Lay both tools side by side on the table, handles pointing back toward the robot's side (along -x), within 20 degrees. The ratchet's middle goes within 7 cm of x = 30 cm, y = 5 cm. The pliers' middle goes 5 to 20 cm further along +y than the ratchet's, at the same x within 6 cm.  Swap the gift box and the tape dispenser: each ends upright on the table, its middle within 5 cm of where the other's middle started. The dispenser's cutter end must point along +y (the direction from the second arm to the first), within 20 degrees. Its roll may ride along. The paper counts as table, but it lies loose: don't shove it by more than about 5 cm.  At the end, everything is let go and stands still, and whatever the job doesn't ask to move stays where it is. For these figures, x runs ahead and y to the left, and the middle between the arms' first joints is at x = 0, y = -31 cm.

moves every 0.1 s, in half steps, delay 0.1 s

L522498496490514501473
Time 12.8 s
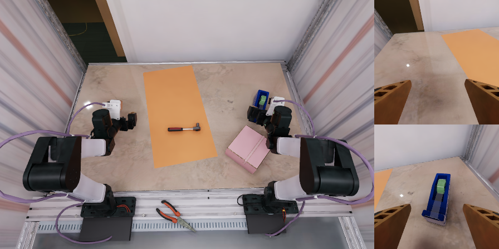C560 R581687375506544590599511488093 L423691374506548588600503492093

L543496491480526504473
L562492490475538506485
L575480492475546507500
L580484489471550509500
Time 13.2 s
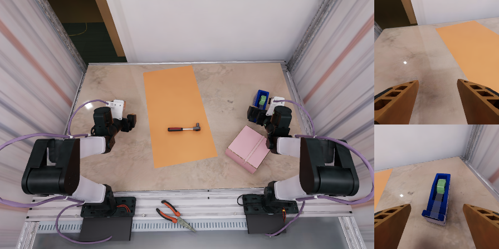C560 R581687375506544590599511488093 L429691373515557581598503480066

L579496478468550512500
L580500474466552512500
L579502470467552514500
L576504469465552517500
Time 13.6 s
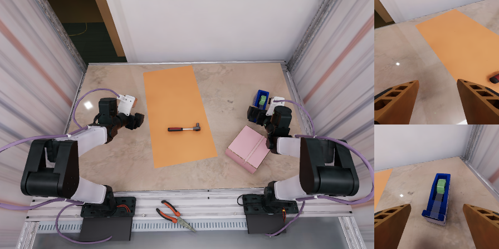C560 R581687375506544590599511488093 L439690373526567569592504461066

L576512467463550517500
L573518464462550520500
L570518460463550522500
L568514461465550523500
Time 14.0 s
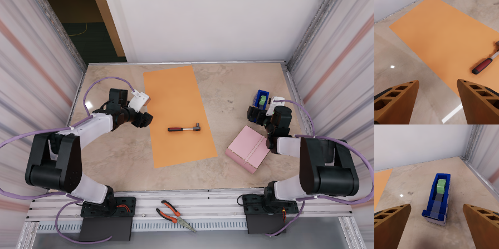C560 R581687375506544590599511488093 L451689371534580550578506438066

L567512459465550523500
L565512460468548524500
L563514458468548526500
L558514457469546530500
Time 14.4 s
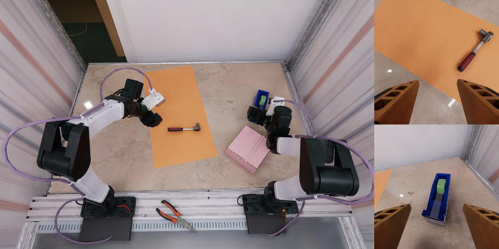C560 R581687375506544590599511488093 L463689369535588532560504420066

L552512459470546534500
L548512458474546537500
L544512458474546539500
L541512456475544541500
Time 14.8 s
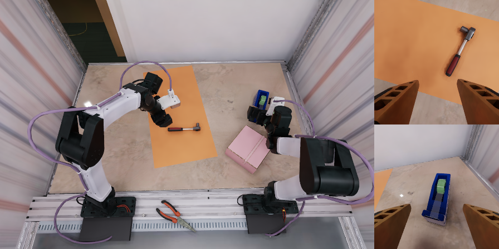C560 R581687375506544590599511488093 L474690367530594518543504410066

L539512455477544542500
L531514457479542542500
L523514458480538539500
L511516461482532537500
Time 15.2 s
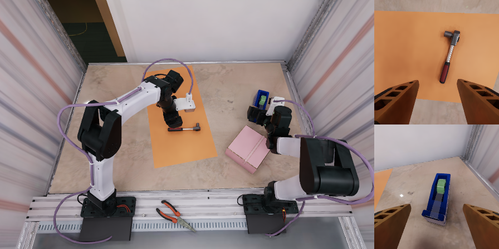C560 R581687375506544590599511488093 L485690365518598509522505403066

L494512466484522530500
L486518469485516525500
L485520471487512520500
L491522476489512520500
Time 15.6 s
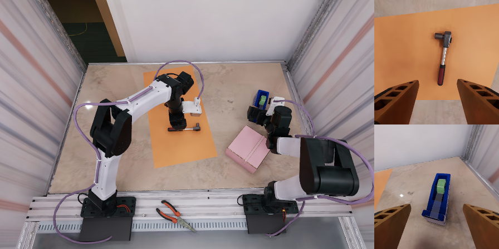C560 R581687375506544590599511488093 L488691364510599505512503401066

L497522476489512518500
L498522478489512518500
L498522478490512516500
L494520479490512516500
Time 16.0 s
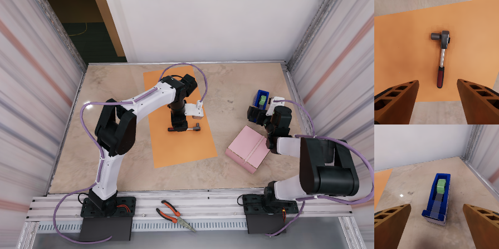C560 R581687375506544590599511488093 L489695363505600503507503400066

L492514480490510516500
L490510480489508514500
L488508481491506511500
L485506479491504511500
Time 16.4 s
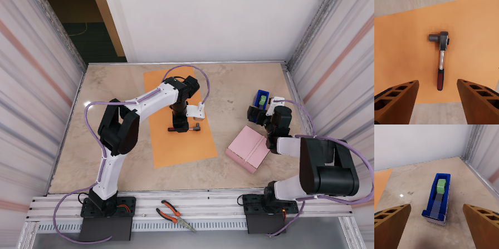C560 R581687375506544590599511488093 L490696363504600503505503400066

L485506479491504511500
L485506479491504511500
L488506481491504511500
L490504486492504509500
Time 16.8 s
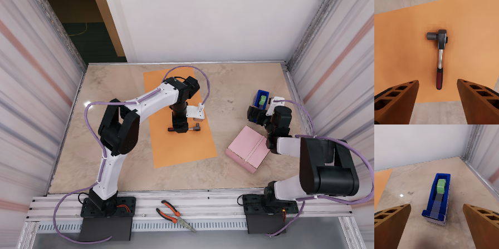C560 R581687375506544590599511488093 L489696361501600501504501400065

L493502490495502506500
L494500495
hold
hold
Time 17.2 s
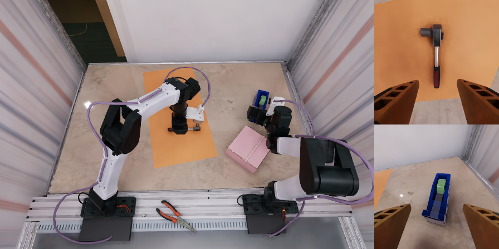C560 R581687375506544590599511488093 L488696360499600499503499400065

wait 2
L501506502
L501512504
L501514504
L501520504
L501526504499502498500
L501530504
L502532506
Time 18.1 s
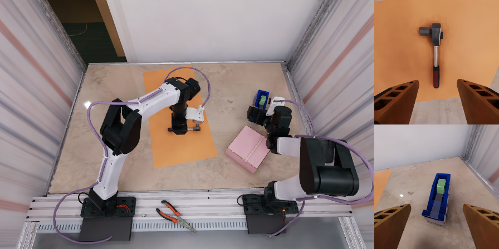C560 R581687375506544590599511488093 L488697360498600499502499400065

L502536506
L502534508
L500536508
L502536508
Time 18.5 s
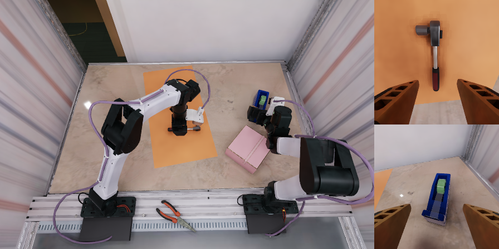C560 R581687375506544590599511488093 L488700360498600498501498400065

L502534508
L502534508
L502534508
L500534508
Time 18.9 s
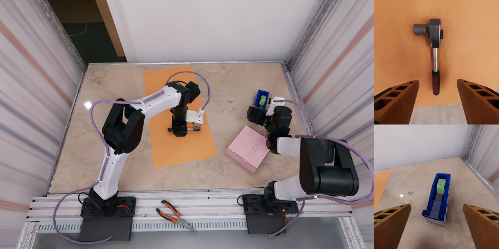C560 R581687375506544590599511488093 L488702360498600498501498400065

L500534508
L500536508
L500534508
L500536508
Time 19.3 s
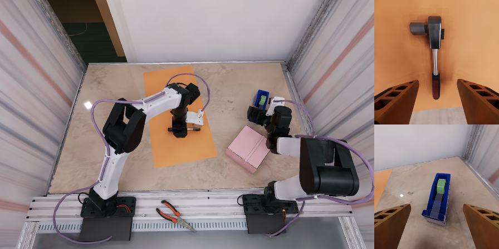C560 R581687375506544590599511488093 L488705360498600498501498400065

L500536508
L500534506
L500534506
L500534506
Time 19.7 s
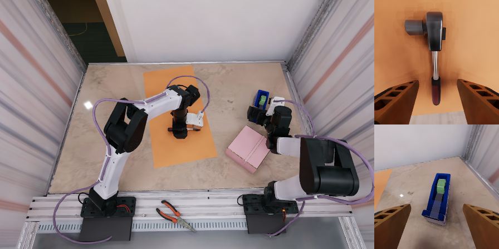C560 R581687375506544590599511488093 L488707360498600498501498400065

L500534508
L500536506
L500536506
L500536506
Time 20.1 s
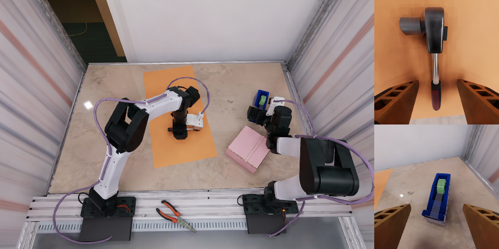C560 R581687375506544590599511488093 L488709360498600498501498400065

L500500500500500500500
L500500500
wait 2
L502500501
L502496501
L502498501499500498460
L500498500500500500460
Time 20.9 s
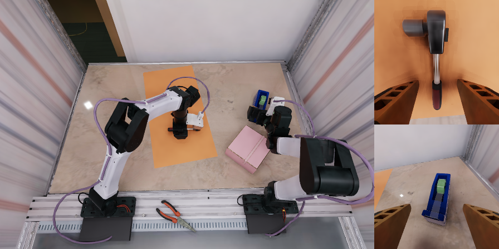C560 R581687375506544590599511488093 L489708361498600499501499400046

L499500498500500500460
L498500499500500500473
L499500498500500500484
L499502498500500500484
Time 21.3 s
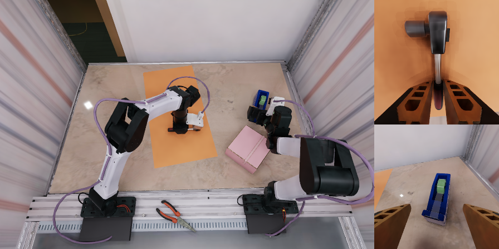C560 R581687375506544590599511488093 L488708361498600499501499400016

L499502496500500500484
L499500498
L499502498
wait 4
L499466498
L499428498
L482406495500490500490
L465388496501480498490
L442398494505464496490
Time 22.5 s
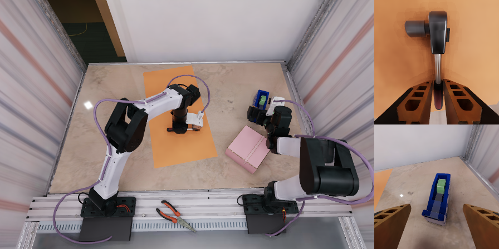C560 R581687375506544590599511488093 L487704359495600496502496400016

L425406493507452494490
L407432490505442496490
L405454489503438497490
L411468487505438496490
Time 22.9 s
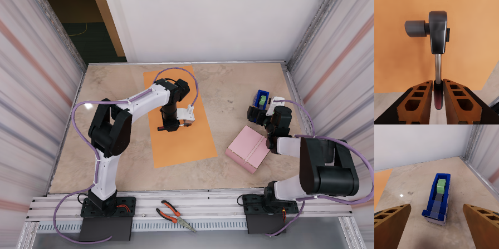C560 R581687375506544590599511488093 L474696356496600495524496403016

L416468492509438495490
L421464503512438492490
L426464512518438490490
L427466514518438490490
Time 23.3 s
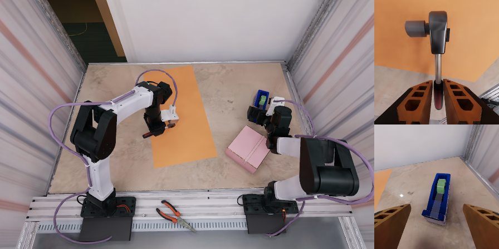C560 R581687375506544590599511488093 L460696351494599491548495412017

L426470510519438492490
L426472510517438493490
L426472510517438493490
L424472510517438493490
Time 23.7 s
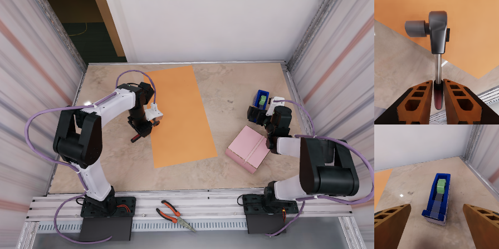C560 R581687375506544590599511488093 L446695349496600491571497430017

L424474510517440495490
L423474508517440495490
L423476508517440495490
L421476507518440497490
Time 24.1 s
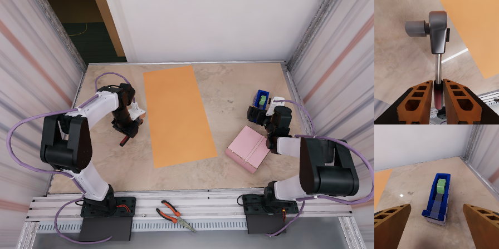C560 R581687375506544590599511488093 L431695346498600491590498457017

L421478507518440497490
L423488508518442497490
L423498508518444499490
L450498513516460499490
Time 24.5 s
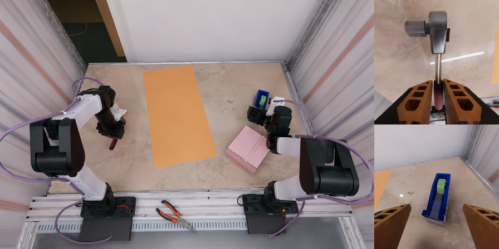C560 R581687375506544590599511488093 L417696343499600491599499484017

L466510519518470499490
L476518526518478499490
L478526523518480499490
L481514527516484499490
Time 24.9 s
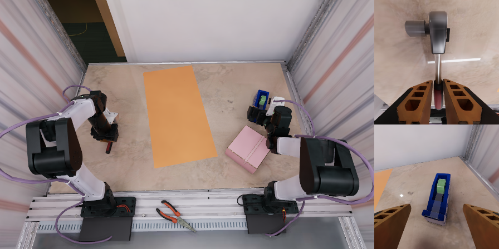C560 R581687375506544590599511488093 L413700342500600492600500495017

L486516529516486499490
L492518529514490498490
L493522525512490498490
L494522523510492497490
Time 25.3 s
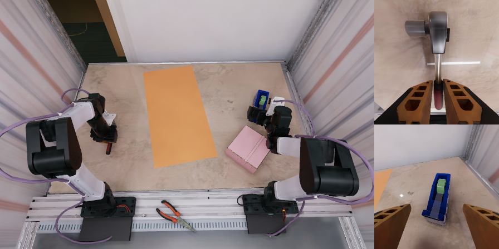C560 R581687375506544590599511488093 L412703342499600494600500497017

L494518523510492499490
L495516525512492498490
L494516523512492498490
L494514523510492499490
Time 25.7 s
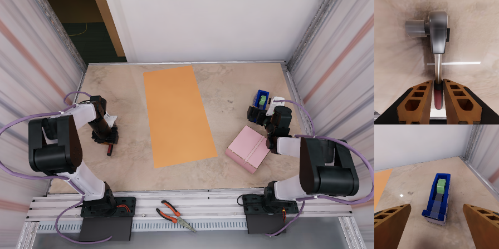C560 R581687375506544590599511488093 L412706342499600495600500497017

L494510523510492497490
L494504523510492497490
L494500523510492497490
L496500520508492498490
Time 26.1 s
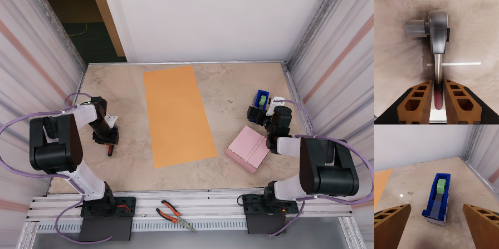C560 R581687375506544590599511488093 L412708343499600495600501497017

L495500518508492498490
L495500518508492498490
L497498518508494498490
L498498513506496498490
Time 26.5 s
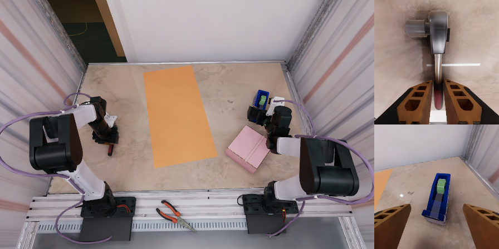C560 R581687375506544590599511488093 L411708344500600497600500500017

L501496510
L500496508
L500496506
L499496504
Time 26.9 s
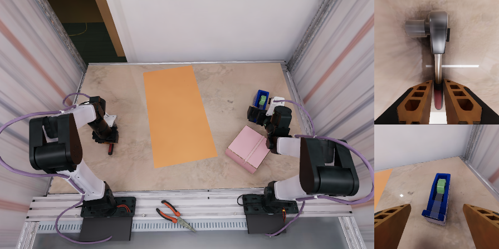C560 R581687375506544590599511488093 L411708345501600498600499501017

L499496504
L499496504
L499496504
L499498504
L499498504
L499498504
L499498504
L499498504
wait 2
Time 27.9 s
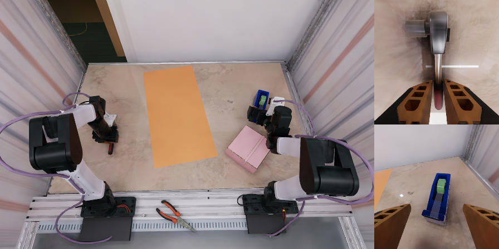C560 R581687375506544590599511488093 L411708345501600498600499501017

hold
hold
L500500500500500500531
L500500500500500500531
L499500498500500500524
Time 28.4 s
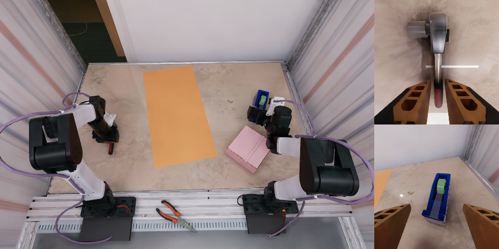C560 R581687375506544590599511488093 L411708346501600499600499501045

L501502496
L500502494
L500502494
L500502494
L500466494
L501430496
L514408483498508501507
L527396471498518501508
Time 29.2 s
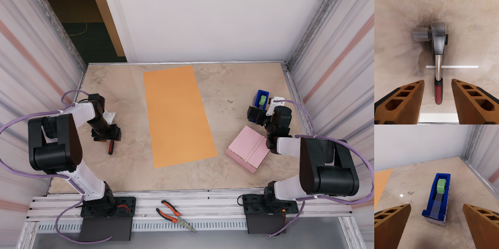C560 R581687375506544590599511488093 L411702348500600502600500501049

L549424439494534500517
L564454422489546499513
L574480413487554500519
L574496405485556500513
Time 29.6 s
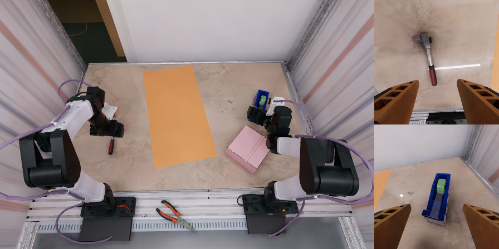C560 R581687375506544590599511488093 L419691343500600505599501483072

L572502405486556502512
L568502413488556502505
L565500416490556503500
L562502415490554503500
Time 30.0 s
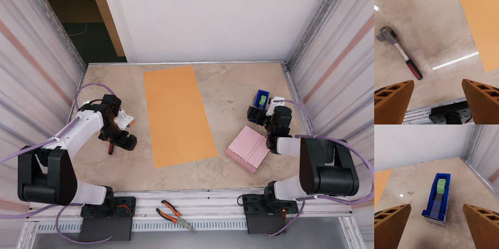C560 R581687375506544590599511488093 L431691334501600503590500456083

L560502413491554505500
L558502414491554505500
L554502417491554505500
L553504417492552507500
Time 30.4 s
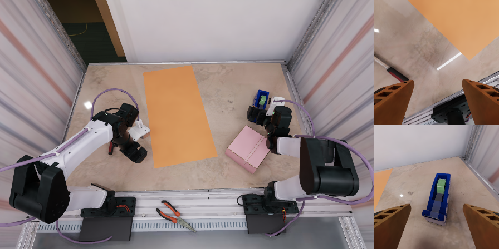C560 R581687375506544590599511488093 L444691324502600503573500431083

L548504417492552507500
L546504417492552509500
L542504416492550509500
L538504418494548508500
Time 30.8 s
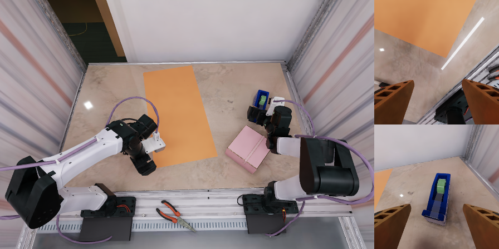C560 R581687375506544590599511488093 L456691314503600502549500413083

L531504416495548510500
L527504415497546509500
L522504414497546509500
L518504415497544511500
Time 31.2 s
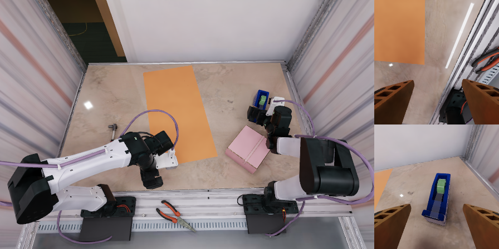C560 R581687375506544590599511488093 L465691304504600501525500403083

L520504419499544511500
L520504421499544511500
L524504426501546510500
L531500430502546508500
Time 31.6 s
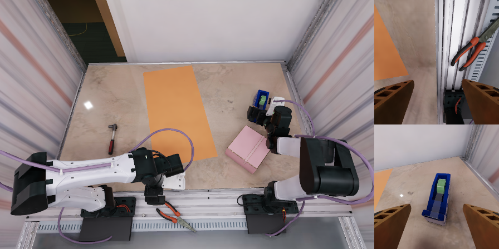C560 R581687375506544590599511488093 L471692288501600499494499400083

L540496432504546505500
L541496435503546503500
L529496458503532503500
L527498465504530501500
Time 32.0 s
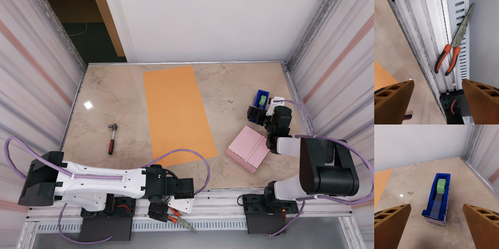C560 R581687375506544590599511488093 L478692277499600498471498404083

L526500467504530501500
L528502462504534499500
L525500472504528499500
L521506481504522499500
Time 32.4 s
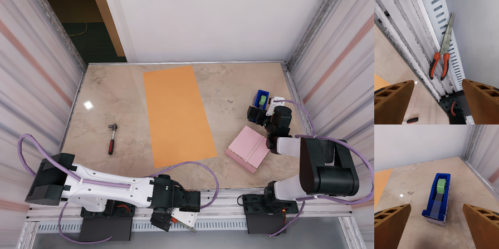C560 R581687375506544590599511488093 L481692271498600498459498409083

L517512487504516499500
L516516489504514499500
L514514490503514497500
L512514490503514497500
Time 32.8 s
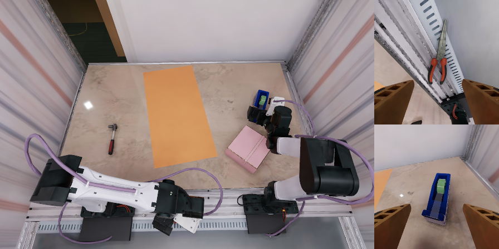C560 R581687375506544590599511488093 L483694269498600498454498411083

L510516491504514499500
L507520489504514501500
L502518493504512501500
L501512496504508501500
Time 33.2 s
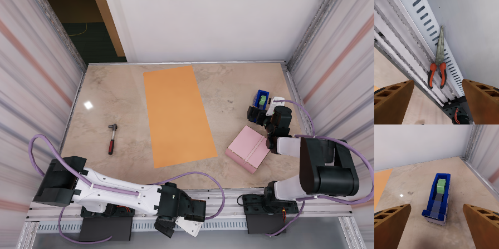C560 R581687375506544590599511488093 L485696268499600498450498413083

L498508501502506501500
L494508502503506503500
L494508502503506503500
L494508502505506503500
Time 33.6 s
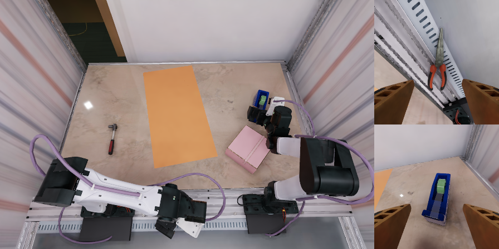C560 R581687375506544590599511488093 L485696268500600498450498414083

L494508502505504503500
L494506502
L495506504
L495504504
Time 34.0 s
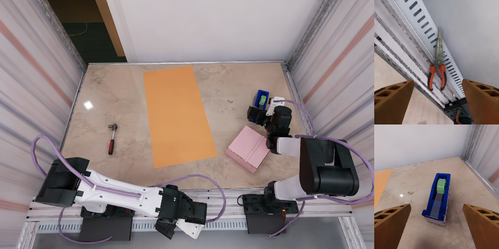C560 R581687375506544590599511488093 L485696267499600499448499414083

L494504502
L496502501
hold
hold
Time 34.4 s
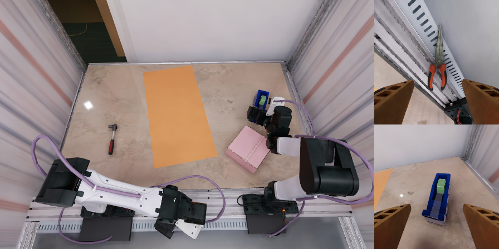C560 R581687375506544590599511488093 L485697268499600500448499415083

hold
L501506498
L503512497
L503514497498502501500
L503516497
L505514496
L505514496
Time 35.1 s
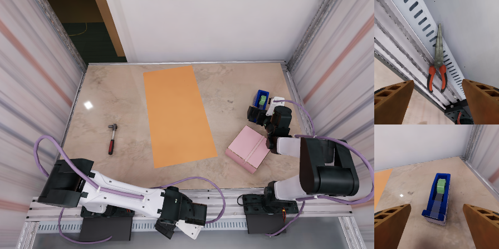C560 R581687375506544590599511488093 L484699268498600500447499415083

L507514494
L507516494
L505516494
L505516496
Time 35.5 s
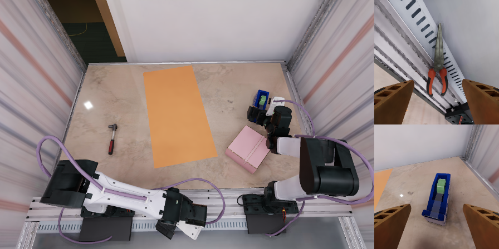C560 R581687375506544590599511488093 L485702267498600500447499415083

L505516496
L505514496
L505516496
L505516496
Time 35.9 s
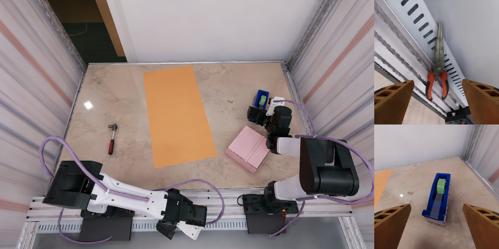C560 R581687375506544590599511488093 L485704267498600500447499415083

L505514496
L505516496
L505516496
L503516497
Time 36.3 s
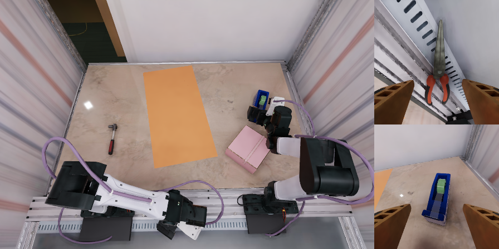C560 R581687375506544590599511488093 L485707267498600500447499415083

L503516497
L505516496
L505514496
L505516496
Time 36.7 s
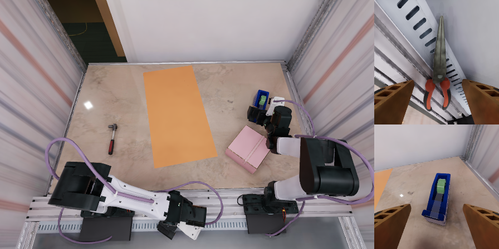C560 R581687375506544590599511488093 L485709267498600500447499415083

L503518497
L500500500500500500500
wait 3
L502500499499500498460
L502500499499500498460
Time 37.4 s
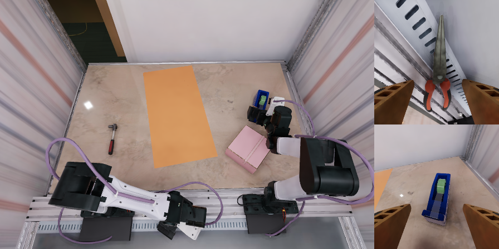C560 R581687375506544590599511488093 L485709267498600501447500415064

L502500499500500500460
L499500498498500501460
L499500498498500501460
L499500498498500501460
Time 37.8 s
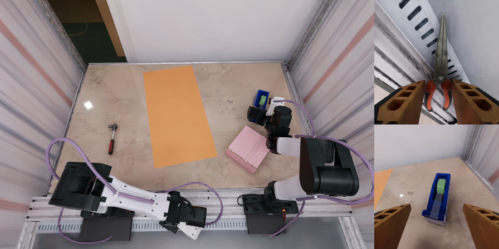C560 R581687375506544590599511488093 L485709268499600502447501415042

L499500498498500501460
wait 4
L499464498
L499430498
L491404511498492501490
L489386524499484498490
L470404547499474498490
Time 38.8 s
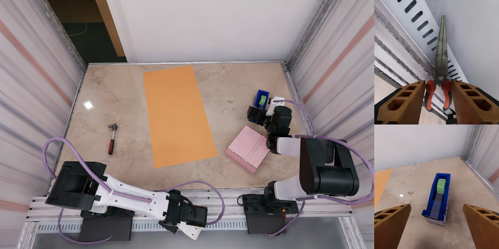C560 R581687375506544590599511488093 L485701268499600501447500415042

L453430566501464502490
L441456576499458504490
L437472575500456506490
L432484573500456506490
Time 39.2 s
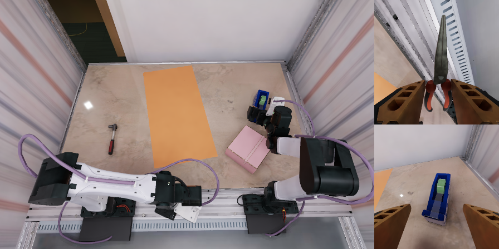C560 R581687375506544590599511488093 L481694280501600500465500406042

L433486570499456504490
L437484569501456502490
L441484568501456502490
L443484567501458502490
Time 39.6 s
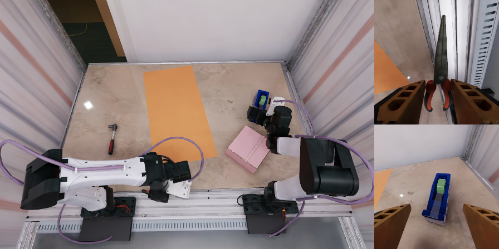C560 R581687375506544590599511488093 L472694292499600500489500401042

L443486567499460502490
L440486566499462502490
L439486562500464500490
L436486557500464500490
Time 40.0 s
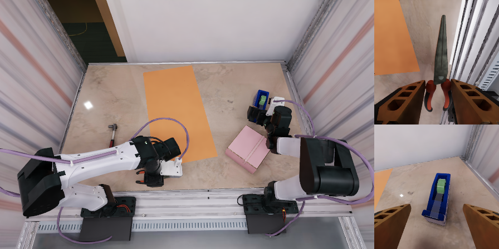C560 R581687375506544590599511488093 L465694305499600500514500401042

L433486554500464500490
L431486550500464500490
L428488545498464501490
L424488539498464501490
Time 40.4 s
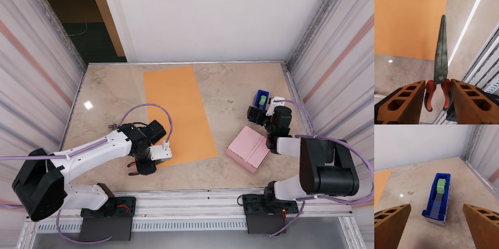C560 R581687375506544590599511488093 L454694316499600500536500407042

L422488534498464501490
L421488528498466501490
L420488524498466501490
L418488520498466501490
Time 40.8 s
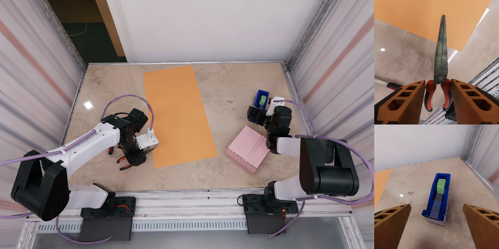C560 R581687375506544590599511488093 L443694323499600499554500416042

L418486520498464501490
L420486520498464501490
L421486524500464500490
L425486529500464500490
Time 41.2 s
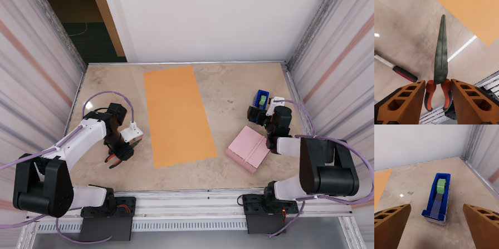C560 R581687375506544590599511488093 L429694327499600499571499430042

L425484537502464499490
L425480543504464499490
L424480546504464499490
L423480548504464501490
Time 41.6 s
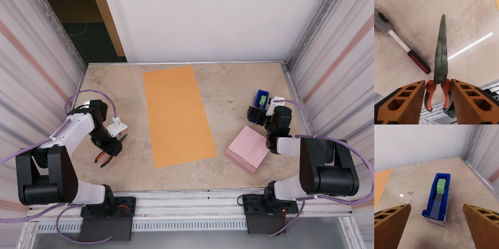C560 R581687375506544590599511488093 L415695331500600496586498450042

L423482548506464500490
L423482548506462500490
L420482547506460500490
L419482551507458502490
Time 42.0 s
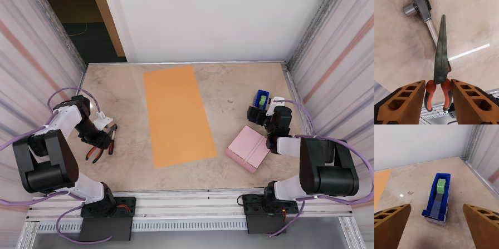C560 R581687375506544590599511488093 L404695336501600496594497465042

L417484550507456502490
L420496547507456502490
L421506544505456503490
L448504534505468503490
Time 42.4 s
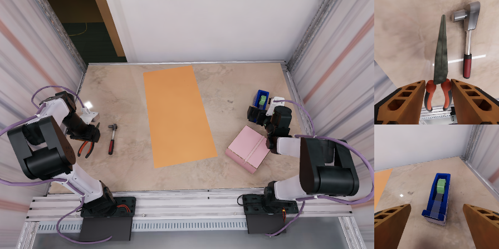C560 R581687375506544590599511488093 L390697342503600496599497487042

L461514530507476504490
L471520528507482504490
L471528528507482504490
L475522522507484504490
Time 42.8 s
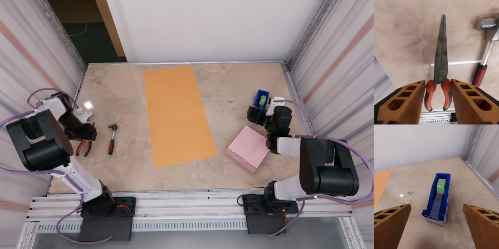C560 R581687375506544590599511488093 L386702345503600496600497495042

L480518518507488504490
L487516512507490504490
L492522507502492501490
L492522502502492501490
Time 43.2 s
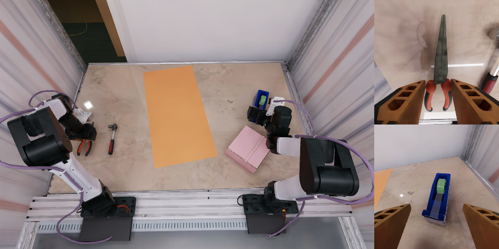C560 R581687375506544590599511488093 L385705346502600498600498497042

L493520504502492501490
L493516504502492501490
L491516505502492501490
L493516504502492501490
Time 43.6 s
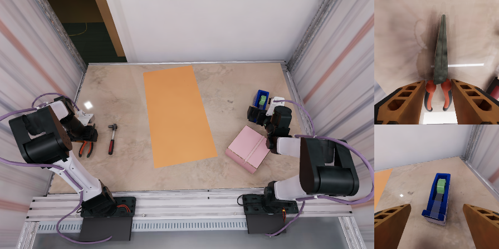C560 R581687375506544590599511488093 L385708346502600498600498497042

L492510502502492501490
L492504502502492501490
L493502504502492501490
L493502504502492501490
L493502504502492501490
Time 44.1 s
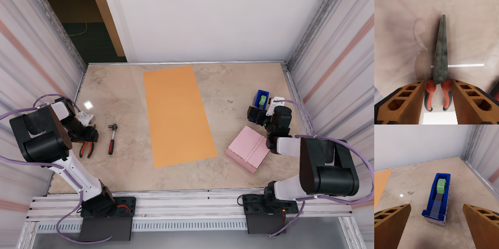C560 R581687375506544590599511488093 L385709346502600498600498498042

L494502502502494501490
L494502502
L496502501
L496502501
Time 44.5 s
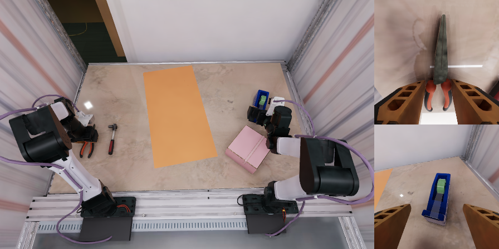C560 R581687375506544590599511488093 L385709346503600498600497500042

L496502501
R501482502494502502500 L496502501501500502531
R500462506487504504500 L496502501501500502531
R502458514475506506500 L496478501501500502527
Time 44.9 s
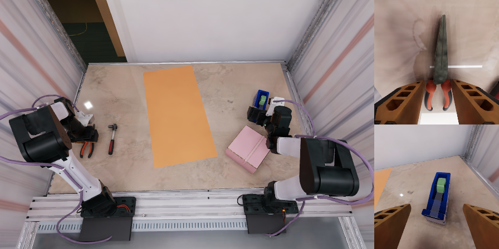C560 R581687375505546589599511488093 L385709347502600499600498501057

R504462520465510508500 L497454497
R501494510451512511500 L499424496
R501522496441514511500 L501398496
R500540485447512510500 L503400495
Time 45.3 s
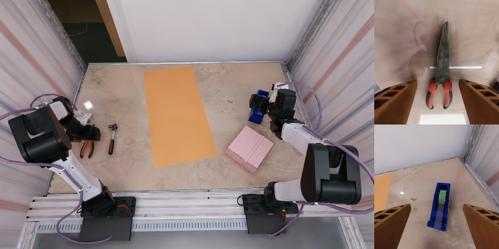C560 R581676382506556582598513484093 L383706348502600500600498501072

R501546481446512508500 L505400488
R502542480448512507500 L509410481494502500500
R501526489454510506500 L510418478491502498500
R502518493452510506500 L509432481494502500500
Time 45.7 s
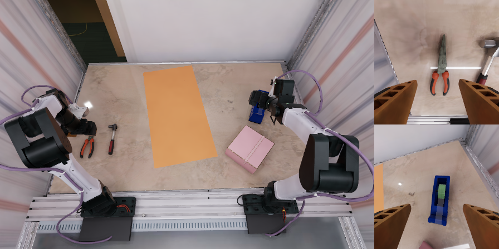C560 R581679383507573569597512477093 L383697349502600501600498501072

R502518491445512506500 L509444481
R500520492439512506500 L509454481
R500524487435512507500 L507456483
R499526477435510505500 L505456488
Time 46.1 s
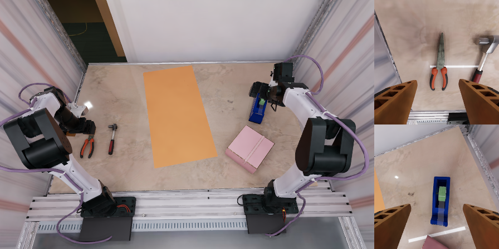C560 R582678388506585552595510472093 L383695348503600500600497501072

R499528469435508505500 L505456488
R499526461443508505500 L505462490
R499524461442506503500 L507476488
R499522461440506503500 L507494488495502497500
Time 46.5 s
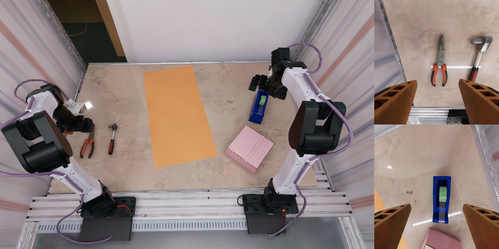C560 R582678390506593535595506468093 L383690348501600502600499501072

R500518465449506503500 L505502490495502497500
R499520456459506502500 L503504497
R498518446467504502500
R499516454473504502500 L501504502
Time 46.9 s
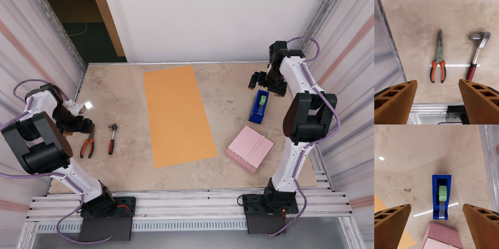C560 R582679390505598520594502466093 L384689347502600499600498501072

R498512467479504500500 L499504502
R500512473484504501500 L499504502
R499512477485504500500 L499504502
R500510479489502499500 L501504502
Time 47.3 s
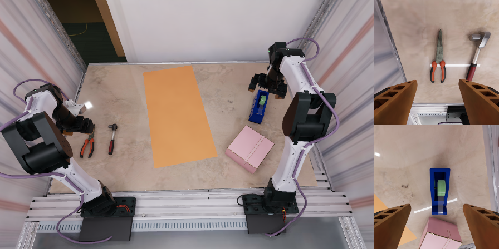C560 R582680388504599515594501465093 L384689347502600499600498501072

R500506487494502500500
R500502494
hold
hold
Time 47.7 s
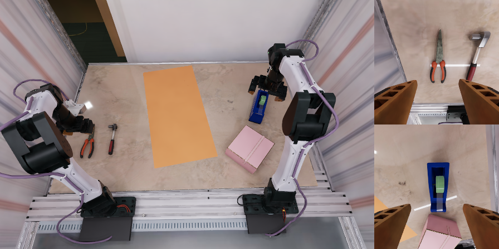C560 R581680386504599512593500464093 L384689347502600499600498501072

hold
hold
hold
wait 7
R501498504
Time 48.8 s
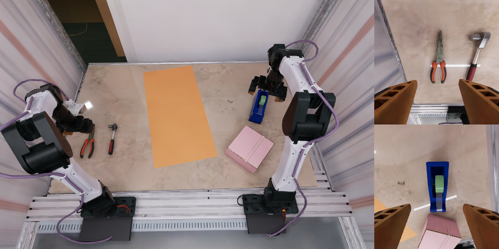C560 R582681386505599511593500464093 L384689347501600500600499501072

R501496504
R501496504
R502520506502498499500
R504544507502496499500
R505564509
R506570519504494499500
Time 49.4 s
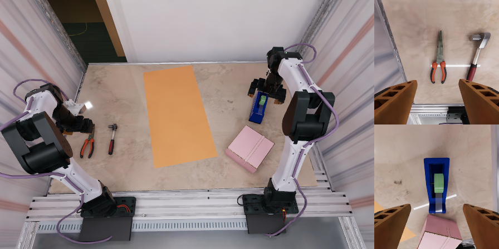C560 R582687384504600508593499464093 L384689347501600500600499501072

R506546525506494500500
R506550527506494500500
R507554523
R505560517
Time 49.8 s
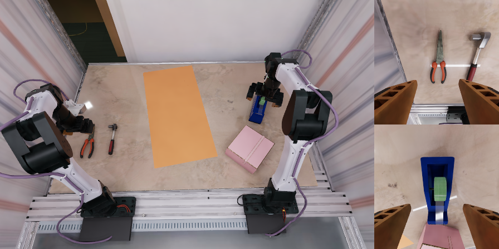C560 R582691386505599511594499465093 L384689347501600500600499501072

R505550515
R505542515
R505536515
R503538511
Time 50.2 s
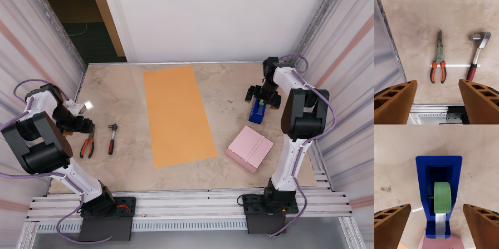C560 R582697387505599511594500465093 L384689347501600500600499501072

R503540510
R503540510
R503538510
R503536510
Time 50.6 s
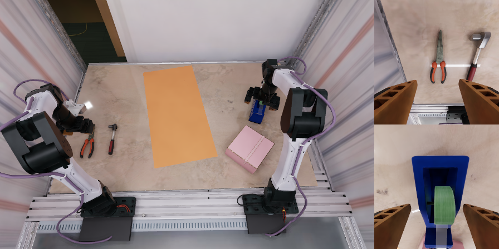C560 R582700387505599512594500466093 L384689347501600500600499501072

R502532508
R502526506
R504522505
R503520503
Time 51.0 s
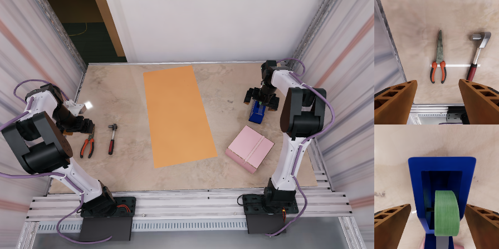C560 R582702388505599512594500466093 L384689347501600500600499501072

R503520503
R503520503
R502518501
R502510501
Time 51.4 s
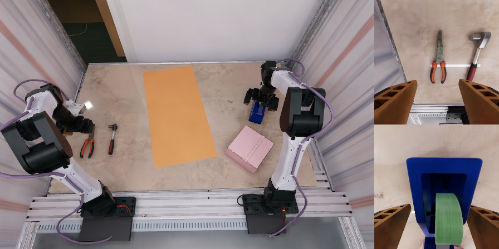C560 R582704388505599511594500467093 L384689347501600500600499501072

hold
hold
hold
hold
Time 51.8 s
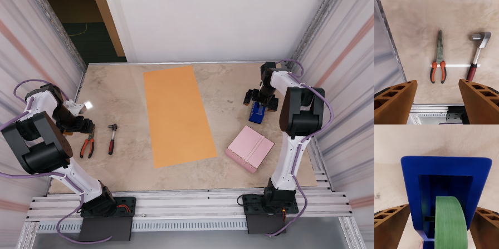C560 R582704388505599511595499468093 L384689347501600500600499501072

hold
hold
hold
R498500501500502500460
R498500501500502500460
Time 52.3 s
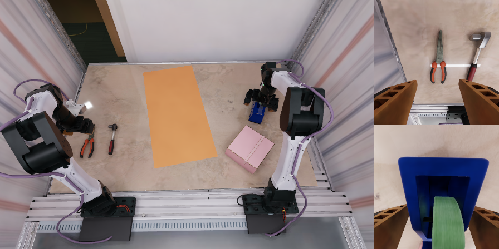C560 R582704388505599511595499468075 L384689347501600500600499501072

R500498500500502500460
R498498501500502500460
R498500501500500500460
R498500501500500500460
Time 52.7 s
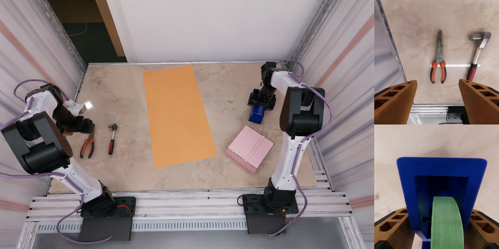C560 R583704388505599511595499467058 L384689347501600500600499501072

R500462500
R498426501
R510400493
R521378485504498499490
R538390466506494500490
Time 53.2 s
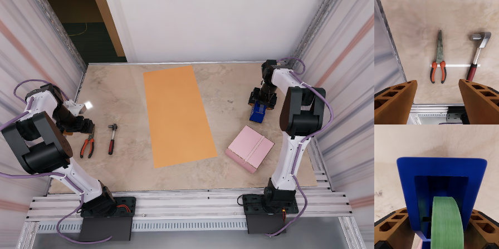C560 R583701387504600508595499467058 L384689347501600500600499501072

R552398445508492500490
R560404434512488498490
R560418428512486498490
R555432433512484498490
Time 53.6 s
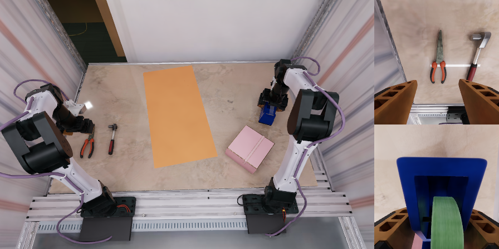C560 R594695377504600506595498469058 L384689347501600500600499501072

R553442438512482498490
R547444442514480498490
R545442443518480497490
R541440442520480496490
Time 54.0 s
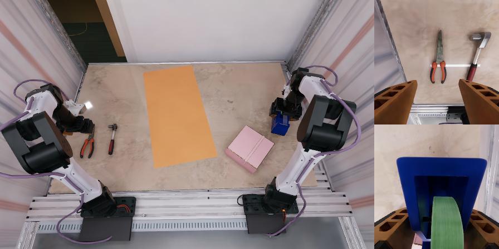C560 R602695363502600502596499473058 L384689347501600500600499501072

R539442442520480496490
R534446440520480496490
R532450438520480496490
R529452435518480497490
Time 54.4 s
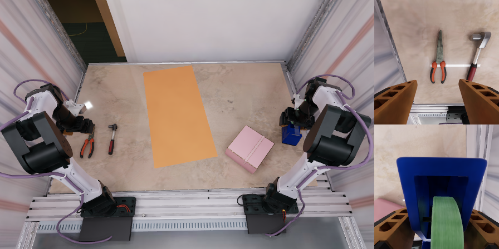C560 R609693351500600504598501479058 L384689347501600500600499501072

R527454436517480495490
R526470440517480495490
R521486444515480495490
R514486469515484495490
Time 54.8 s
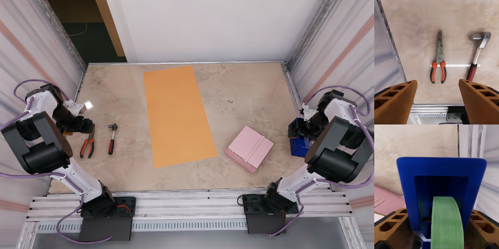C560 R613693339499600505598502483058 L384689347501600500600499501072

R508496493517486493490
R506502513519488492490
R506496519520490492490
R506496521519494492490
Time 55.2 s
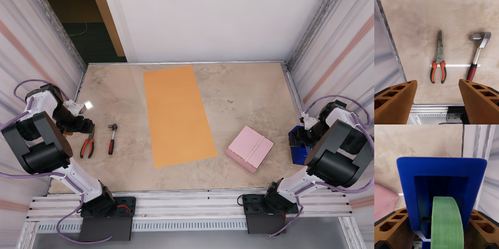C560 R614698333498600505599503488058 L384689347501600500600499501072

R506496521517496493490
R506498521515498493490
R506494519513498496490
R503494518513498496490
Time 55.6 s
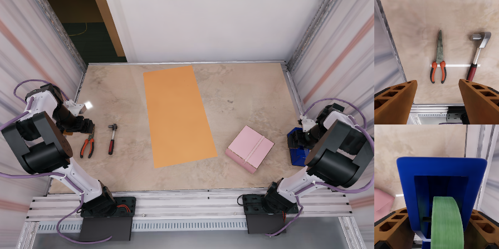C560 R614701334499600507599501489058 L384689347501600500600499501072

R503498518511498497490
R502502514510498497490
R502502514510498497490
R503502516510498497490
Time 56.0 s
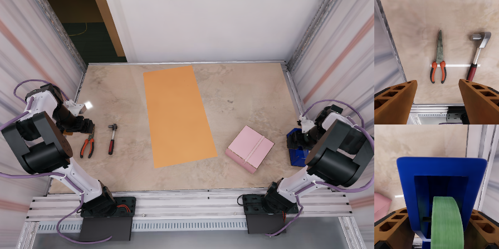C560 R614703334500600507599501489058 L384689347501600500600499501072

R503498516510498497490
R503494516510498497490
R503494516510498497490
R503494516510498497490
R503494516510498497490
R503494518510498497490
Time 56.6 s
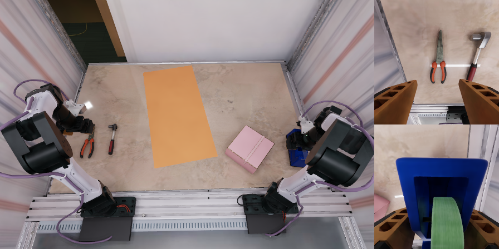C560 R614704334500600508599501489058 L384689347501600500600499501072

R503492518510498497490
R503492518510498497490
R502490514508498500490
R499490504
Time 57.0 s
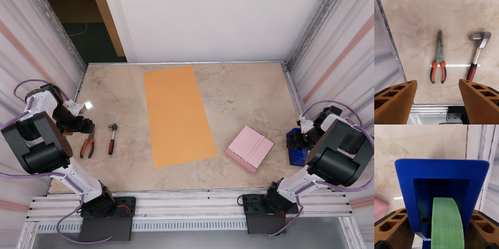C560 R615704335501599511599500489058 L384689347501600500600499501072

R498492501
R496492501
R499492502
R499492502
R499492502
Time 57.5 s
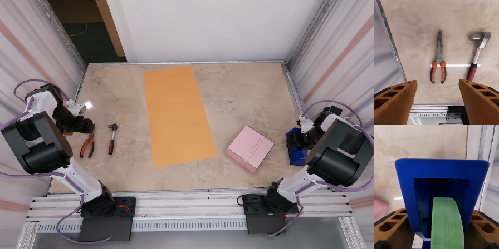C560 R615704335501599511599500490058 L384689347501600500600499501072

R499492502
R501492502
R502494499
R503494497
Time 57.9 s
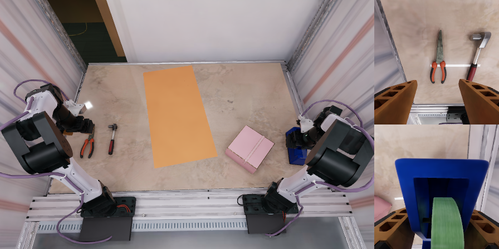C560 R614704336499599513600502491058 L384689347501600500600499501072

R506496498497502497537
R506496498497502497537
R506498498497502497530
R499508490494502500500
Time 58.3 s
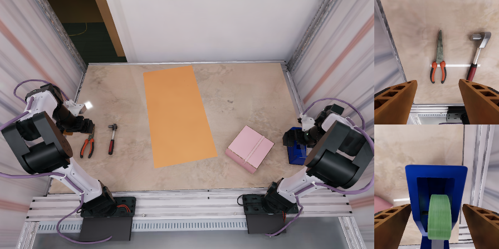C560 R615702338501599516600500491092 L384689347501600500600499501072

R495516485492502502500
R495516485492502502500
R495516485492502502500
R495482485492502502500
R494448487492502502500
R493408490494500502500
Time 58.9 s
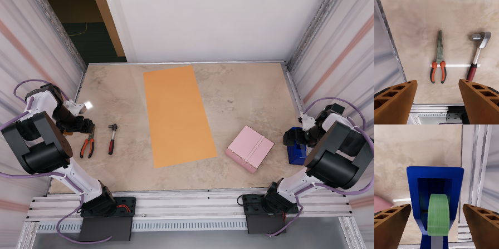C560 R615700336500599513600501491093 L384689347501600500600499501072

R497378497
R472392483
R444422467497496503500
R419462451493496506500
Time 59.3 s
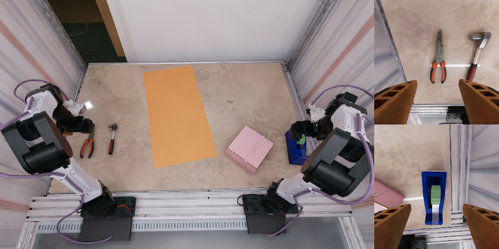C560 R615684337504599516600498491093 L384689347501600500600499501072

R410480452495494506500
R408498450495494506500
R410504450495496506500
R413506455497496505500
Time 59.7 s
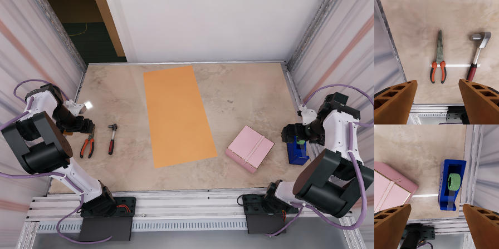C560 R601680331502599517600499496093 L384689347501600500600499501072

R416504456499498504500
R418504456499498502500
R420506455499500502500
R421508453499500502500
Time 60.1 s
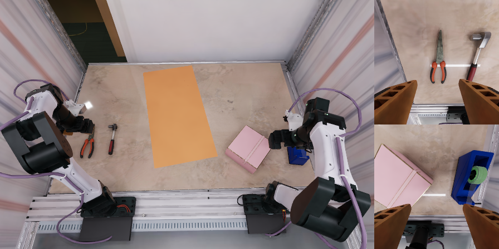C560 R587680326500598519600499502093 L384689347501600500600499501072

R423508452497502503500
R430508446496502501500
R435508442496504501500
R460510451496508501500
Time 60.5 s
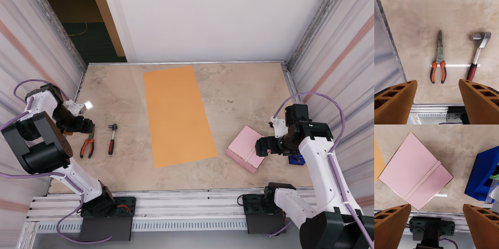C560 R576680321498598520600500508093 L384689347501600500600499501072

R470508455496510499500
R473510458496510499500
R468510457496504499500
R479510465496506499500
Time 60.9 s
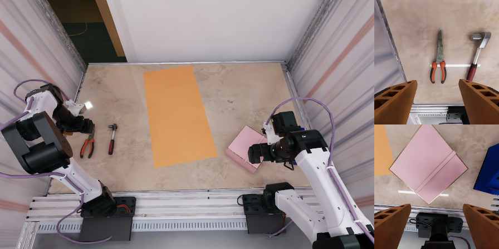C560 R568680314497598521600501510093 L384689347501600500600499501072

R487512470495508497500
R491514476495508497500
R491514476497506497500
R494512479499506496500
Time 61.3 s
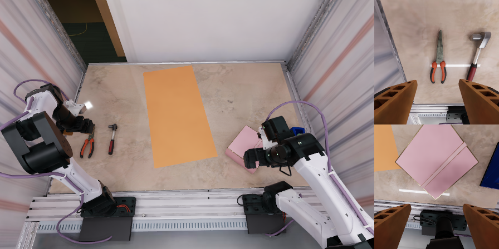C560 R565680311497598520600501509093 L384689347501600500600499501072

R494512481499506496500
R495512483497506497500
R495512483497506497500
R497510484
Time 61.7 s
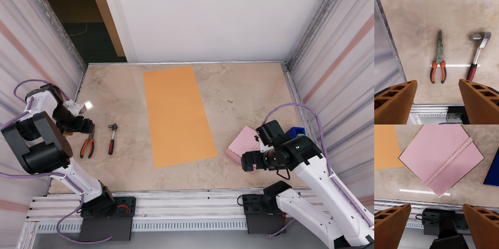C560 R562681309497598521600501509093 L384689347501600500600499501072

R503510489
R508508491499504496500
R508508493
R508508493
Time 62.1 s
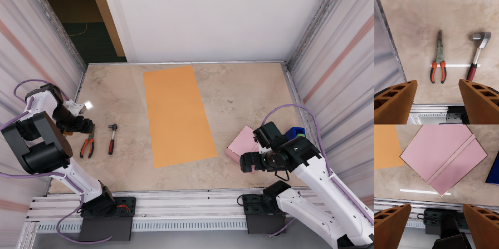C560 R561681308497598520600501508093 L384689347501600500600499501072

R508510493
R507508494
R503504497
hold
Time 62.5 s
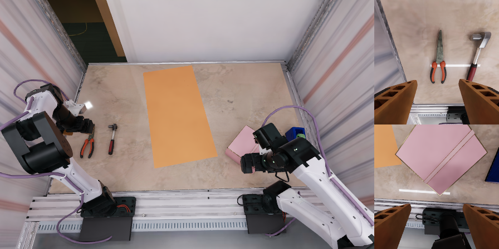C560 R562682308499598520600500507093 L384689347501600500600499501072

hold
hold
hold
hold
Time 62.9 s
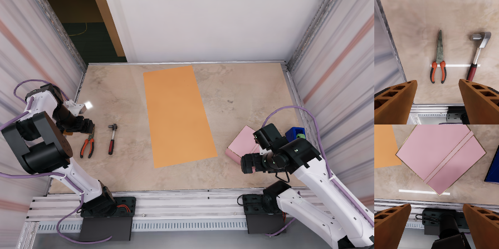C560 R562682308499598521600500507093 L384689347501600500600499501072

R501528502
R503556503
R503578510
R495578525508498506500
R490572545515496508500
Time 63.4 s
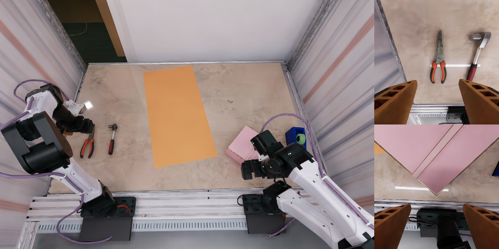C560 R565694303503599513600496507093 L384689347501600500600499501072

R486570557516494510500
R481544577516494510500
R478522592516492510500
R483500611518492511500
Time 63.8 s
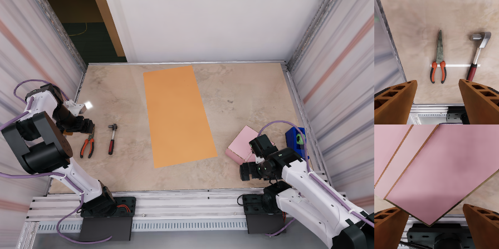C560 R566704307504599512600495505093 L384689347501600500600499501072

R491490622518490511500
R498480632520490513500
R503476641522488512500
R508478639522488512500
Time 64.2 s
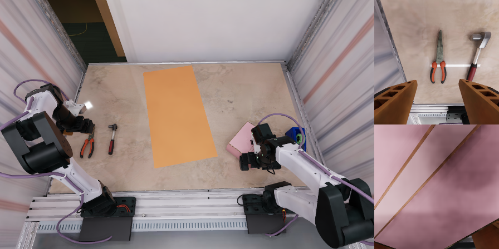C560 R569706317504599509600495504093 L384689347501600500600499501072

R512478636522488510500
R515480635521488508500
R517480633519488509500
R521482632519490509500
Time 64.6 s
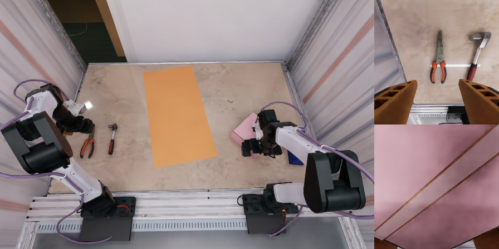C560 R573706333503599511600497505093 L384689347501600499600499501072

R523484631519490507500
R524486629519492507500
R523486627517492507500
R515486600517492507500
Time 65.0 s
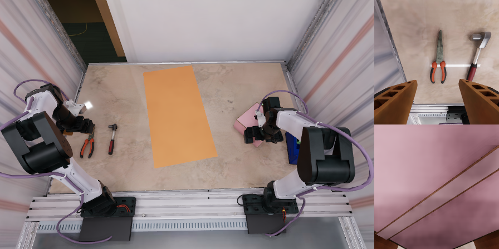C560 R577705348502599512600497506093 L384689347501600499600499501072

R515486592516492506500
R515490583514492506500
R515492585512494507500
R513492571511494507500
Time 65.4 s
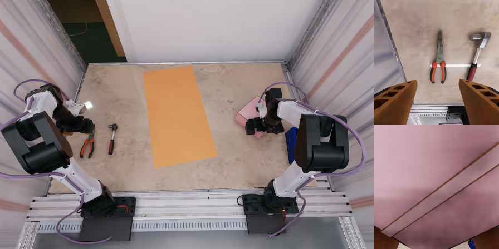C560 R580705357502599514600497507093 L384689347501600499600499501072

R510492562511494507500
R508492556509494508500
R508494554509496508500
R507494550508496506500
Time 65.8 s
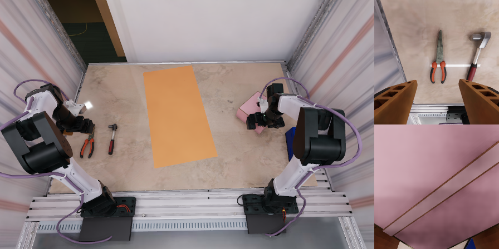C560 R581705362502599516600497507093 L384689347501600499600499501072

R506494546508496506500
R507494544506496507500
R509496543506496507500
R508496541506496507500
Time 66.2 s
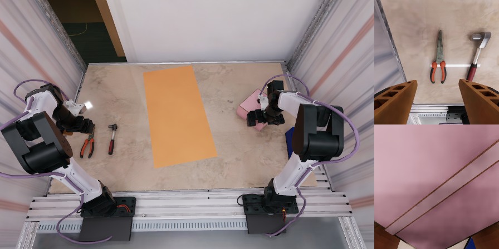C560 R582704366502599517600497507093 L384689347501600499600499501072

R506496534506496507500
R502496529506494507500
R502496527504496507500
R502496527504496507500
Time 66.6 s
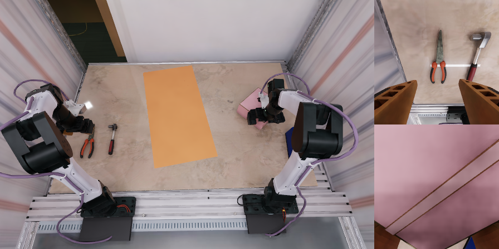C560 R583704367502599517600497507093 L384689347501600499600499501072

R502496527506496507500
R501498525506496507500
R500498521506496507500
R500498515504496505500
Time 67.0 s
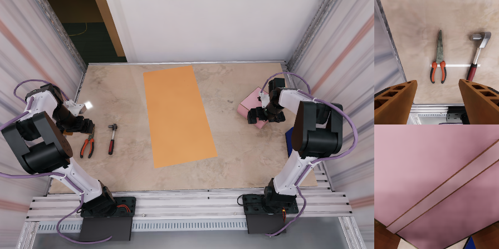C560 R583704369500599517600499508093 L384689347501600499600499501072

R499498511
R498498507
R497500505
hold
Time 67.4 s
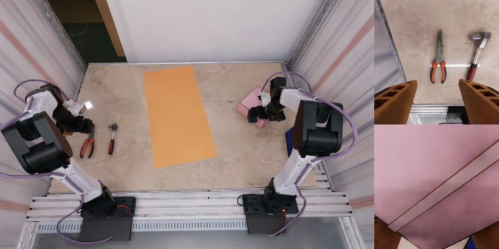C560 R583704370498598518600500509093 L384689347501600499600499501072

hold
R500478487
R502454472
R501416468
R502380466
R511374461499502498500
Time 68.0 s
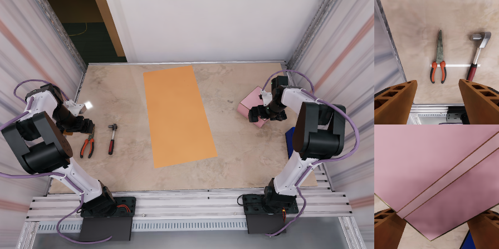C560 R583697369498598520600500510093 L384689347501600499600499501072

R521388452498506499500
R536428426489508499500
R546458409485510500500
R553474405485510500500
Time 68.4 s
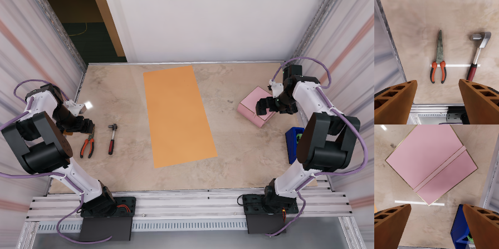C560 R589683365499598522600500505093 L384689347501600499600499501072

R552482403487510500500
R547492400488508502500
R545500399486506502500
R544500401488506502500
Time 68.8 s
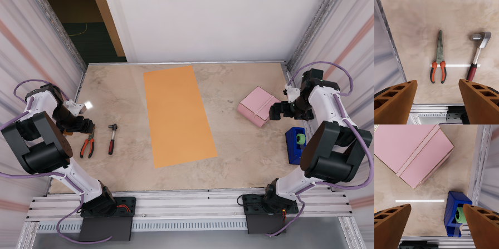C560 R600680355501598520600499498093 L384689347501600499600499501072

R542498404488506502500
R521500425490502503500
R515500433490502503500
R510502434490500503500
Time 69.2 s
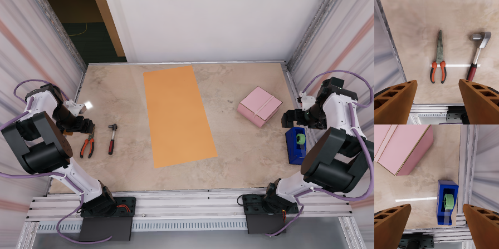C560 R608679347502598518600499494093 L384689347501600499600499501072

R513502431489502503500
R505500440490502503500
R499500448491502505500
R498502451491502505500
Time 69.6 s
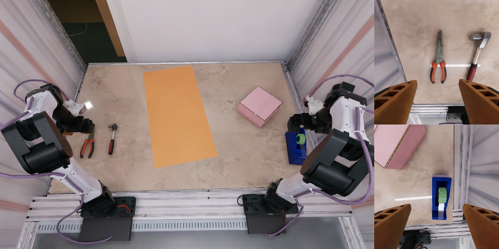C560 R613679342503599516600499492093 L384689347501600499600499501072

R498502451493502504500
R494502452493502504500
R491500455493500504500
R491500457493500504500
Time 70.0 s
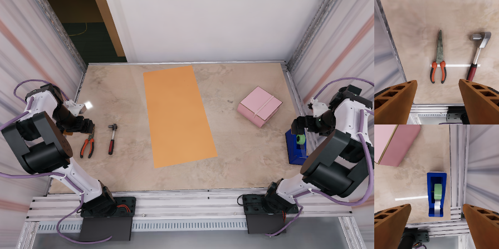C560 R616679339503599516600499491093 L384689347501600499600499501072

R491502457493502504500
R490502459493502504500
R485502463493502504500
R480502466493500504500
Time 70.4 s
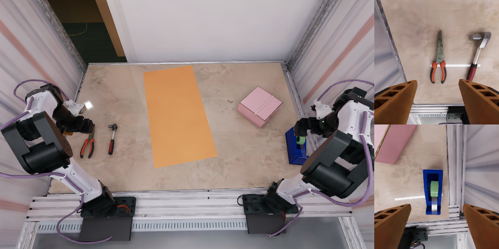C560 R618679337503599516599498490093 L384689347501600499600499501072

R478502469493500504500
R478502469493500504500
R478502469493502504500
R478502469493502504500
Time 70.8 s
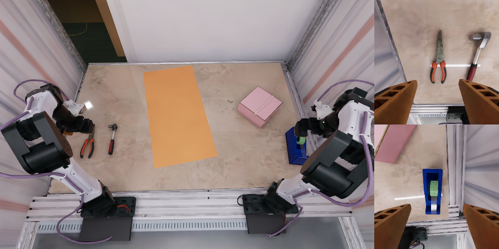C560 R617679337503599515600499490093 L384689347501600499600499501072

R482500474493502504500
R489502483
R495502491
R498504494
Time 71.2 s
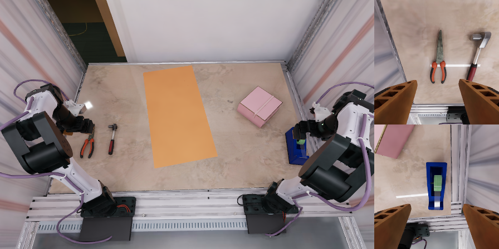C560 R615679334501599513600500490093 L384689347501600499600499501072

hold
hold
hold
hold
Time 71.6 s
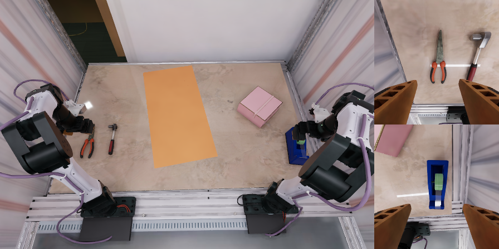C560 R614679333500599512599501490093 L384689347501600499600499501072

R504498501
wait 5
R500522508
R498546515502504499500
R498570520
R502580529
R508558533505500496500
R509556537505498496500
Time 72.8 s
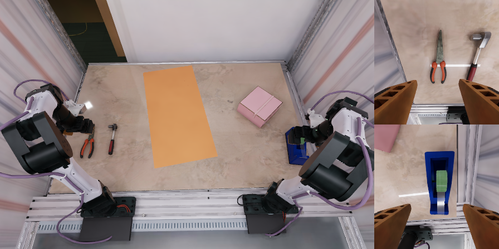C560 R613688331498600510599503487093 L384689347501600499600499501072

R510552534507498494500
R507558529505498496500
R505548524
R507540525
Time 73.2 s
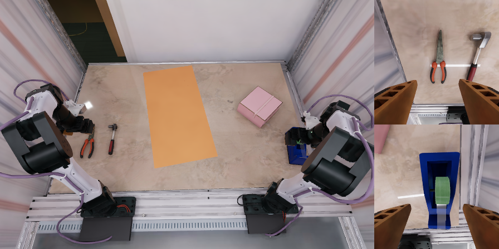C560 R613695333499599510599502487093 L384689347501600499600499501072

R507536525505498496500
R504538522
R502538520
R502534520
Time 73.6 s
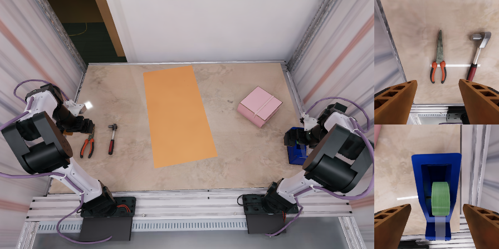C560 R614699334500599512599502486093 L384689347501600499600499501072

R502534520
R501534518
R498530515
R498524515
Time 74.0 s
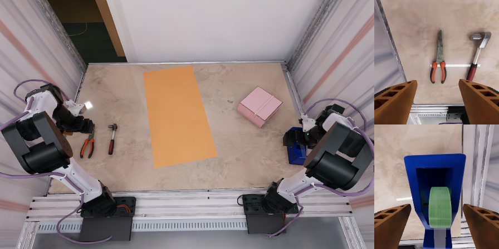C560 R614701335500599512599502486093 L384689347501600499600499501072

R498518515
R500518513
R497518511
R497518511
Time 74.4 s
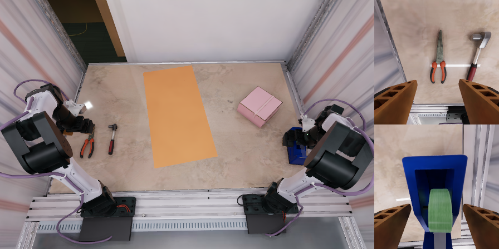C560 R614702336500599512599501486093 L384689347501600499600499501072

R498514509
R500508506
R501502504
hold
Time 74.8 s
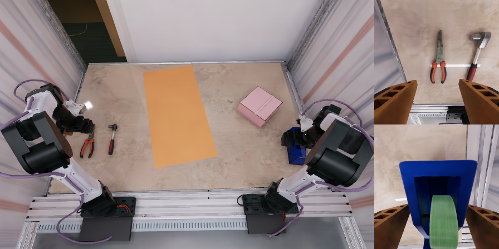C560 R614704337500599513599501487093 L384689347501600499600499501072

hold
hold
hold
R499502498498500501460
R499502498498500501460
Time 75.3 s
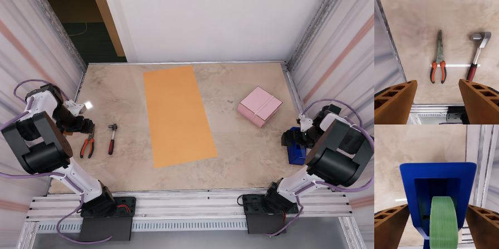C560 R614704337501599513599501487084 L384689347501600499600499501072

R499500498498500501460
R500500500500500500460
R498500501500500500460
R498500501500500500460
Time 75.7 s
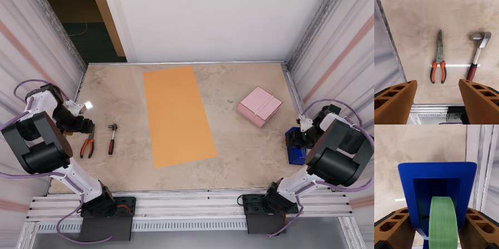C560 R614704337501599513599501487057 L384689347501600499600499501072

R498466499
R498432501
R490404501500508500490
R482380503502516499490
R467388508509530495490
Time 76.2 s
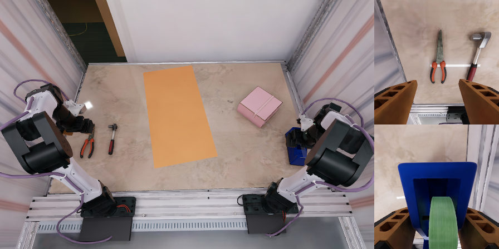C560 R613699336499600508599502485057 L384689347501600499600499501072

R453408504509542495490
R444436494505552496490
R443454490504558499490
R443466486503562497490
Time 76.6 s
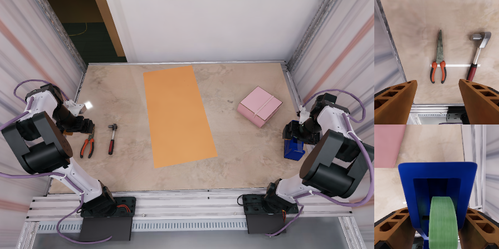C560 R604691338503599511595501468057 L384689347501600499600499501072

R445470483503564497490
R448470486503566497490
R450470488505566496490
R451472490507566494490
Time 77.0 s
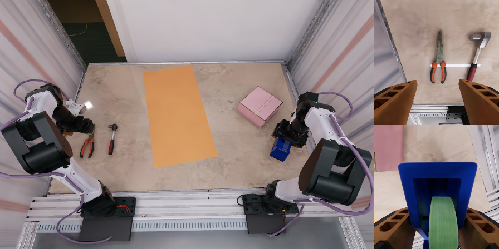C560 R594690337505600508585500447057 L384689347501600499600499501072

R450472488507566494490
R452472485505566494490
R454472485505568494490
R456472484505568494490
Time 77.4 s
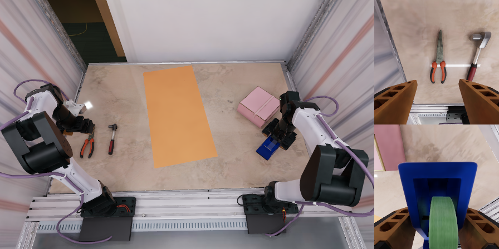C560 R584690336508600506568499426057 L384689347501600499600499501072

R456472484505568494490
R456472484505568494490
R456472486505568494490
R457474488504566493490
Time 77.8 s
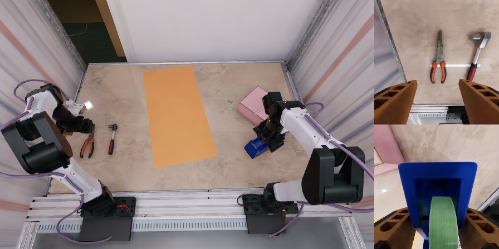C560 R573690335510599503541499409057 L384689347501600499600499501072

R457474490502566493490
R460490493502564493490
R461502497504562493490
R477514501505546494490
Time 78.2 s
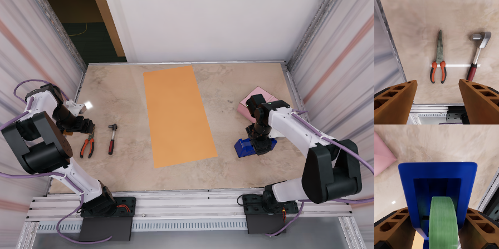C560 R565692333511599499519497402057 L384689347501600499600499501072

R493522504507532494490
R507516508507520496490
R508516506505512496490
R509512508507508496490
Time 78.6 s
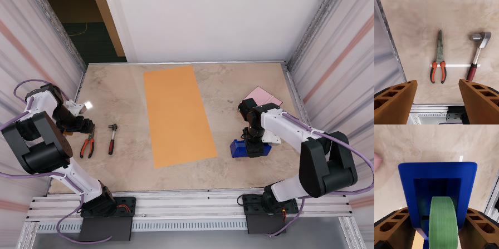C560 R562697332512599497504496400057 L384689347501600499600499501072

R509514508505504496490
R508506506505502494490
R509502508505502494490
R509502508505502494490
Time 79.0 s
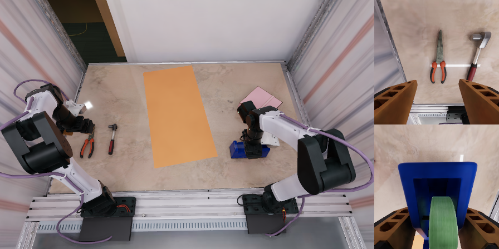C560 R562701332512599498502497400057 L384689347501600499600499501072

R510504505503502495490
R509506503
R509506503
R510500505503500495490
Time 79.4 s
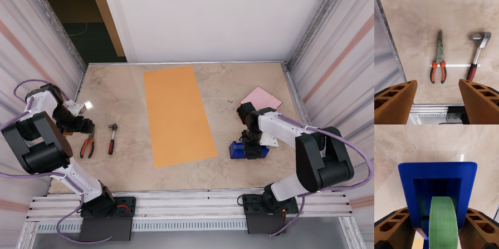C560 R562703333512599497501497400057 L384689347501600499600499501072

R510494505
R510494505
R510494505
R510494505
R510494505
R509494503
R507494504
R507494504
R507494504
R507494504
R507494504
R507494504
R503494503
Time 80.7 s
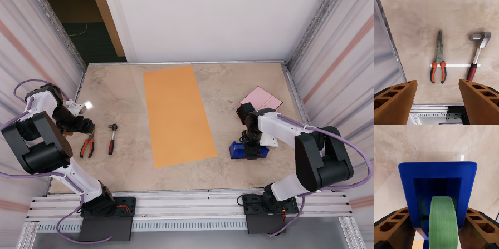C560 R563703333514599498501498400057 L384689347501600499600499501072

R498496501
R496496499
R496496499
R496496499
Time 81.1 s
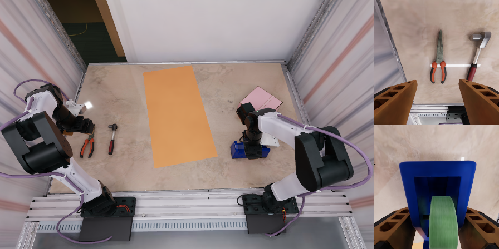C560 R564703333516599499502498400057 L384689347501600499600499501072

R496496499501500504537
R494496500501500504537
R494496500501500504531
R494502495
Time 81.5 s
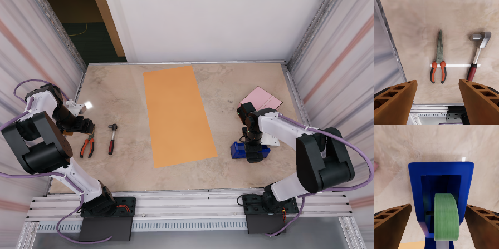C560 R564702334516599501502500400092 L384689347501600499600499501072

R496506493
R496506493
R494506493
R496478493
R496450493
R496418495
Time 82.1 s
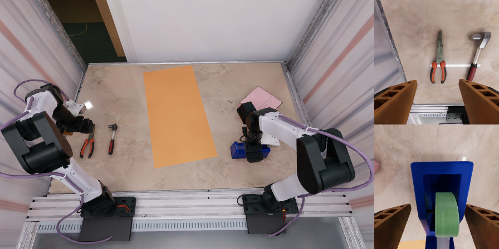C560 R564700334515599500502500400093 L384689347501600499600499501072

R498398492
R501400483492500500500
R503410474487500500500
R505446469487500500500
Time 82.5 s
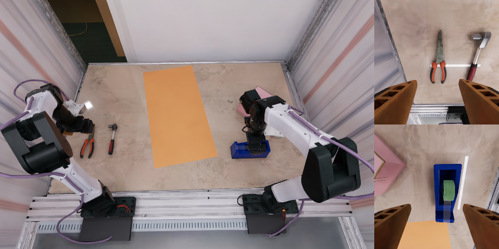C560 R562685337514599505502505400093 L384689347501600499600499501072

R505474469487500500500
R504494472489500499500
R501498481492500500500
R498498488
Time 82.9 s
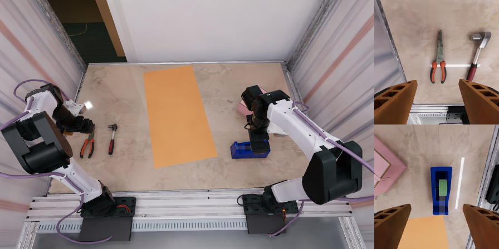C560 R563681335515599501502501400093 L384689347501600499600499501072

R499498490
R498498492
R499498496
hold
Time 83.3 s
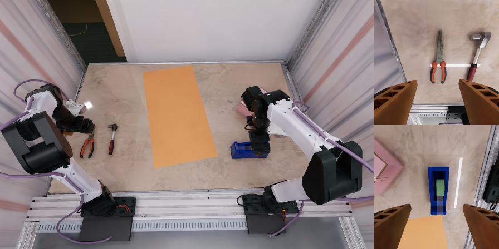C560 R563681333515599499502499400093 L384689347501600499600499501072

hold
hold
hold
hold
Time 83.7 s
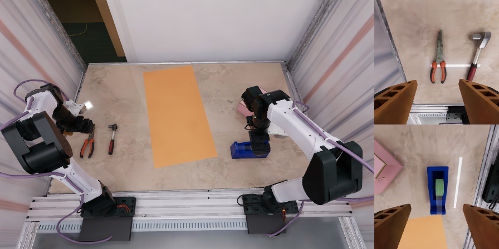C560 R563681333514599499502499400093 L384689347501600499600499501072

hold
hold
hold
hold
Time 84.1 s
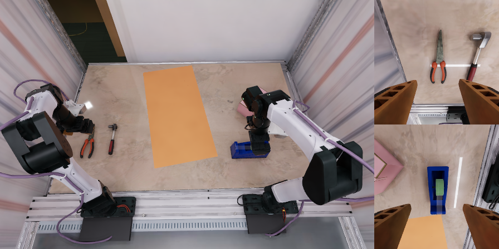C560 R563681333514599499502499400093 L384689347501600499600499501072

hold
hold
hold
hold
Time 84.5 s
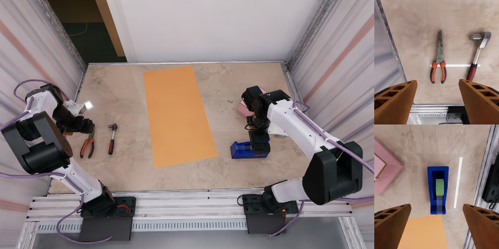C560 R563680333514599499502499400093 L384689347501600499600499501072

done
